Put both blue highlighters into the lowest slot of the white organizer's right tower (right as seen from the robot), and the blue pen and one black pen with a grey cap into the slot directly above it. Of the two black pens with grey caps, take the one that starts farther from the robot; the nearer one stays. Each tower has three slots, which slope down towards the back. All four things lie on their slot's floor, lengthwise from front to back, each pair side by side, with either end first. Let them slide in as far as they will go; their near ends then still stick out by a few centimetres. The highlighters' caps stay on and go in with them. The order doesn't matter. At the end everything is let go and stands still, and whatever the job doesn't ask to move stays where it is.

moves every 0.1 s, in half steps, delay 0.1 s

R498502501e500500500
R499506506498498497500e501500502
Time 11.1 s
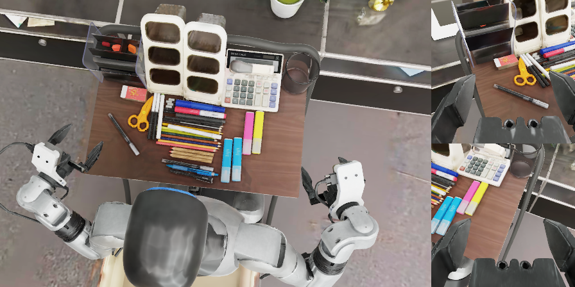C581 R559704276476557579597506525084e551701209 L422709285549527583587494451084e427716224

R495512511498494494500e502498503
R493518518496490491500e504496502
R489522523495488486500e505496504
R481528529494484485500e508494504
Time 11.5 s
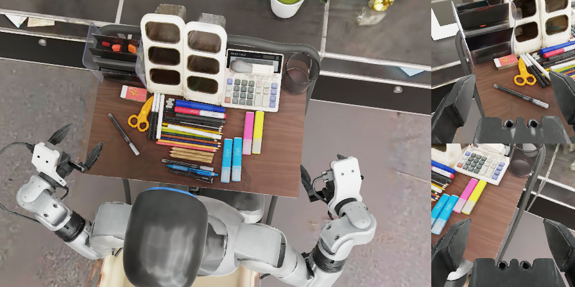C581 R559707278476560577596502528084e552701210 L422709285549527583587494451084e427716224

R478532534497482482500e506494505
R468534538499480481500e508494507
R462536540500478483500e508494507
R453536541503476483500e510492507
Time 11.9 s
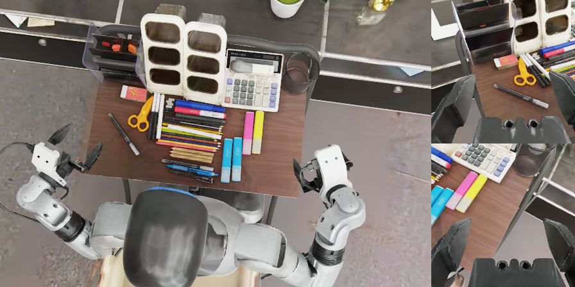C581 R554713284476564573592492537084e553700211 L422709285549527583587494451084e427716224

R445536543505476486500e508492507
R438538540509478491500e508494507
R429538535509480496500e506494505
R424536528512482499500e506494505
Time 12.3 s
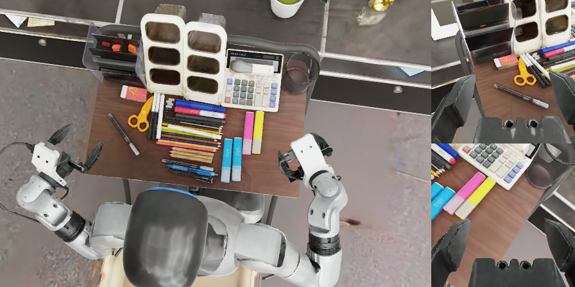C581 R544720292471563572586484548084e554699212 L422709285549527583587494451084e427716224

R419536522511484505500e506492505
R419532514511488509500e506492505
R418532506508492514500e506492505
R423528499507498517500e506494505
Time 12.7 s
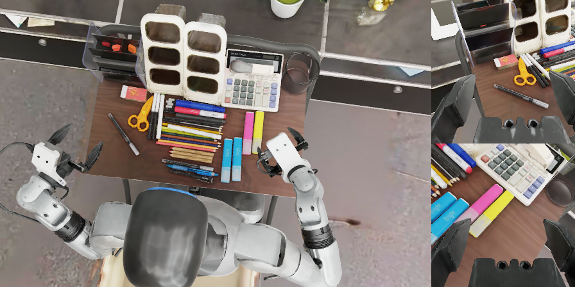C581 R530727295465557574583484553084e555698213 L422709285549527583587494451084e427716224

R430528492504504519500e505494504
R437528484501508522500e504494502
R445526478498512521500e504492502
R454526474494514519500e506492501
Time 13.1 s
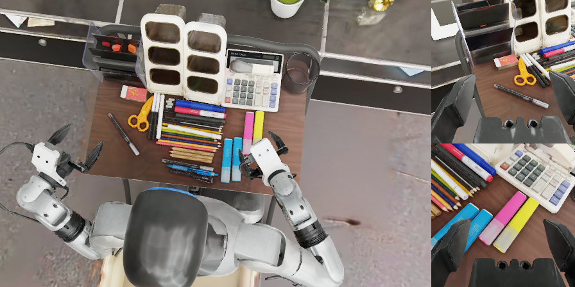C581 R520733292463554576588492548084e556697213 L422709285549527583587494451084e427716224

R463526470491516519500e506492501
R472526468489518515500e504494502
R480526465488520514500e503494500
R484526465487518512500e503494500
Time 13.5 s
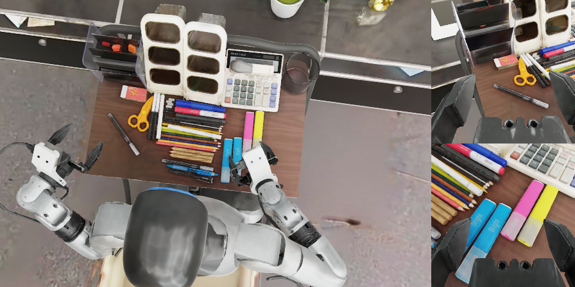C581 R517738287468555577592500539084e557696213 L422709285549527583587494451084e427716224

R489522468488516511500e503494500
R492518471489514508500e503496500
R494512478492512506500e502498499
R495506486494506505500e500498500
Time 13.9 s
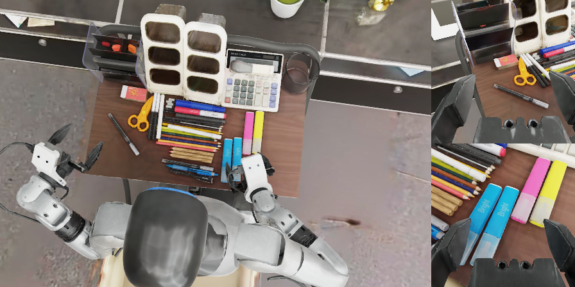C581 R517742282473559576595506530084e557695213 L422709285549527583587494451084e427716224

R494500492e500498500
R495498496
R495498496
R495498496
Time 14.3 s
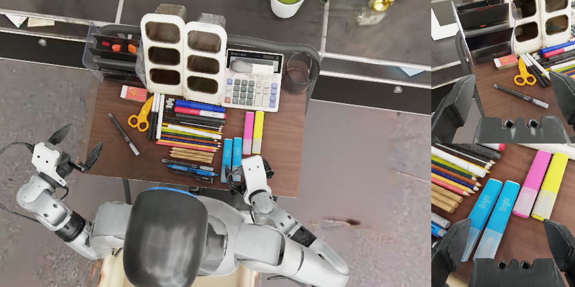C581 R517743281473560575596507529084e557695213 L422709285549527583587494451084e427716224

R496496498
R496496498
R496496498
hold
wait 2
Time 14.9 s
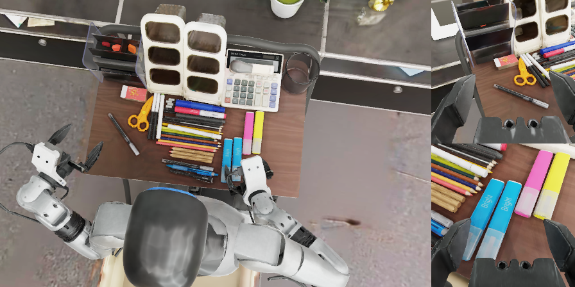C581 R516742281472560575595508529084e557696213 L422709285549527583587494451084e427716224

hold
R491504501
R481508501
R475510503
R478514501
R486512501
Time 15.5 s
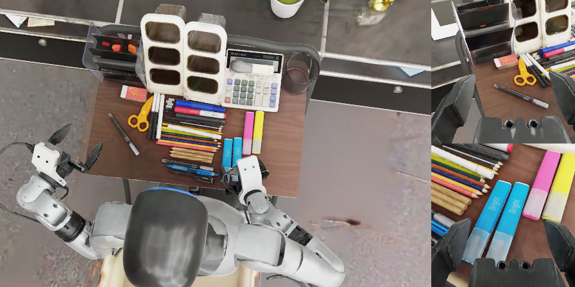C581 R513743282472559575595509529084e555698214 L422709285549527583587494451084e427716224

R488512501
R488512501
R488514501
R493510500
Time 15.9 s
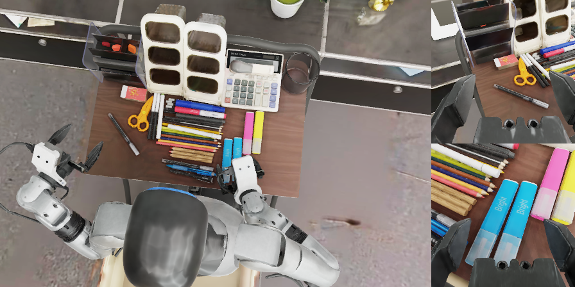C581 R511745282472560575595509529084e554701214 L422709285549527583587494451084e427716224

R496512501
R498512501
R498510501
R500508500502502499500
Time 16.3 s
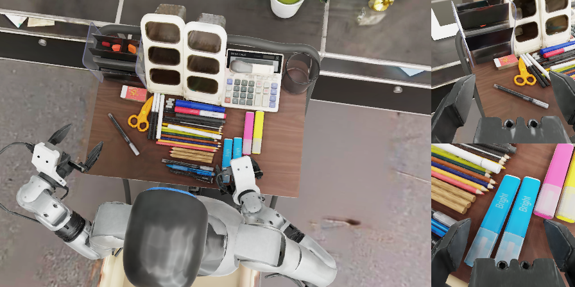C581 R511747282473560575596508528084e553702214 L422709285549527583587494451084e427716224

R499506498
R502504496501504502494
R505502496501504502494
R503502498501504502492
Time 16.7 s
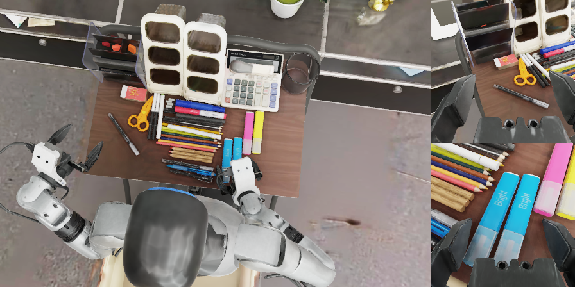C581 R511748281474560576596509526079e552702213 L422709285549527583587494451084e427716224

R506500498500504500488
R506500495500506500490
R505500496500504500495
R505500496501506502492
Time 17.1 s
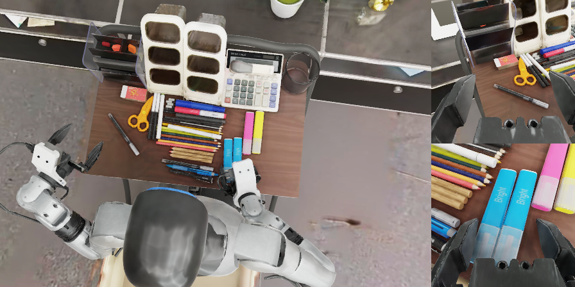C581 R512748280476560576597510524067e552701212 L422709285549527583587494451084e427716224

R505500496501506502494
R506500498501506502495
R506500498500506500491
R506500498500506500494
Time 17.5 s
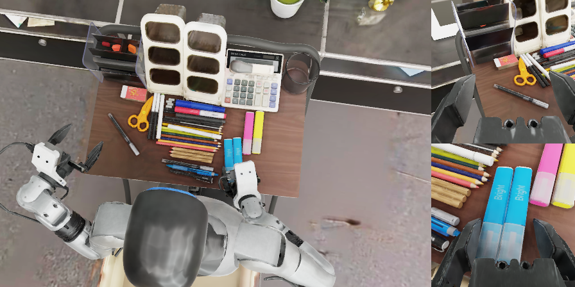C581 R513748279477560577597511521056e552701211 L422709285549527583587494451084e427716224

R505500496
R499498498501502502488
R498498501501502502494
R500498503503500500491
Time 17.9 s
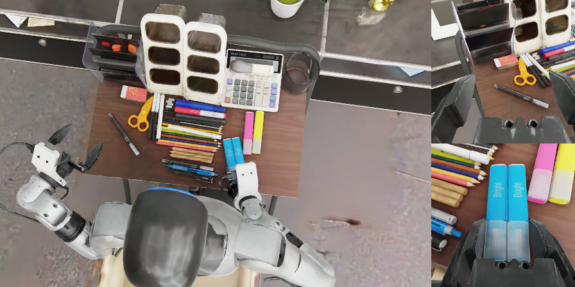C581 R514748278479560577598511519047e552701210 L422709285549527583587494451084e427716224

R498498501503500500492
R498498501502500499494
R500500500500500500494
R500502500500500500504
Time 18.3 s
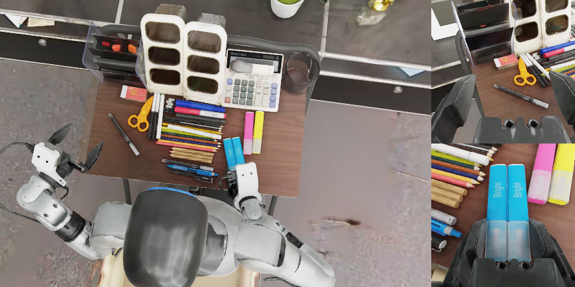C581 R514748278479560577598510518047e552701210 L422709285549527583587494451084e427716224

R498500501
hold
hold
hold
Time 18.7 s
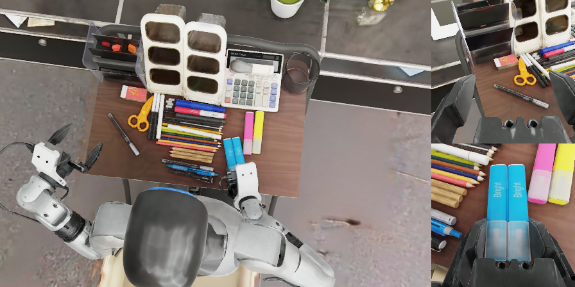C581 R514748279479560578598510518047e552701210 L422709285549527583587494451084e427716224

R502490503
R503478508
R504468512498498501500
R507466512
R506476508
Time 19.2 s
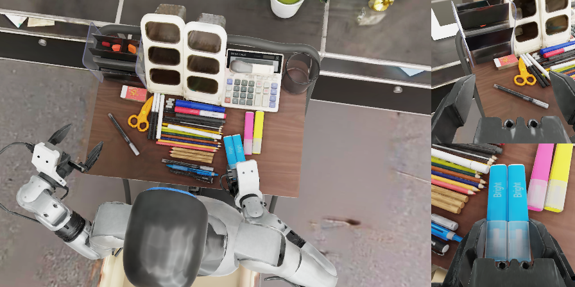C581 R515744280479560577598510519047e553700211 L422709285549527583587494451084e427716224

R497482512498498501500
R490484520498496501500
R486484525
R483484525497496500500
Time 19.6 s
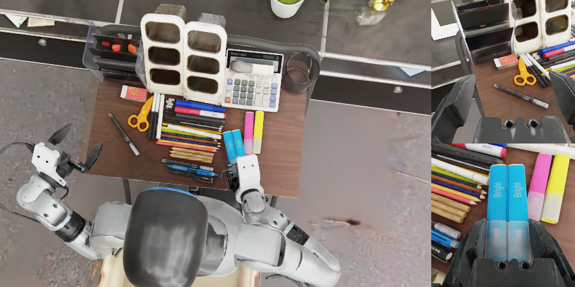C581 R513740284477560577597510521047e554701216 L422709285549527583587494451084e427716224

R482484523
R484486522496496501500
R485486521496496501500e502506540
R491490514
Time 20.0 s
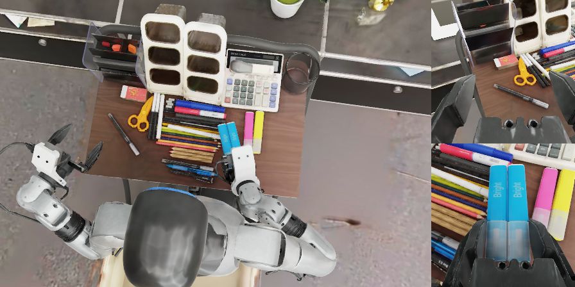C581 R510738288476560576597510523047e554703221 L422709285549527583587494451084e427716224

R488492514
R487492517496496501500
R483488525
R486490525494496499500
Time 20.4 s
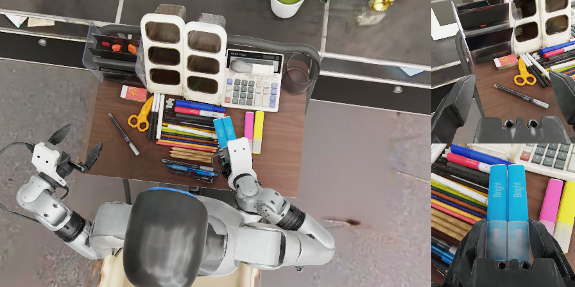C581 R507736292473561575596511525047e553704227 L422709285549527583587494451084e427716224

R484490526
R486490525
R486490525497498500500
R487488527
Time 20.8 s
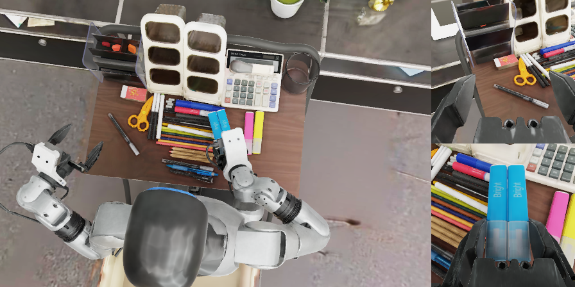C581 R503734296472562573596511527047e551706235 L422709285549527583587494451084e427716224

R493492520497498500500
R493492518
R493490520497498500500
R489488523
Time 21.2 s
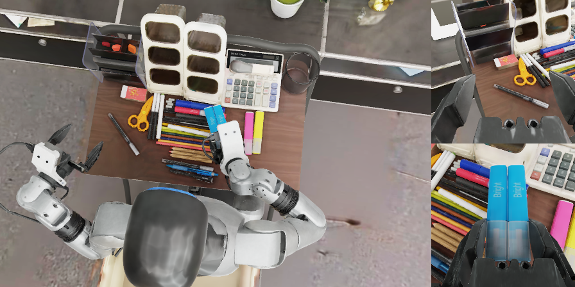C581 R502733299471563572595512529047e550706239 L422709285549527583587494451084e427716224

R491490521
R493490520500500500500
R494490519500498500500
R496490518
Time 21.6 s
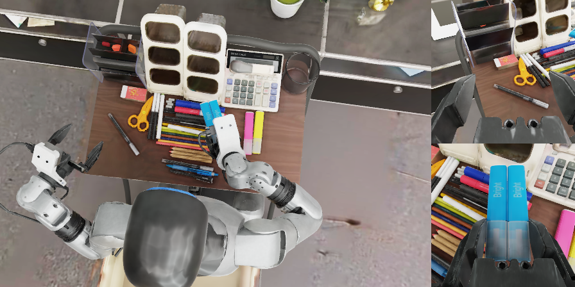C581 R500732302470564571595511530047e548706243 L422709285549527583587494451084e427716224

R495490516
R495488516
R496488515500500500500
R496490515
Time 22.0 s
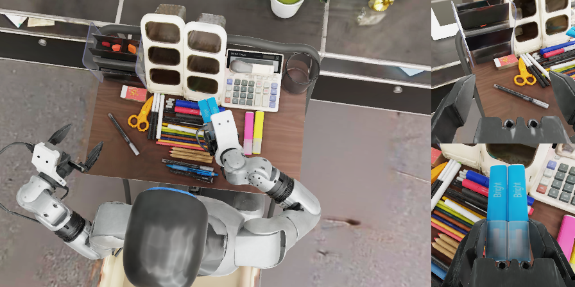C581 R498731303469564570595512530047e547706245 L422709285549527583587494451084e427716224

R498490514
R498490514
R498490514
R496490515501500502500
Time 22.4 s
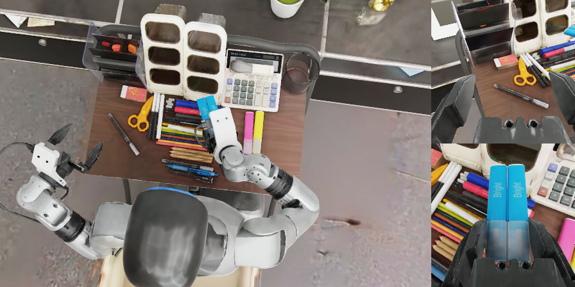C581 R498731304469565570594512531047e547706247 L422709285549527583587494451084e427716224

R496490515
R496488515
R496488515501500502500
R498488514
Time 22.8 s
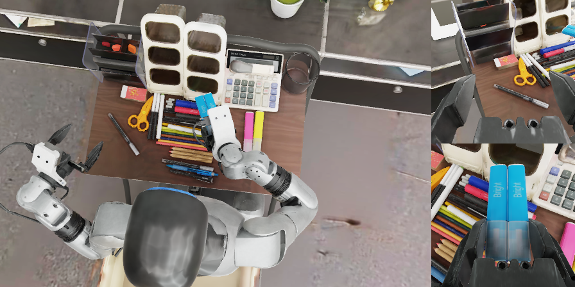C581 R497730306469565569594512531047e546705249 L422709285549527583587494451084e427716224

R498488514500498500500
R498488514
R498490511
R500492510
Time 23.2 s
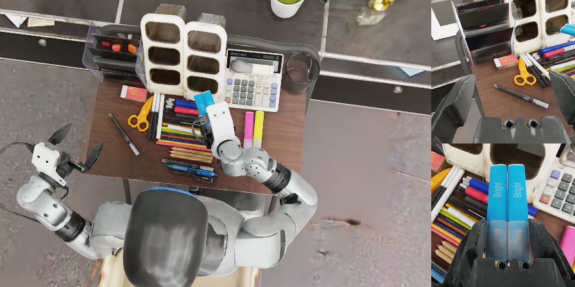C581 R496730307468566569594512532047e546705250 L422709285549527583587494451084e427716224

R500490507
R501490509
R500490507
R500490507
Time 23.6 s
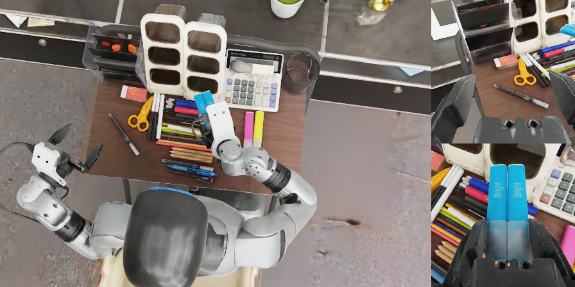C581 R496730307468565569594512532047e546705251 L422709285549527583587494451084e427716224

R500492507
R501494504
hold
hold
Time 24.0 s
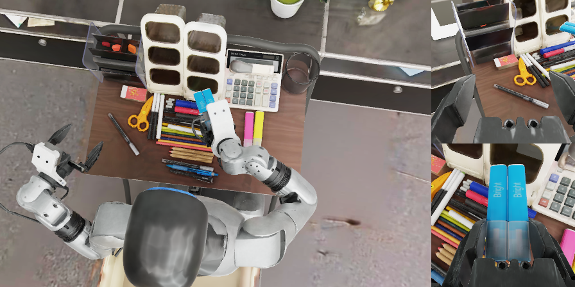C581 R496729308468565569594512532047e545705251 L422709285549527583587494451084e427716224

hold
R495504511497508500500
R494508522493514498500
R491512529490518497500
R496516528489520495500
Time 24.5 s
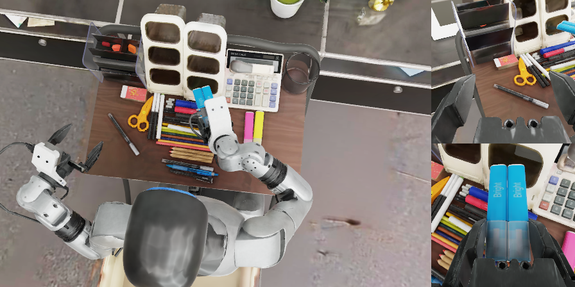C581 R495729311473566570596512526047e542705254 L422709285549527583587494451084e427716224

R497514520490514497500
R497514520490514497500
R495514524489516495500
R492514526489518495500
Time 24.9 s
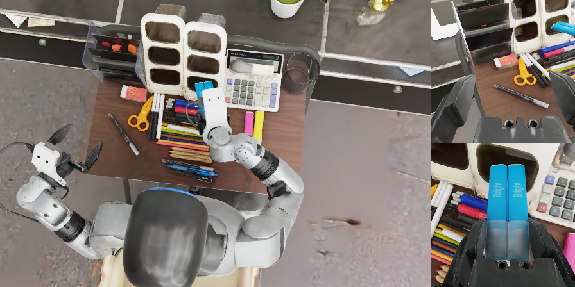C581 R495731315482571568598511514047e536705258 L422709285549527583587494451084e427716224

R496514525489518495500
R497510517492514496500
R497510517490512497500
R497508517490510497500
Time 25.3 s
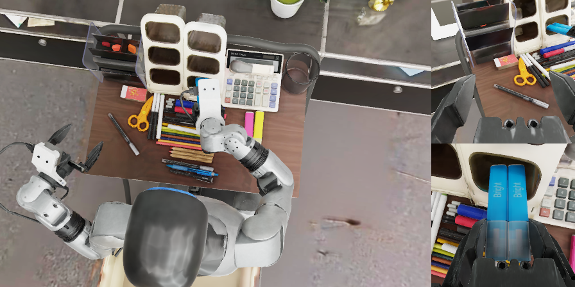C581 R494733318489575565599510506047e531704261 L422709285549527583587494451084e427716224

R497508520489510495500e468496514
R499506518490512497500e468498511
R502506516492510496500
R506504518494510495500
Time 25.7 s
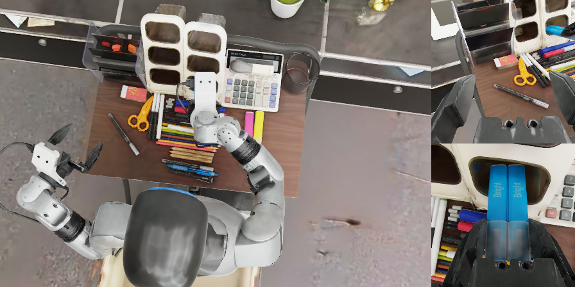C581 R494735320493579561600509499047e527703264 L422709285549527583587494451084e427716224

R501504514495506496500
R497502512493506498500
R497502510493506498500
R497502510496506498500
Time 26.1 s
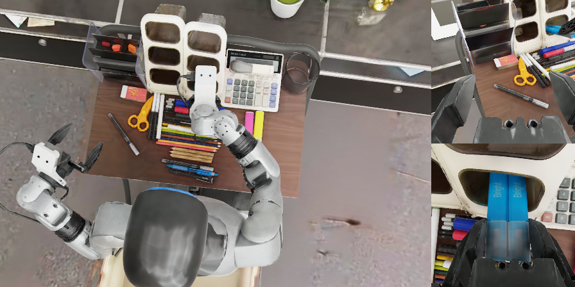C581 R494735323497581558600507495047e525702266 L422709285549527583587494451084e427716224

R497502510496504498500
R497500510496504498500
R497500510496504498500e478496504
R496502508496504498500e478498504
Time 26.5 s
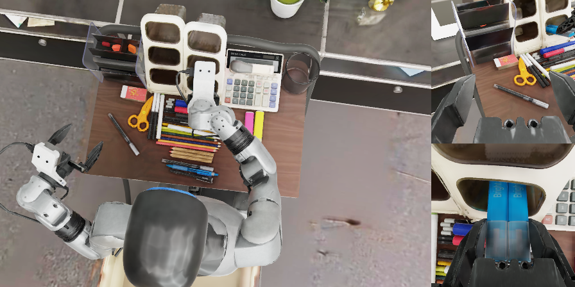C581 R494736323499584555599506491047e522700267 L422709285549527583587494451084e427716224

R497500510498504497500
R503502510498504497500
R498500511496504498500
R495500511496504498500
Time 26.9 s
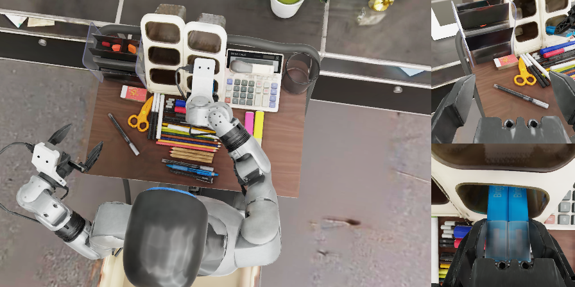C581 R494737325502585552599505488047e519699268 L422709285549527583587494451084e427716224

R495500511498504497500
R499502508
R498498507500502497514
R498496504502500499511
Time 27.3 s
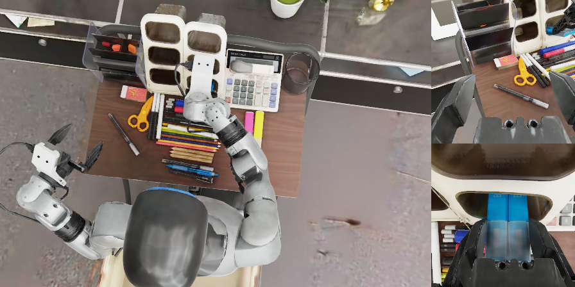C581 R493738325504587550599504485054e518698269 L422709285549527583587494451084e427716224

R497496502502498499507
R497496502
R497496502
hold
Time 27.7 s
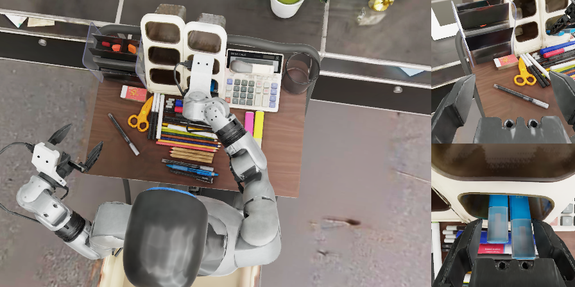C581 R493737326503586550599504486058e517697270 L422709285549527583587494451084e427716224

hold
hold
hold
hold
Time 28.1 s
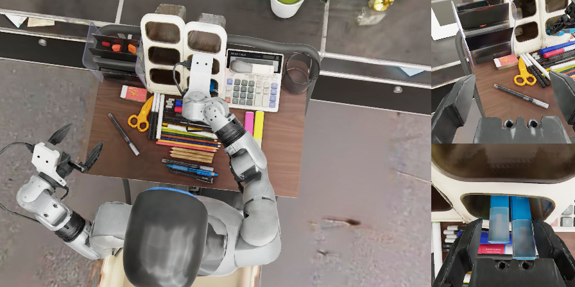C581 R493737326504586551599504486058e518698269 L422709285549527583587494451084e427716224

R501490494507492500500
R499480488513482501500
R496474488517478503500
R497472482514482502494
R502476476510488500494
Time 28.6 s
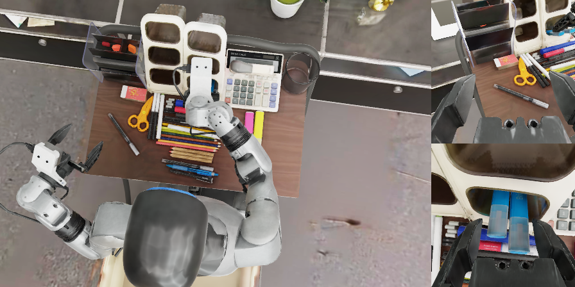C581 R493733325498582558600505497056e521700268 L422709285549527583587494451084e427716224

R504478472507490500489
R505482479506492501491
R506486478501496502488
R510490476500500503488
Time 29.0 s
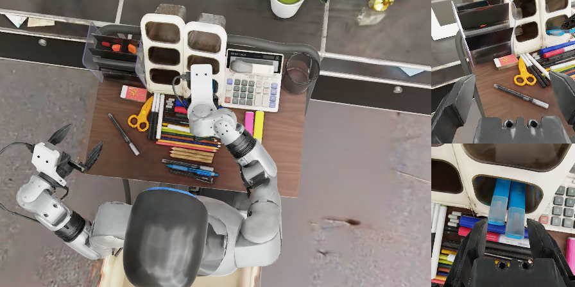C581 R493730321495579561600504502041e523703265 L422709285549527583587494451084e427716224

R511492475498500501488e499520481
R511492477498500501490e498518484
R507498480498502501488
R501506482500500503488
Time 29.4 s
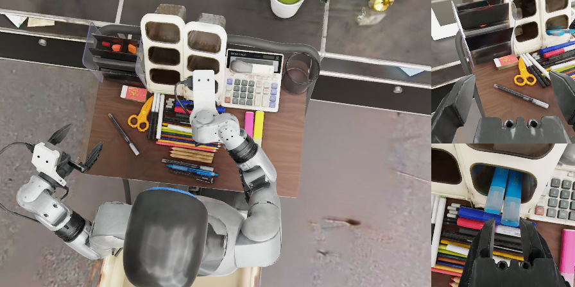C581 R494728317495579561600505502024e524705263 L422709285549527583587494451084e427716224

R501512482498502501490
R501512487500500500495
R502510496
R504512502
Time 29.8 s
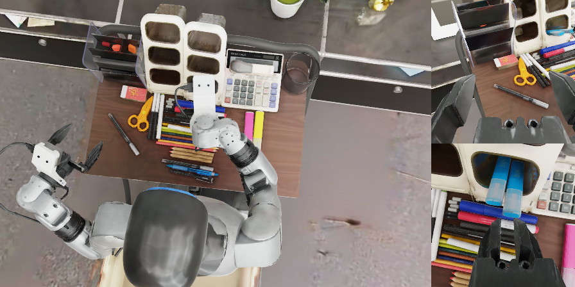C581 R494730315495579561600505503014e524706262 L422709285549527583587494451084e427716224

R504514505
R505514504
R507512502
R505510504
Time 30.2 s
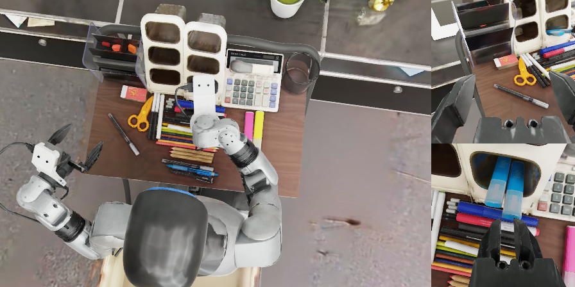C581 R494731316494579561600505503014e525706262 L422709285549527583587494451084e427716224

R506510505
R506510505
R505508506e495504496
R505508506
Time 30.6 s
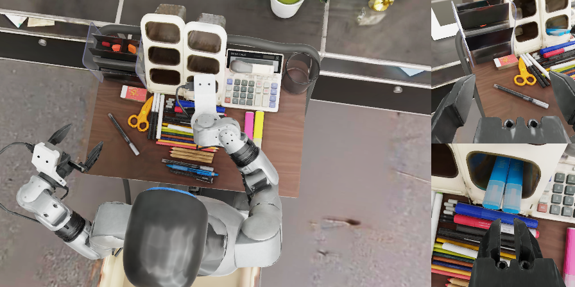C581 R495732317495579561600505503014e525706262 L422709285549527583587494451084e427716224

R508508507
R506510505
R506508505
R505508506
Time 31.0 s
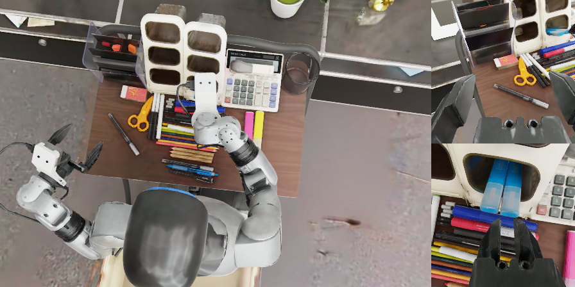C581 R495733318495579561600505503014e524706262 L422709285549527583587494451084e427716224

R505508506
R505508506
R504506505
R504502502
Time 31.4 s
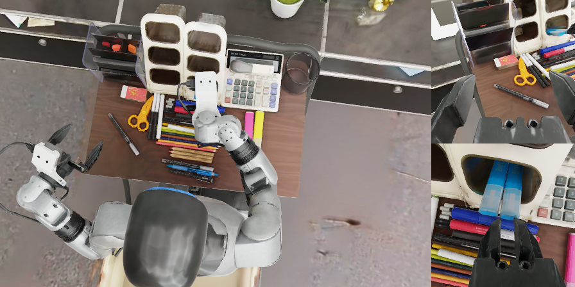C581 R495734319494579560600505503014e524706262 L422709285549527583587494451084e427716224

R506502501
R504502499
R504502499
R503502500
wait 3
R505498489504496502500
R509494479510490503500
R506488471515484504500
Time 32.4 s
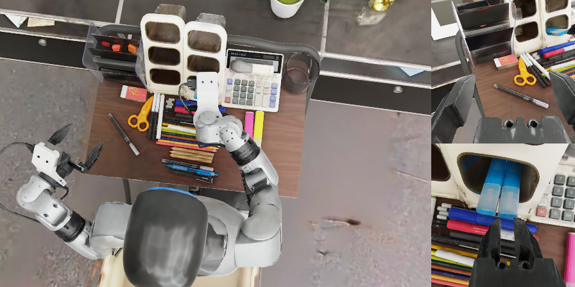C581 R497735318494579561600505503014e526707260 L422709285549527583587494451084e427716224

R498484470517480503500
R494486478512484503500
R496492478511480505500
R498498474509474506500
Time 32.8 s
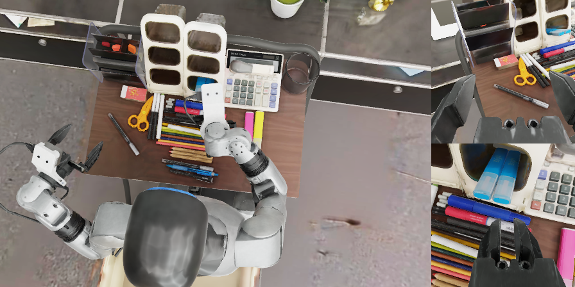C581 R497733314487574566599507512014e532709255 L422709285549527583587494451084e427716224

R504500468512470506500
R495498476509478506500
R496498478509478506500
R498500474509474506500
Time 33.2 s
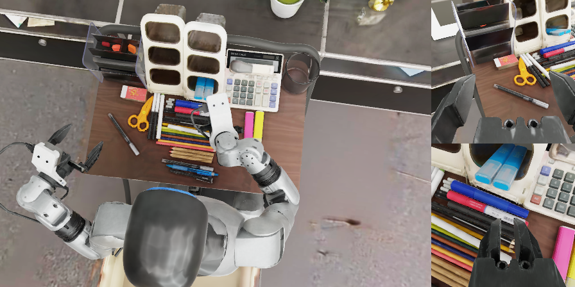C581 R498733310476570567596509526014e539709250 L422709285549527583587494451084e427716224

R508504470509470506500
R496500478508478507500
R500500480509480506500
R500502476510476507500
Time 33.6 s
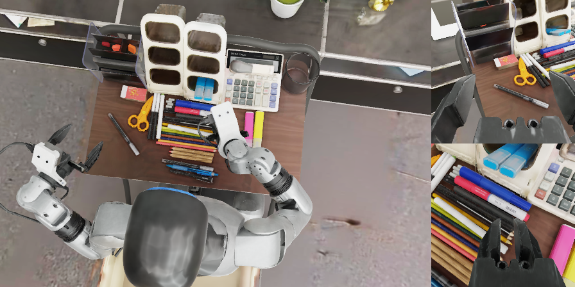C581 R499734306464566566591510539014e545708245 L422709285549527583587494451084e427716224

R506504471512472506500
R497498480508480507500
R497498480508480507500
R498502474508476507500
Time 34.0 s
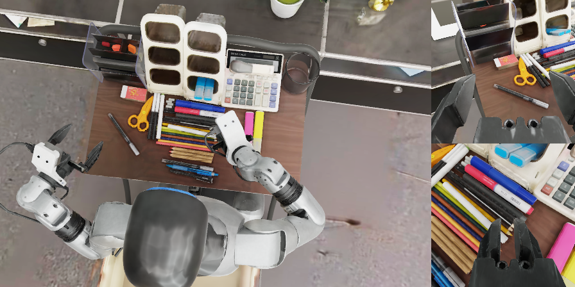C581 R499735302454562563585511551014e551705239 L422709285549527583587494451084e427716224

R508506470511474505500
R500500480509480506500
R499500478509480506500
R500504473508478507500
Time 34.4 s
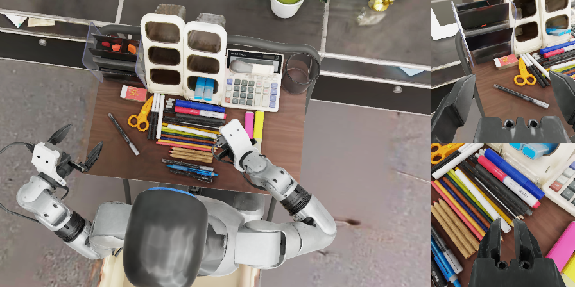C581 R499736298444557560577510563014e555702234 L422709285549527583587494451084e427716224

R506510468509474506500
R502504479509480506500
R502506479507480502500
R502508472504478502500
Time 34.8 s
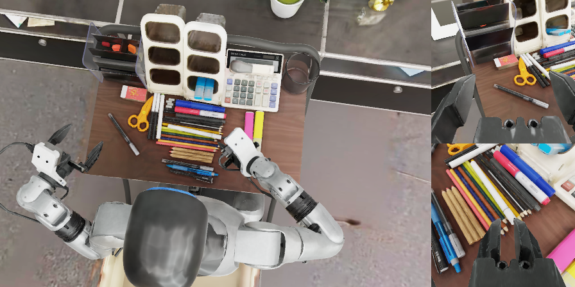C581 R499736294435553554568509573014e558699230 L422709285549527583587494451084e427716224

R505514466503474500500
R502510472503480500500
R502510472502480499500
R502512469502478499500
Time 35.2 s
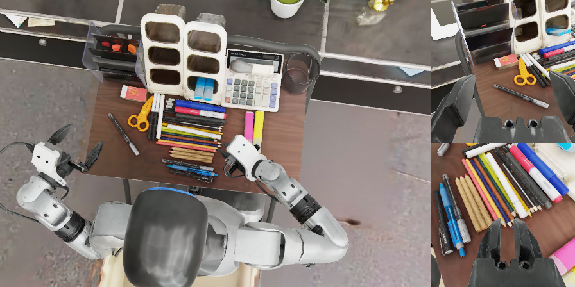C581 R499738289428552546558508581014e559697228 L422709285549527583587494451084e427716224

R502514466502476499500
R501514467502478499500
R502514469502480499500
R502514472500482497500
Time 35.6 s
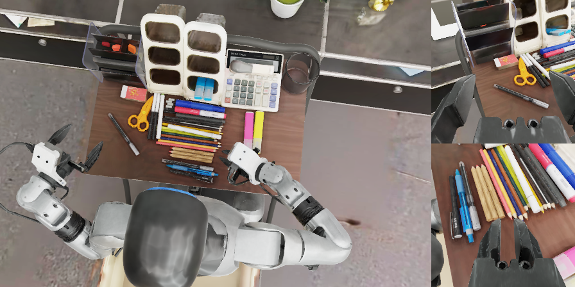C581 R498739284423552537546506589014e560696227 L422709285549527583587494451084e427716224

R502514472499484498500
R501512474499486498500
R502510476500486500500
R502510479499488498500
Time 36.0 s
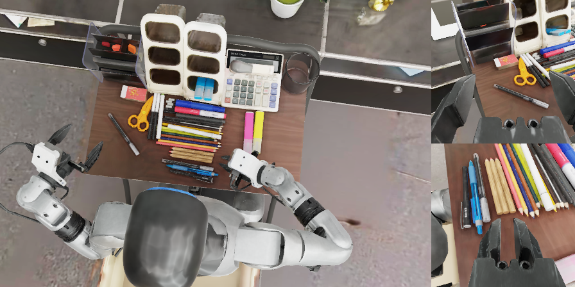C581 R498741280420552530538504593014e560695227 L422709285549527583587494451084e427716224

R503510480499490498500
R501510482499492498500
R503508483499492498500
R503508483497492500500
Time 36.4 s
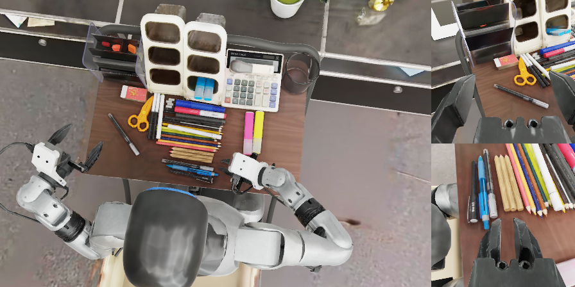C581 R497742277418552525531503595014e560695227 L422709285549527583587494451084e427716224

R503508483497494500500
R502508486497494500500
R502508486499494498500
R502508486499494498500
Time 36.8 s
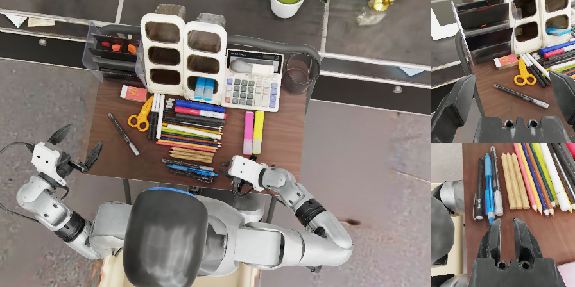C581 R497742275418552522528503596014e560695227 L422709285549527583587494451084e427716224

R502508486499494498500
R502508486497494500500
R502508486497494500500
R502506486497494500500
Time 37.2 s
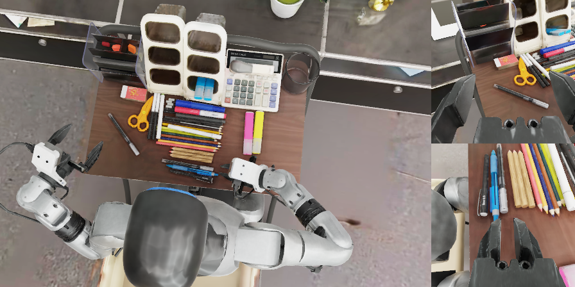C581 R497743274417552520525503597014e560695227 L422709285549527583587494451084e427716224

R502506486499494498500
R502506486500494500500
R502506489
R503506490
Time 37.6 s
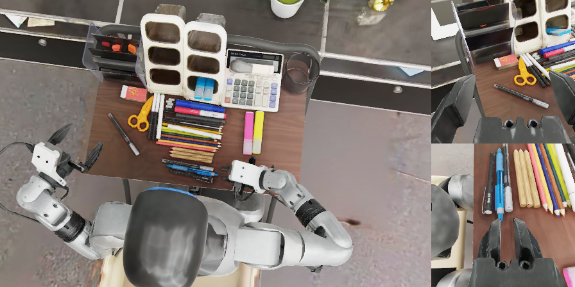C581 R497744272417552517521501598014e560695227 L422709285549527583587494451084e427716224

R501504492
R502504493
R501504494
R501504494
R501504494
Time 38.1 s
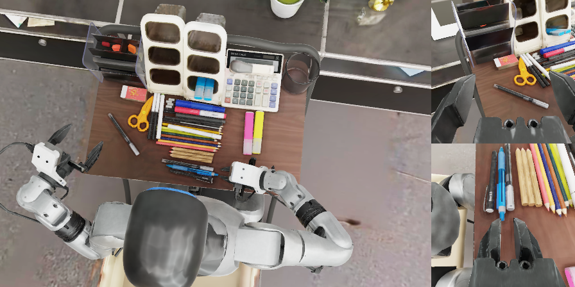C581 R497744272416552517521501598014e560695226 L422709285549527583587494451084e427716224

R502502496
hold
hold
hold
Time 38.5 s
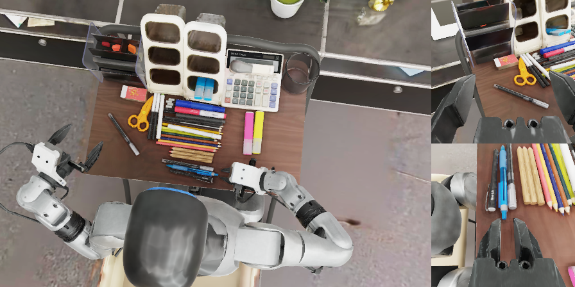C581 R497744271417553516521502598014e560695226 L422709285549527583587494451084e427716224

R499508498500498500505
R498516497500496500505
R493518498
R490514497
R486508501
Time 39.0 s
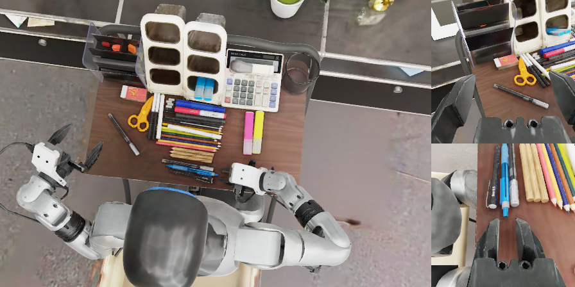C581 R496747270416553515519503598018e559697227 L422709285549527583587494451084e427716224

R482504503
R481504504
R479502505
R484500505
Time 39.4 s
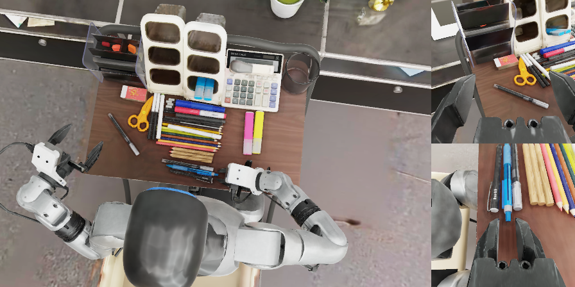C581 R494748271416553514519503598018e558698227 L422709285549527583587494451084e427716224

R490498503
R494498502500500500481
R496498501500500500481
R496498501501500502491
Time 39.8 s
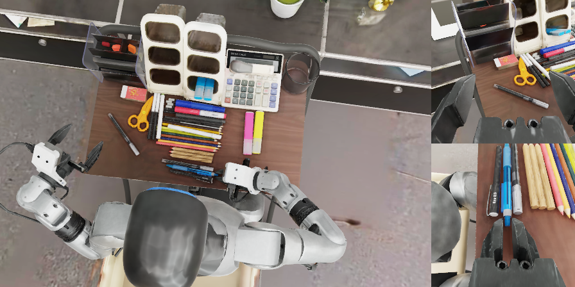C581 R493748271417553514519503598010e558699228 L422709285549527583587494451084e427716224

R496498501501500502491
R496498501501500502491
R497490500
R498484501
R501474502
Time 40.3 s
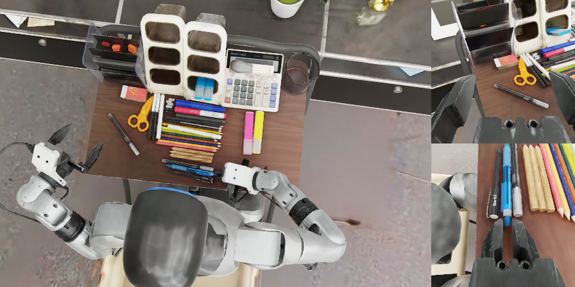C581 R492747270416553514518503598010e558698228 L422709285549527583587494451084e427716224

R505468506
R506464508
R503466508
R504478505
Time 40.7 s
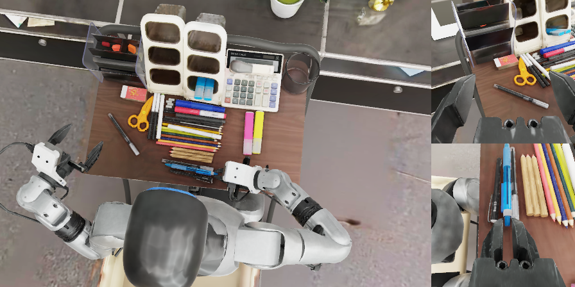C581 R493742271416553514518503598010e560696228 L422709285549527583587494451084e427716224

R502488503
R502494503
R502496503
R502498503
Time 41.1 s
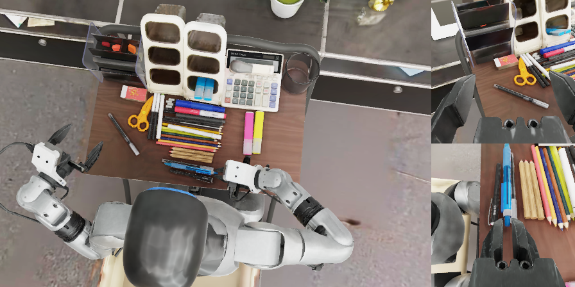C581 R493740271416552514519503598010e560695228 L422709285549527583587494451084e427716224

hold
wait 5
R504492509500506503491
R507484517499514506491
R509478523499522508491
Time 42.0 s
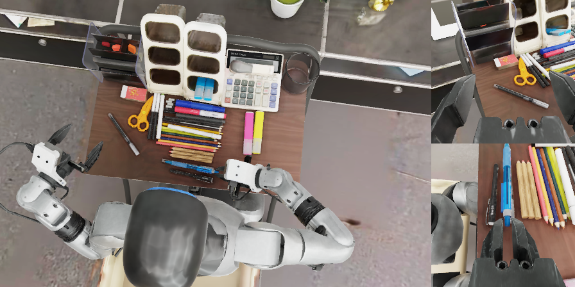C581 R494739273416551517522503597010e561694228 L422709285549527583587494451084e427716224

R508478521499522508491
R509478523499522508491
R510476525500522507491
R510476525499522508491
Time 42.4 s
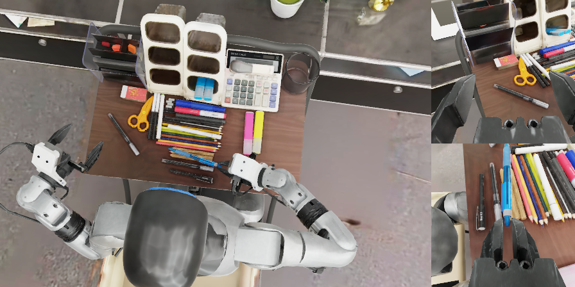C581 R497735278417547530536505593010e561692226 L422709285549527583587494451084e427716224

R509478523499520508491
R509478523499520508491
R512478523500522507491
R512478523499522508491
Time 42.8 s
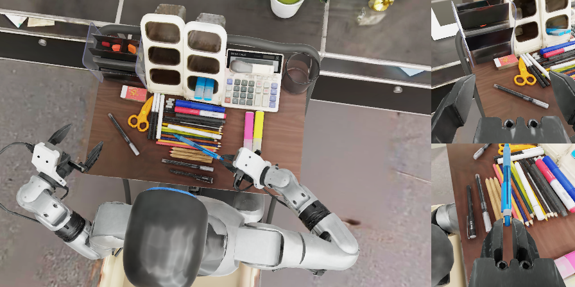C581 R499731282419544539546507588010e562691225 L422709285549527583587494451084e427716224

R511478522499522508491
R510478525499522508491
R512478523500522507491
R513476525500522507491
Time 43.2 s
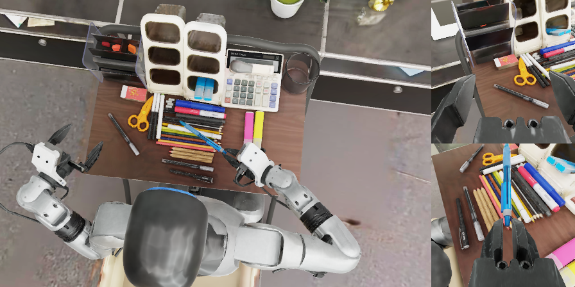C581 R501727287423540549557510581010e562690224 L422709285549527583587494451084e427716224

R511478522500520507491
R509478523499520508491
R512478523499522508491
R513478525499524508491
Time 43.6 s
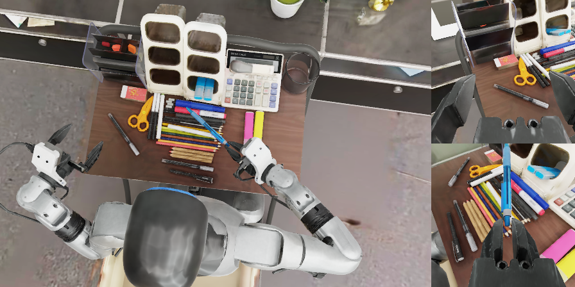C581 R504723291428537558566513574010e562690223 L422709285549527583587494451084e427716224

R512480523499522508491
R508480524499522508491
R502480526499524508491
R498480528499526508491
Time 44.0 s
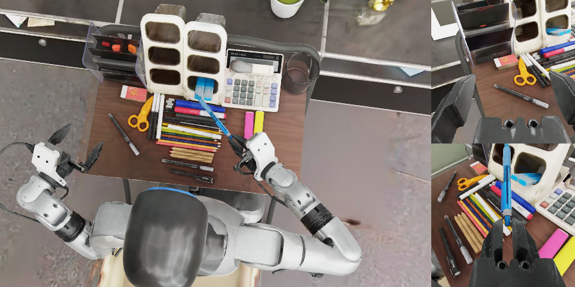C581 R506720295435535568575517563010e562690223 L422709285549527583587494451084e427716224

R500486520499518506491
R494490519493516500491
R489492523488518497491
R483494525483520497491
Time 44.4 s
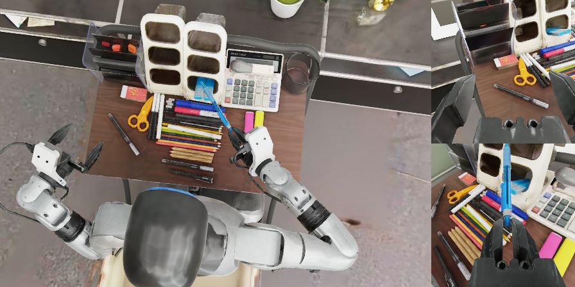C581 R506717300444535575582519553010e561693227 L422709285549527583587494451084e427716224

R486502515484516499491
R485506513485516496491
R482506516485516496491
R479504518484518495491
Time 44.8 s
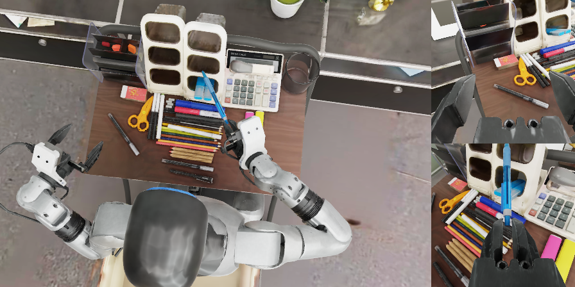C581 R504716304452542577588522543010e559696235 L422709285549527583587494451084e427716224

R482506516484516495491
R483508517484518495491
R483508520482520496491
R482508523482520496491
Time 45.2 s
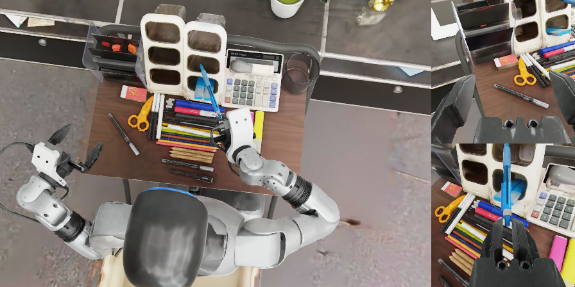C581 R500716307461549578592523531010e554699245 L422709285549527583587494451084e427716224

R485506521485518496491
R485508521484518495491
R485506523484520495491
R482502526485520496491
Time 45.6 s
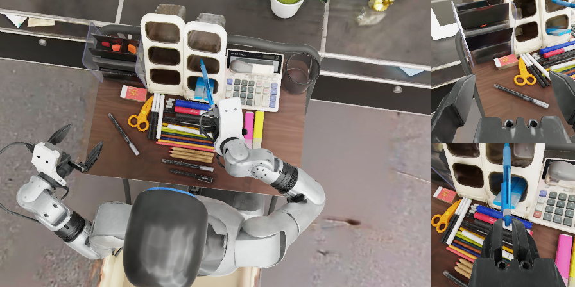C581 R497717311470557577595523520010e547701253 L422709285549527583587494451084e427716224

R485504523485520496491
R485502523484518499491
R484502526484518502491
R484500526485520503491
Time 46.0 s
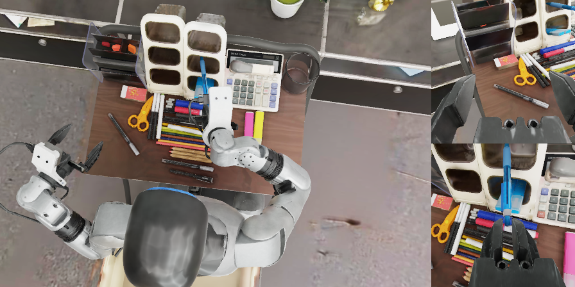C581 R495717314479564574597523507010e540701260 L422709285549527583587494451084e427716224

R483500525486518505491
R486500522488516504491
R486498522488514504491
R488496521491514504491
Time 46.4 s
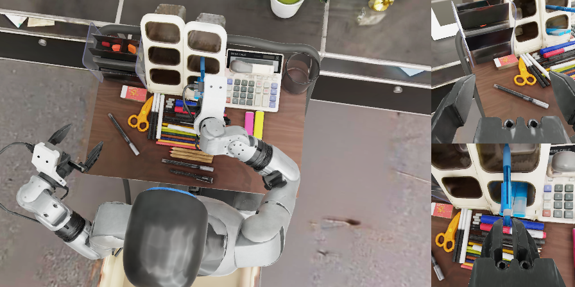C581 R493718317484570570597525496010e534700265 L422709285549527583587494451084e427716224

R490496520491512504491
R489496518492512503491
R490494517492510503491e467500509
R491496514495508504491e469504505
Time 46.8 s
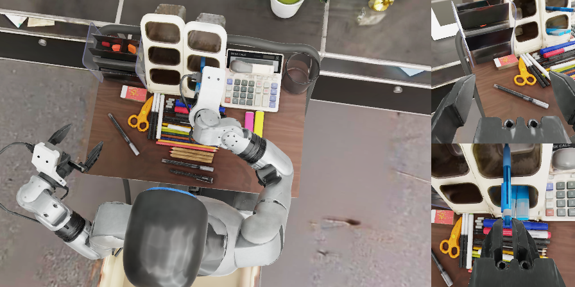C581 R491719319487574565595528487010e530699267 L422709285549527583587494451084e427716224

R492494513497506502491
R498494514497508500491
R492494513497508500491
R492494513498506501491
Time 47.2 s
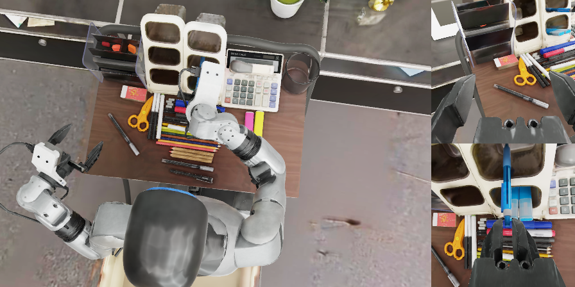C581 R491719320489576564595527483010e527699268 L422709285549527583587494451084e427716224

R491494511498506501491
R491494511498506501491e475502503
R490494510497506502491e475500503
R494494512
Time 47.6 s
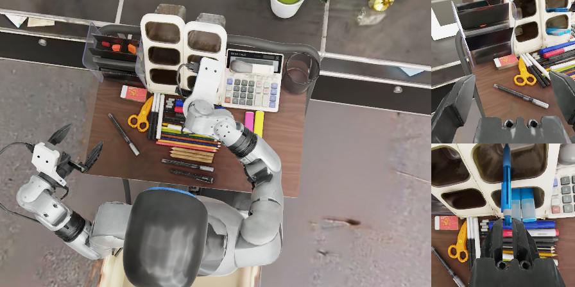C581 R489719321489578562594529480010e525698269 L422709285549527583587494451084e427716224

R497494512497506500491
R491494511
R490494510497504502491
R489496508497504502491
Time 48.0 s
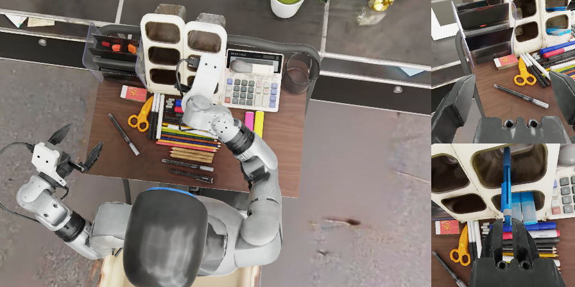C581 R490719323493579560593527475010e523697270 L422709285549527583587494451084e427716224

R487494509
R489494505501502502519
R491494504501500502519
R492492503503500500514
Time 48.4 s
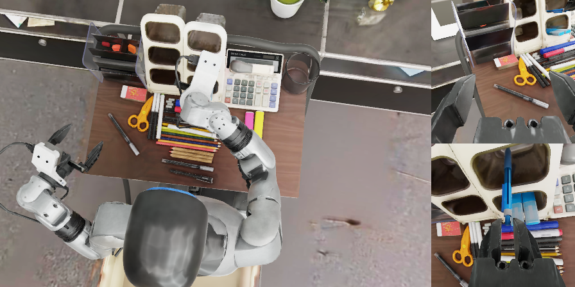C581 R489719323493580559592528473026e522696270 L422709285549527583587494451084e427716224

R492492503
R492492503
R491492501
R494496502
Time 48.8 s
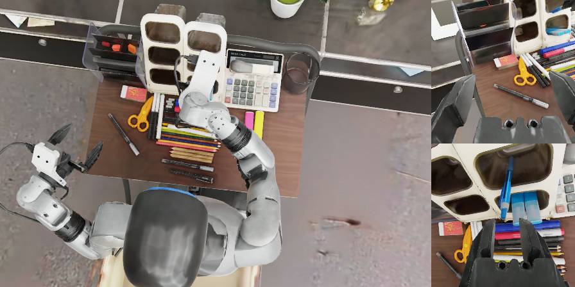C581 R488719323492580559592528473027e521696271 L422709285549527583587494451084e427716224

hold
hold
hold
hold
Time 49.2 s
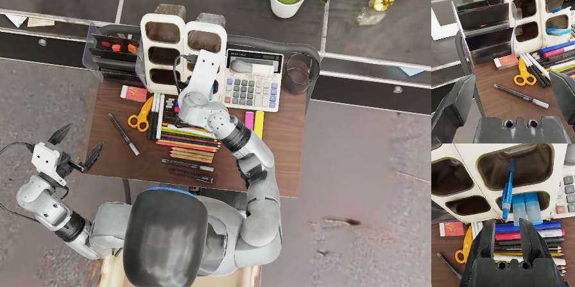C581 R488719324493580560592528473027e522696270 L422709285549527583587494451084e427716224

hold
R503498488506494498500
R509496479514488495500
R508492470518482494500
R507494475514486495500
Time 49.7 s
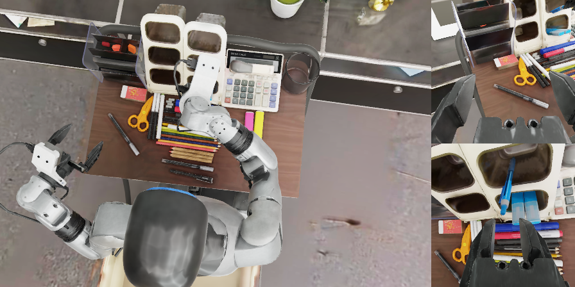C581 R489718322491576564594528480027e524697269 L422709285549527583587494451084e427716224

R502496472515484494500
R502500469517482493500
R503500470520482493500
R494502475518478494506
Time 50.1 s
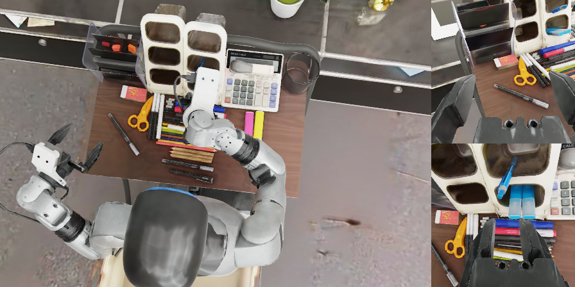C581 R489717317487570570596526492027e528700266 L422709285549527583587494451084e427716224

R485506476515476497506
R480512475513474498500
R481514477513476498500
R479514478513476498500
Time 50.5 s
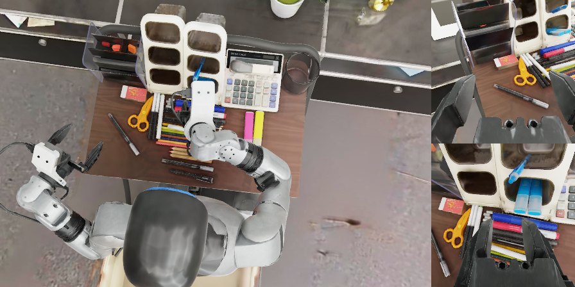C581 R485718314477564573597524509033e531703263 L422709285549527583587494451084e427716224

R477516479513476498500
R484514485509482499500
R485514483509484499500
R481514481510482497500
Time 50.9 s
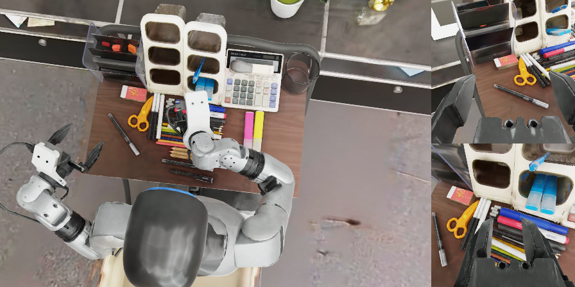C581 R481720311469560574595523522033e533704261 L422709285549527583587494451084e427716224

R480516480510478497500
R485514483509482499500
R485514483509482499500
R481516481510482497500
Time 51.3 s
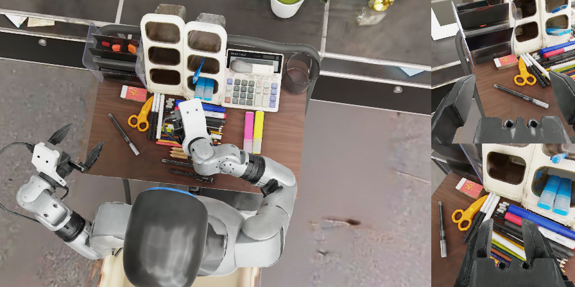C581 R477722309460555573592520535033e535705259 L422709285549527583587494451084e427716224

R480516480510478497500
R484514482509484499500
R485514483509484499500
R481516481509482499500
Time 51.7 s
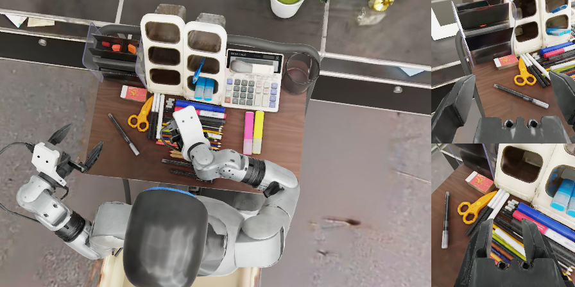C581 R473724306453552571587516546033e536706258 L422709285549527583587494451084e427716224

R477516479509480499500
R479518481507482500500
R480520483504484499500
R481520484503486498500
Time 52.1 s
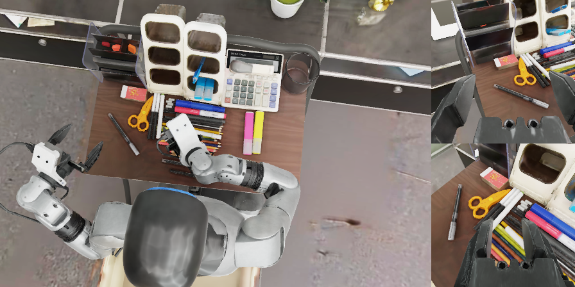C581 R468726303444548568581513558033e536706257 L422709285549527583587494451084e427716224

R480522483502486499500
R478520484502486499500
R481516487503488500500
R479516488500490500500
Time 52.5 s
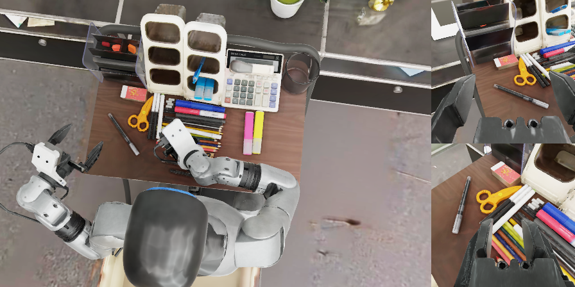C581 R463729300439548563575510565033e535707257 L422709285549527583587494451084e427716224

R476516488497490500500
R474518484494488499500
R474520484494488499500
R477520485494488499500
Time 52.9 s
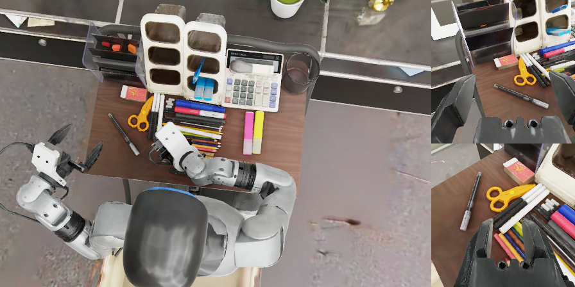C581 R459732298435549558571511570033e533707258 L422709285549527583587494451084e427716224

R478518486496490501500
R478518486497490500500
R475518486497490500500
R473518487496490501500
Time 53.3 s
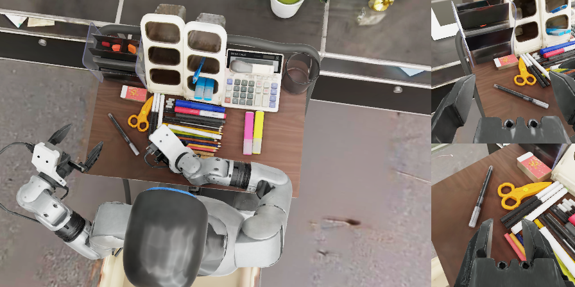C581 R454735296431550552566512575033e530707259 L422709285549527583587494451084e427716224

R475518489496490501500
R477518489496492501500
R479516488497492500500
R482514489497494500500
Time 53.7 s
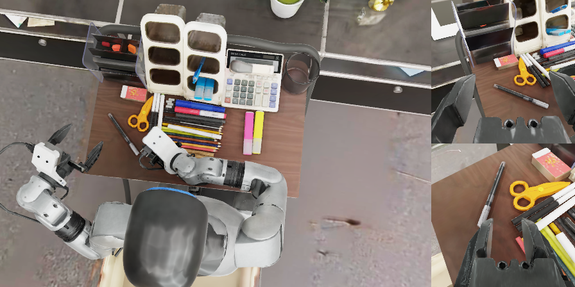C581 R449738294428552547561513579033e527708259 L422709285549527583587494451084e427716224

R483512490497494500500
R483510490496494501500
R484510492496494501500
R487510492496494501500
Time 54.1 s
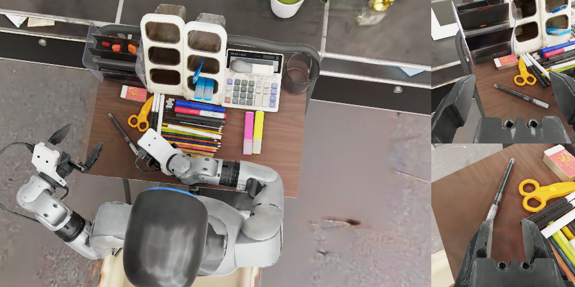C581 R446740292427553543558514581033e525708260 L422709285549527583587494451084e427716224

R487508492
R487506492498496501500
R487504492
R490504493498496501500
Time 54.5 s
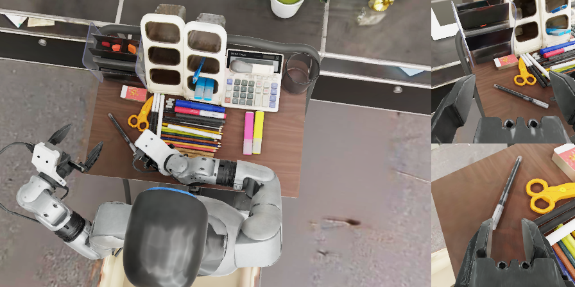C581 R444741291426553541555514582033e523708260 L422709285549527583587494451084e427716224

R491504494
R491504494496498501500
R491504494
R491506494496498501500
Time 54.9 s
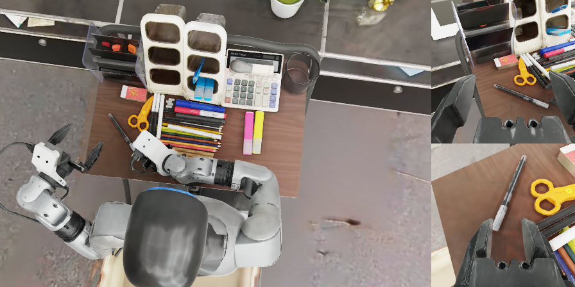C581 R443742291425553540554514583033e522708260 L422709285549527583587494451084e427716224

R492506493
R491506491497496502500
R490502493
R490504493498496501500
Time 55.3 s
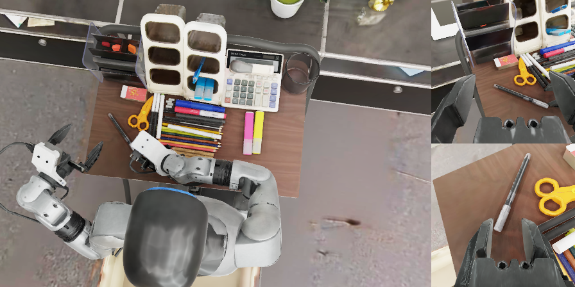C581 R442743290425554538552515584033e521708260 L422709285549527583587494451084e427716224

R490502493
R491504494497498502500
R494502495
R495500496
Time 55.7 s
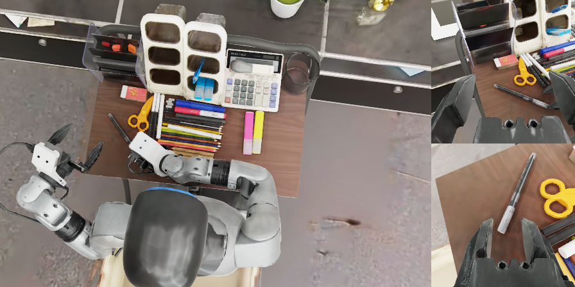C581 R440744290424554536551515585033e520708260 L422709285549527583587494451084e427716224

R496498495
R496500495
R498500497
R498500497
R498498497
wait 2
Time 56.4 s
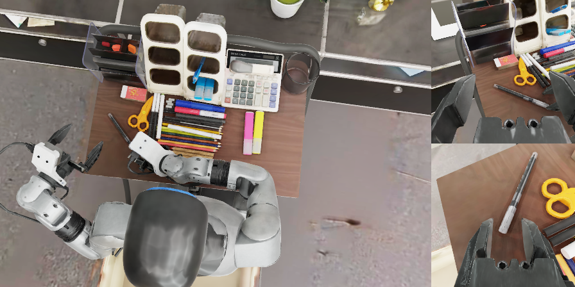C581 R440744289424554536551516585033e520708260 L422709285549527583587494451084e427716224

hold
R494508499505496496500
R491516501510492493500
R491520501510492493500
R498522504506496495500
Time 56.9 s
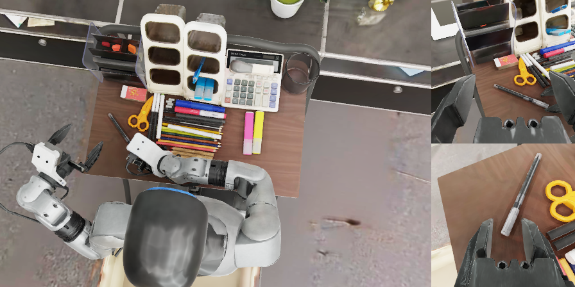C581 R438745289424554535549512587033e519708260 L422709285549527583587494451084e427716224

R500520503503498498483
R501518502502498499483
R503512500502498499474
R503508500502500499482
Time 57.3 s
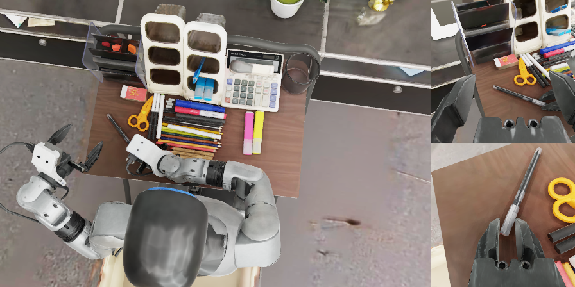C581 R438747289423553535548511587010e518708260 L422709285549527583587494451084e427716224

R504508499500500497491
R504508499500500497491
R504508499500500497491
R504502499
R504496499
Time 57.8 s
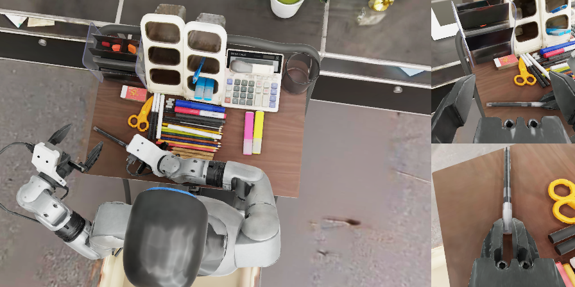C581 R438747289423553535548511587010e518708260 L422709285549527583587494451084e427716224

R507486500
R511476505
R510466507
R511464509
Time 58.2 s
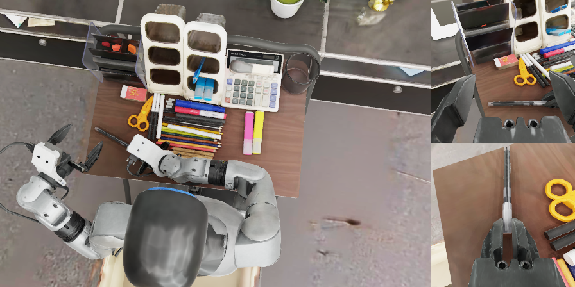C581 R440745289424554535547510588010e519707261 L422709285549527583587494451084e427716224

R510468507
R505478506
R501486504
R501492504
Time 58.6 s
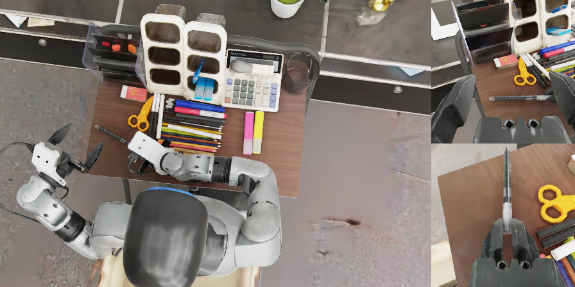C581 R441741290424554535547510588010e521706262 L422709285549527583587494451084e427716224

R501494504
R501494504
R501494504
R501496504
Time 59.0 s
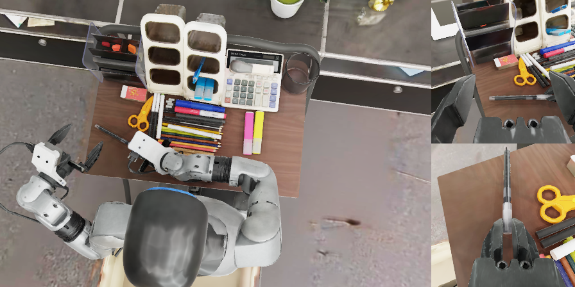C581 R441741290424554535547510587010e521706262 L422709285549527583587494451084e427716224

hold
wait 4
R511494502500504500491
R521488502500506503491
R527484500500508503491
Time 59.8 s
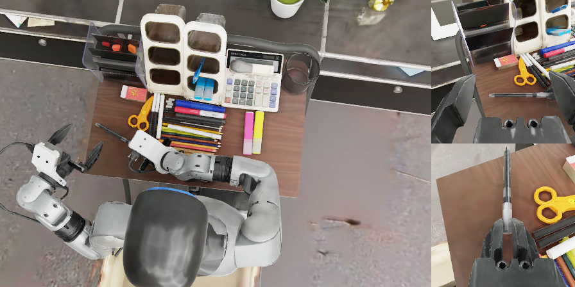C581 R443740291424554537550510586010e523706262 L422709285549527583587494451084e427716224

R528484497500508503491
R528484497500508503491
R525482497500508503491
R526482498501508504491
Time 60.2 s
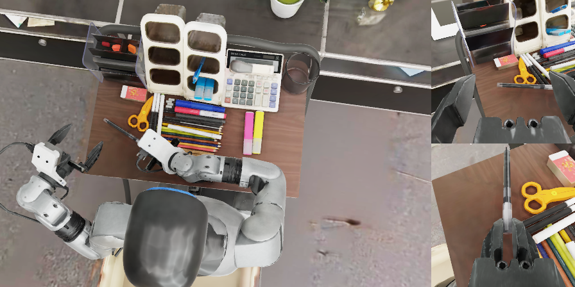C581 R449737292426552542554510583010e528706261 L422709285549527583587494451084e427716224

R520486497500506503491
R520486497500506503491
R523486498500506503491
R528486497501508504491
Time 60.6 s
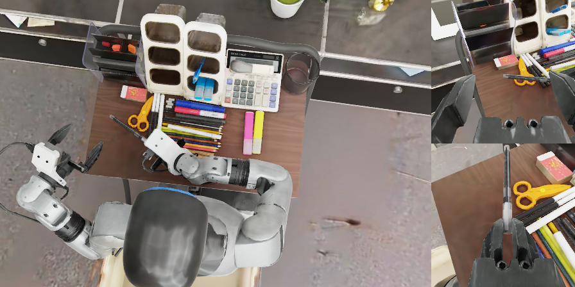C581 R453734292427551545558511581010e532705260 L422709285549527583587494451084e427716224

R528484497501508504491
R526482498501508504491
R527482500501508504491
R526482498499510506491
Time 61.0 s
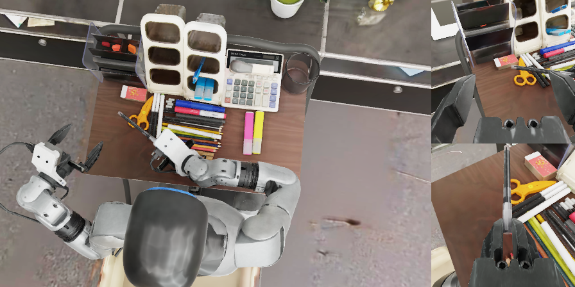C581 R459732293429549550562511578010e536705258 L422709285549527583587494451084e427716224

R522486499500508503491
R520486497500506503491
R524486500500508503491
R529486499500508503491
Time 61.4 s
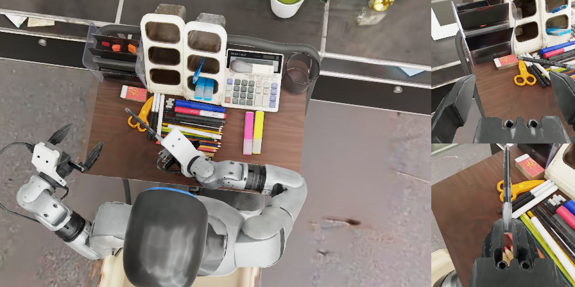C581 R463729293430548553566512575010e540704256 L422709285549527583587494451084e427716224

R529484499501508504491
R529482499501508504491
R529484499501510504491
R527484500501510504491
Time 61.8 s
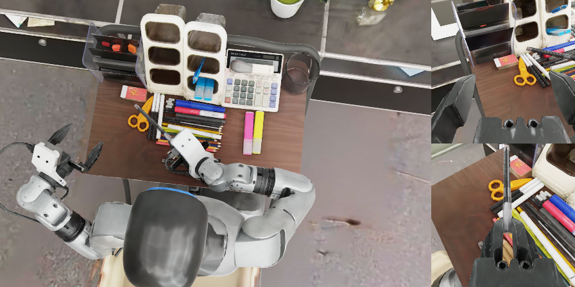C581 R469726294433546558569513571010e544703254 L422709285549527583587494451084e427716224

R522488499500508503491
R523486501500506503491
R526486498500508503491
R532488499500510503491
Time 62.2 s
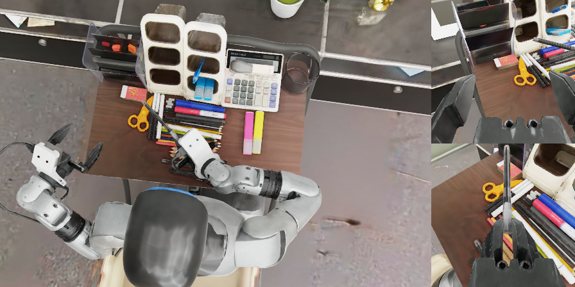C581 R474724294435545561573513567010e548702252 L422709285549527583587494451084e427716224

R529484499500508503491
R530486500500508503491
R529484499501508504491
R530486500501510504491
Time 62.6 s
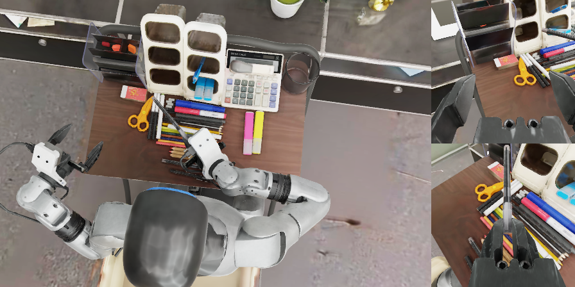C581 R480721295438544565576514563010e551700249 L422709285549527583587494451084e427716224

R522488499500508503491
R522488499500508503491
R524488500500508503491
R530488500500510503491
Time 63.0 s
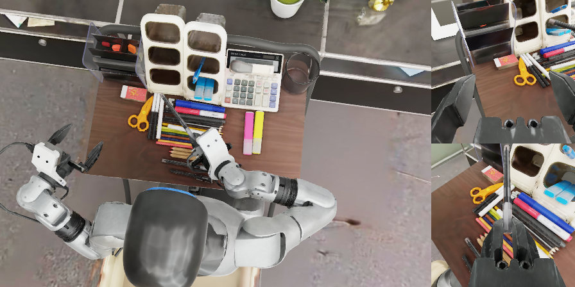C581 R484719295441542568579515559010e554698246 L422709285549527583587494451084e427716224

R530486500500510503491
R532486499500508503491
R533486501500510503491
R530486500501508504491
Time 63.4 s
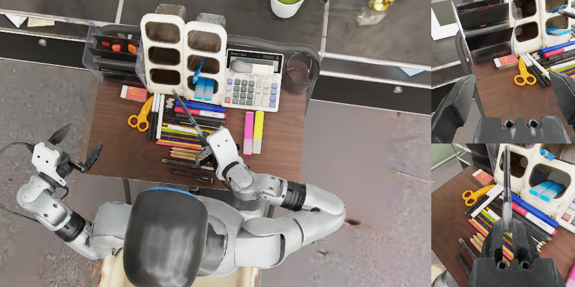C581 R491716296445542572583516554010e558695243 L422709285549527583587494451084e427716224

R522488499501506504491
R524490505500510503491
R523490508497512502491
R528492512494516502491
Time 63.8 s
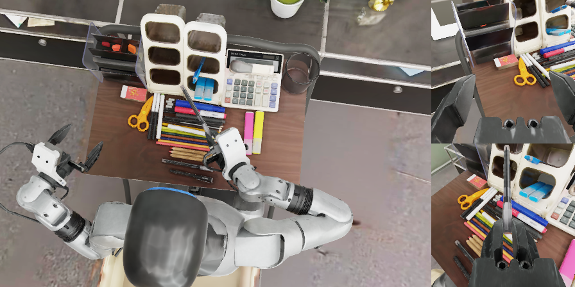C581 R495713297448540576585518549010e560691240 L422709285549527583587494451084e427716224

R531492512494516502491
R525494511496512501491
R517500517492514499491
R510506525488516497491
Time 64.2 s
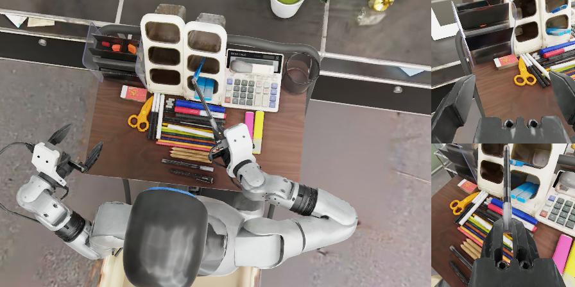C581 R499712299453541578588520543010e560690242 L422709285549527583587494451084e427716224

R508512531484520495491
R510516527484518495491
R507518527482518496491
R506520528481518494491
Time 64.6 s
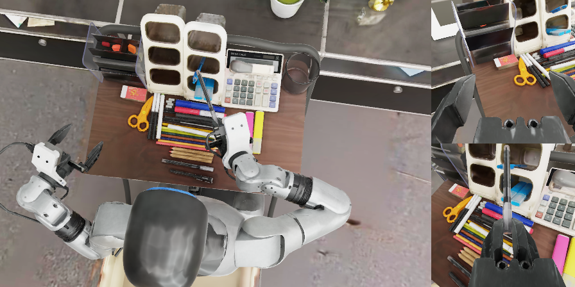C581 R500712304462548579592521532010e558691248 L422709285549527583587494451084e427716224

R502518530481518494491
R504520529481518494491
R501520529480518497491
R500518530480518497491
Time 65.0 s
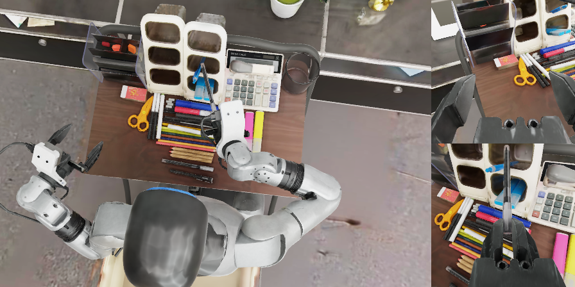C581 R499714309470556577595523521010e553692255 L422709285549527583587494451084e427716224

R498516531480518497491
R498514528482516499491
R498514528482518499491
R498512528483518500491e452536515
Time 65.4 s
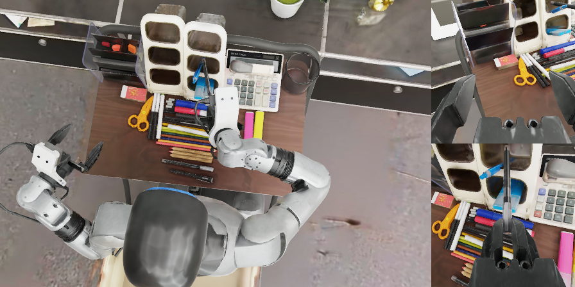C581 R498717313477564573597524510010e547693261 L422709285549527583587494451084e427716224

R497506530484518502491
R507504530486518501491
R511500522492512499491
R506502518492510499491
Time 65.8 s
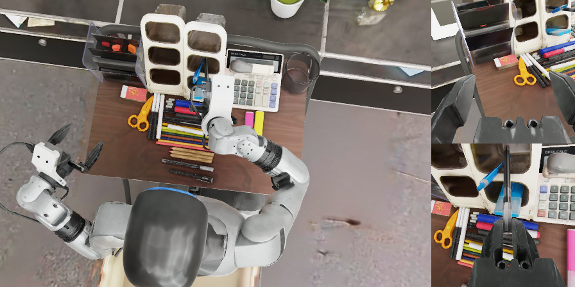C581 R496718317480570569596527500010e539698263 L422709285549527583587494451084e427716224

R504504519492512499491
R496504518490512500491
R500502517490512500491
R499502516491510501491
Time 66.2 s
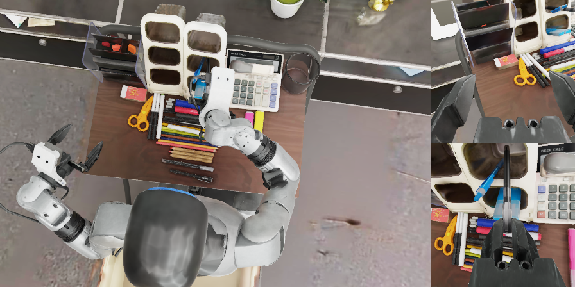C581 R496718319485573566596527491010e534699265 L422709285549527583587494451084e427716224

R501502514493510500491
R501502512494508499491
R499502508493506500491
R499502508493506500491
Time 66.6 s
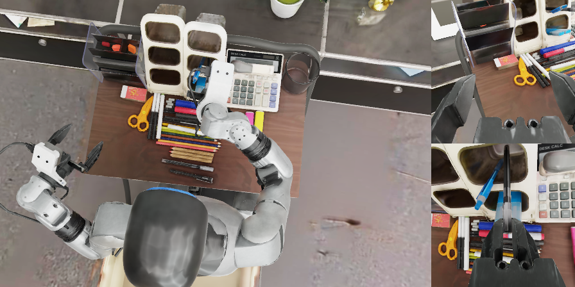C581 R496719321488576564595528485010e531699266 L422709285549527583587494451084e427716224

R498502511494506499491
R498500511497506500491
R497502510496506501491
R499500508496506501491
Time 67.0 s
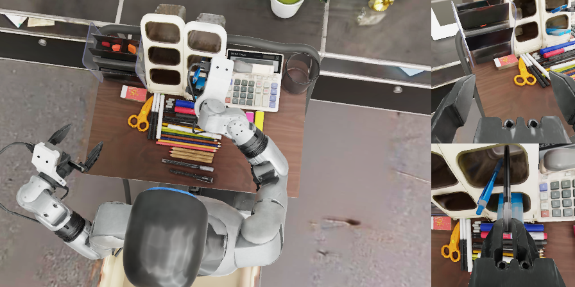C581 R495719322489578561594529481010e528699268 L422709285549527583587494451084e427716224

R497500510494504499491e478502504
R496500508494504499491e475504503
R497500510496504498491
R505502511496506498491
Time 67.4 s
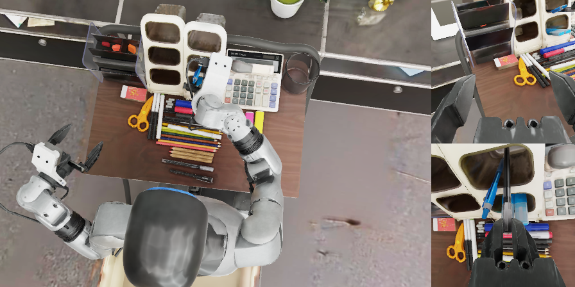C581 R494720323489580559593529477010e525699268 L422709285549527583587494451084e427716224

R500502510496506498491
R498500507
R498500504499502498516
R500500503500500497516
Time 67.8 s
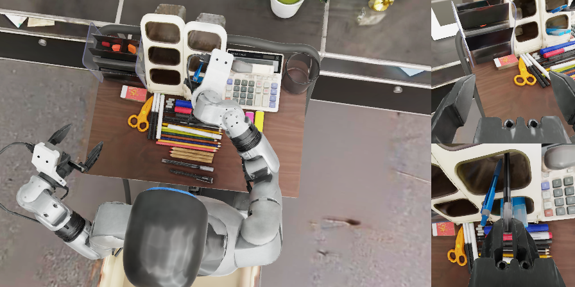C581 R494720324491581558592529474012e524698269 L422709285549527583587494451084e427716224

R498498501502500499512
hold
hold
hold
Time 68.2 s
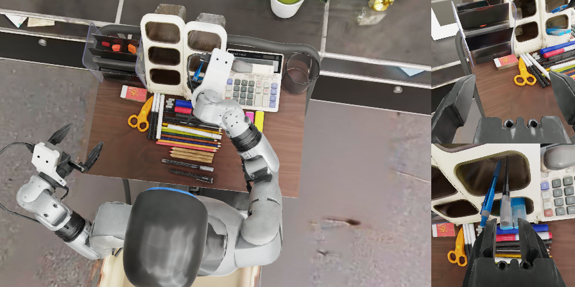C581 R494720324491581558592529474024e524698269 L422709285549527583587494451084e427716224

hold
hold
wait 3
R499494491504496499500
R499486481512494499500
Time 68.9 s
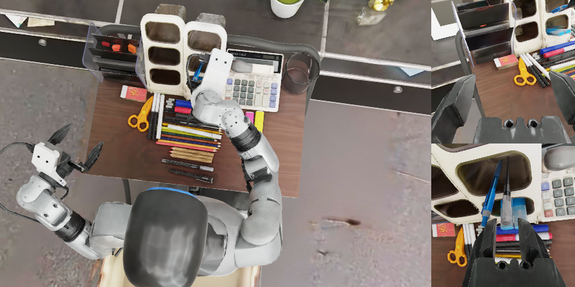C581 R494718324491579560593528476024e526698269 L422709285549527583587494451084e427716224

R498482474516492501500
R499492478510496500500
R499498481507494500509
R505502484506492498509
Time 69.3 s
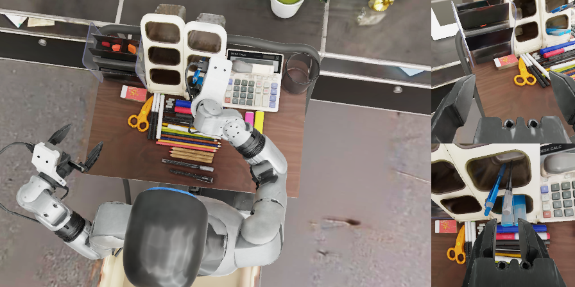C581 R494716321490575565594529481028e529698268 L422709285549527583587494451084e427716224

R510502483508492497505
R508500484508490497500
R508500487508492497500
R507500490506492495500
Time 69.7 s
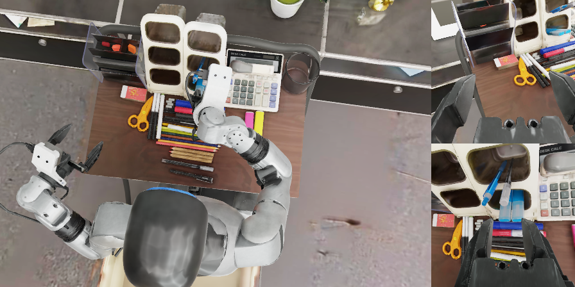C581 R495716319487572568595528488032e532699266 L422709285549527583587494451084e427716224

R507502492505496496500
R508502494503496498500
R510504493503496498500
R510504493503496498500
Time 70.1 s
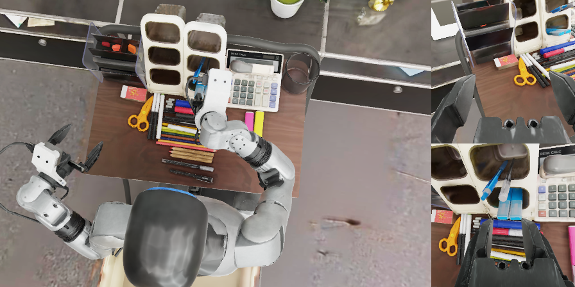C581 R496715317486570570596526492032e533700265 L422709285549527583587494451084e427716224

R507504492504496499500
R508502494504496499500
R508502494505496496500
R508502494505496496500
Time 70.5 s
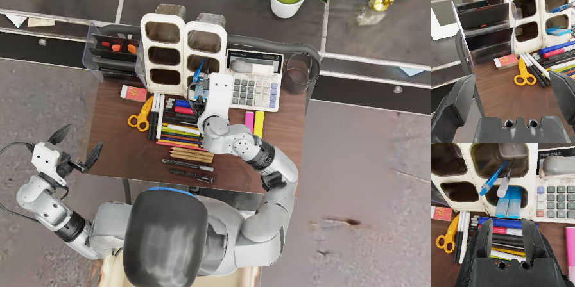C581 R496715316485568571597525497032e535701263 L422709285549527583587494451084e427716224

R510504493
R510504493503498498500
R510504493503496498500
R510502493505496496500
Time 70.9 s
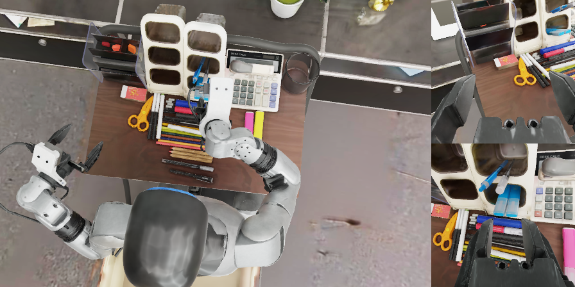C581 R497715315484567573597523500032e537701262 L422709285549527583587494451084e427716224

R509504496
R506504498
R507504500
R507504500
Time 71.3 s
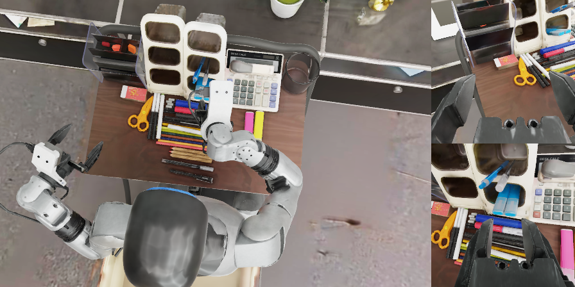C581 R497715314483565574597522502032e537702261 L422709285549527583587494451084e427716224

R506504501
R503502500
hold
Re508494501
Re508494501
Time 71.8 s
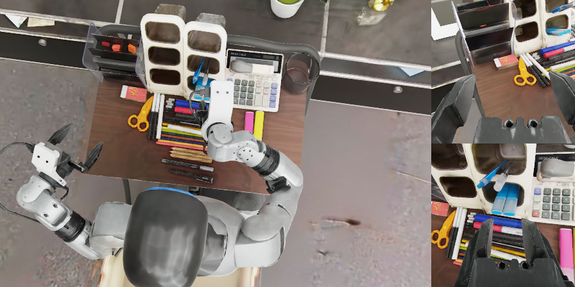C581 R498715314484566574598522501032e538701261 L422709285549527583587494451084e427716224

hold
hold
hold
hold
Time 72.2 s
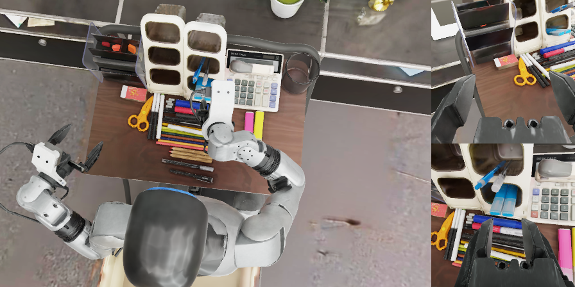C581 R498715314485566574598522501032e538701261 L422709285549527583587494451084e427716224

hold
hold
hold
hold
hold
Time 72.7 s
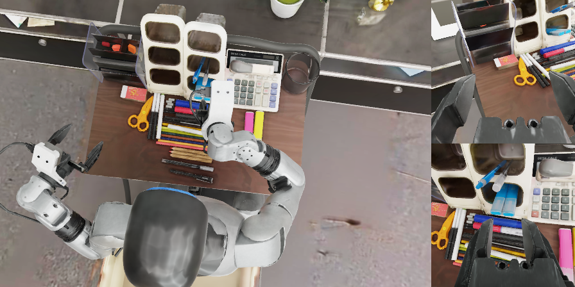C581 R498715314484566574597522501032e538701262 L422709285549527583587494451084e427716224

done
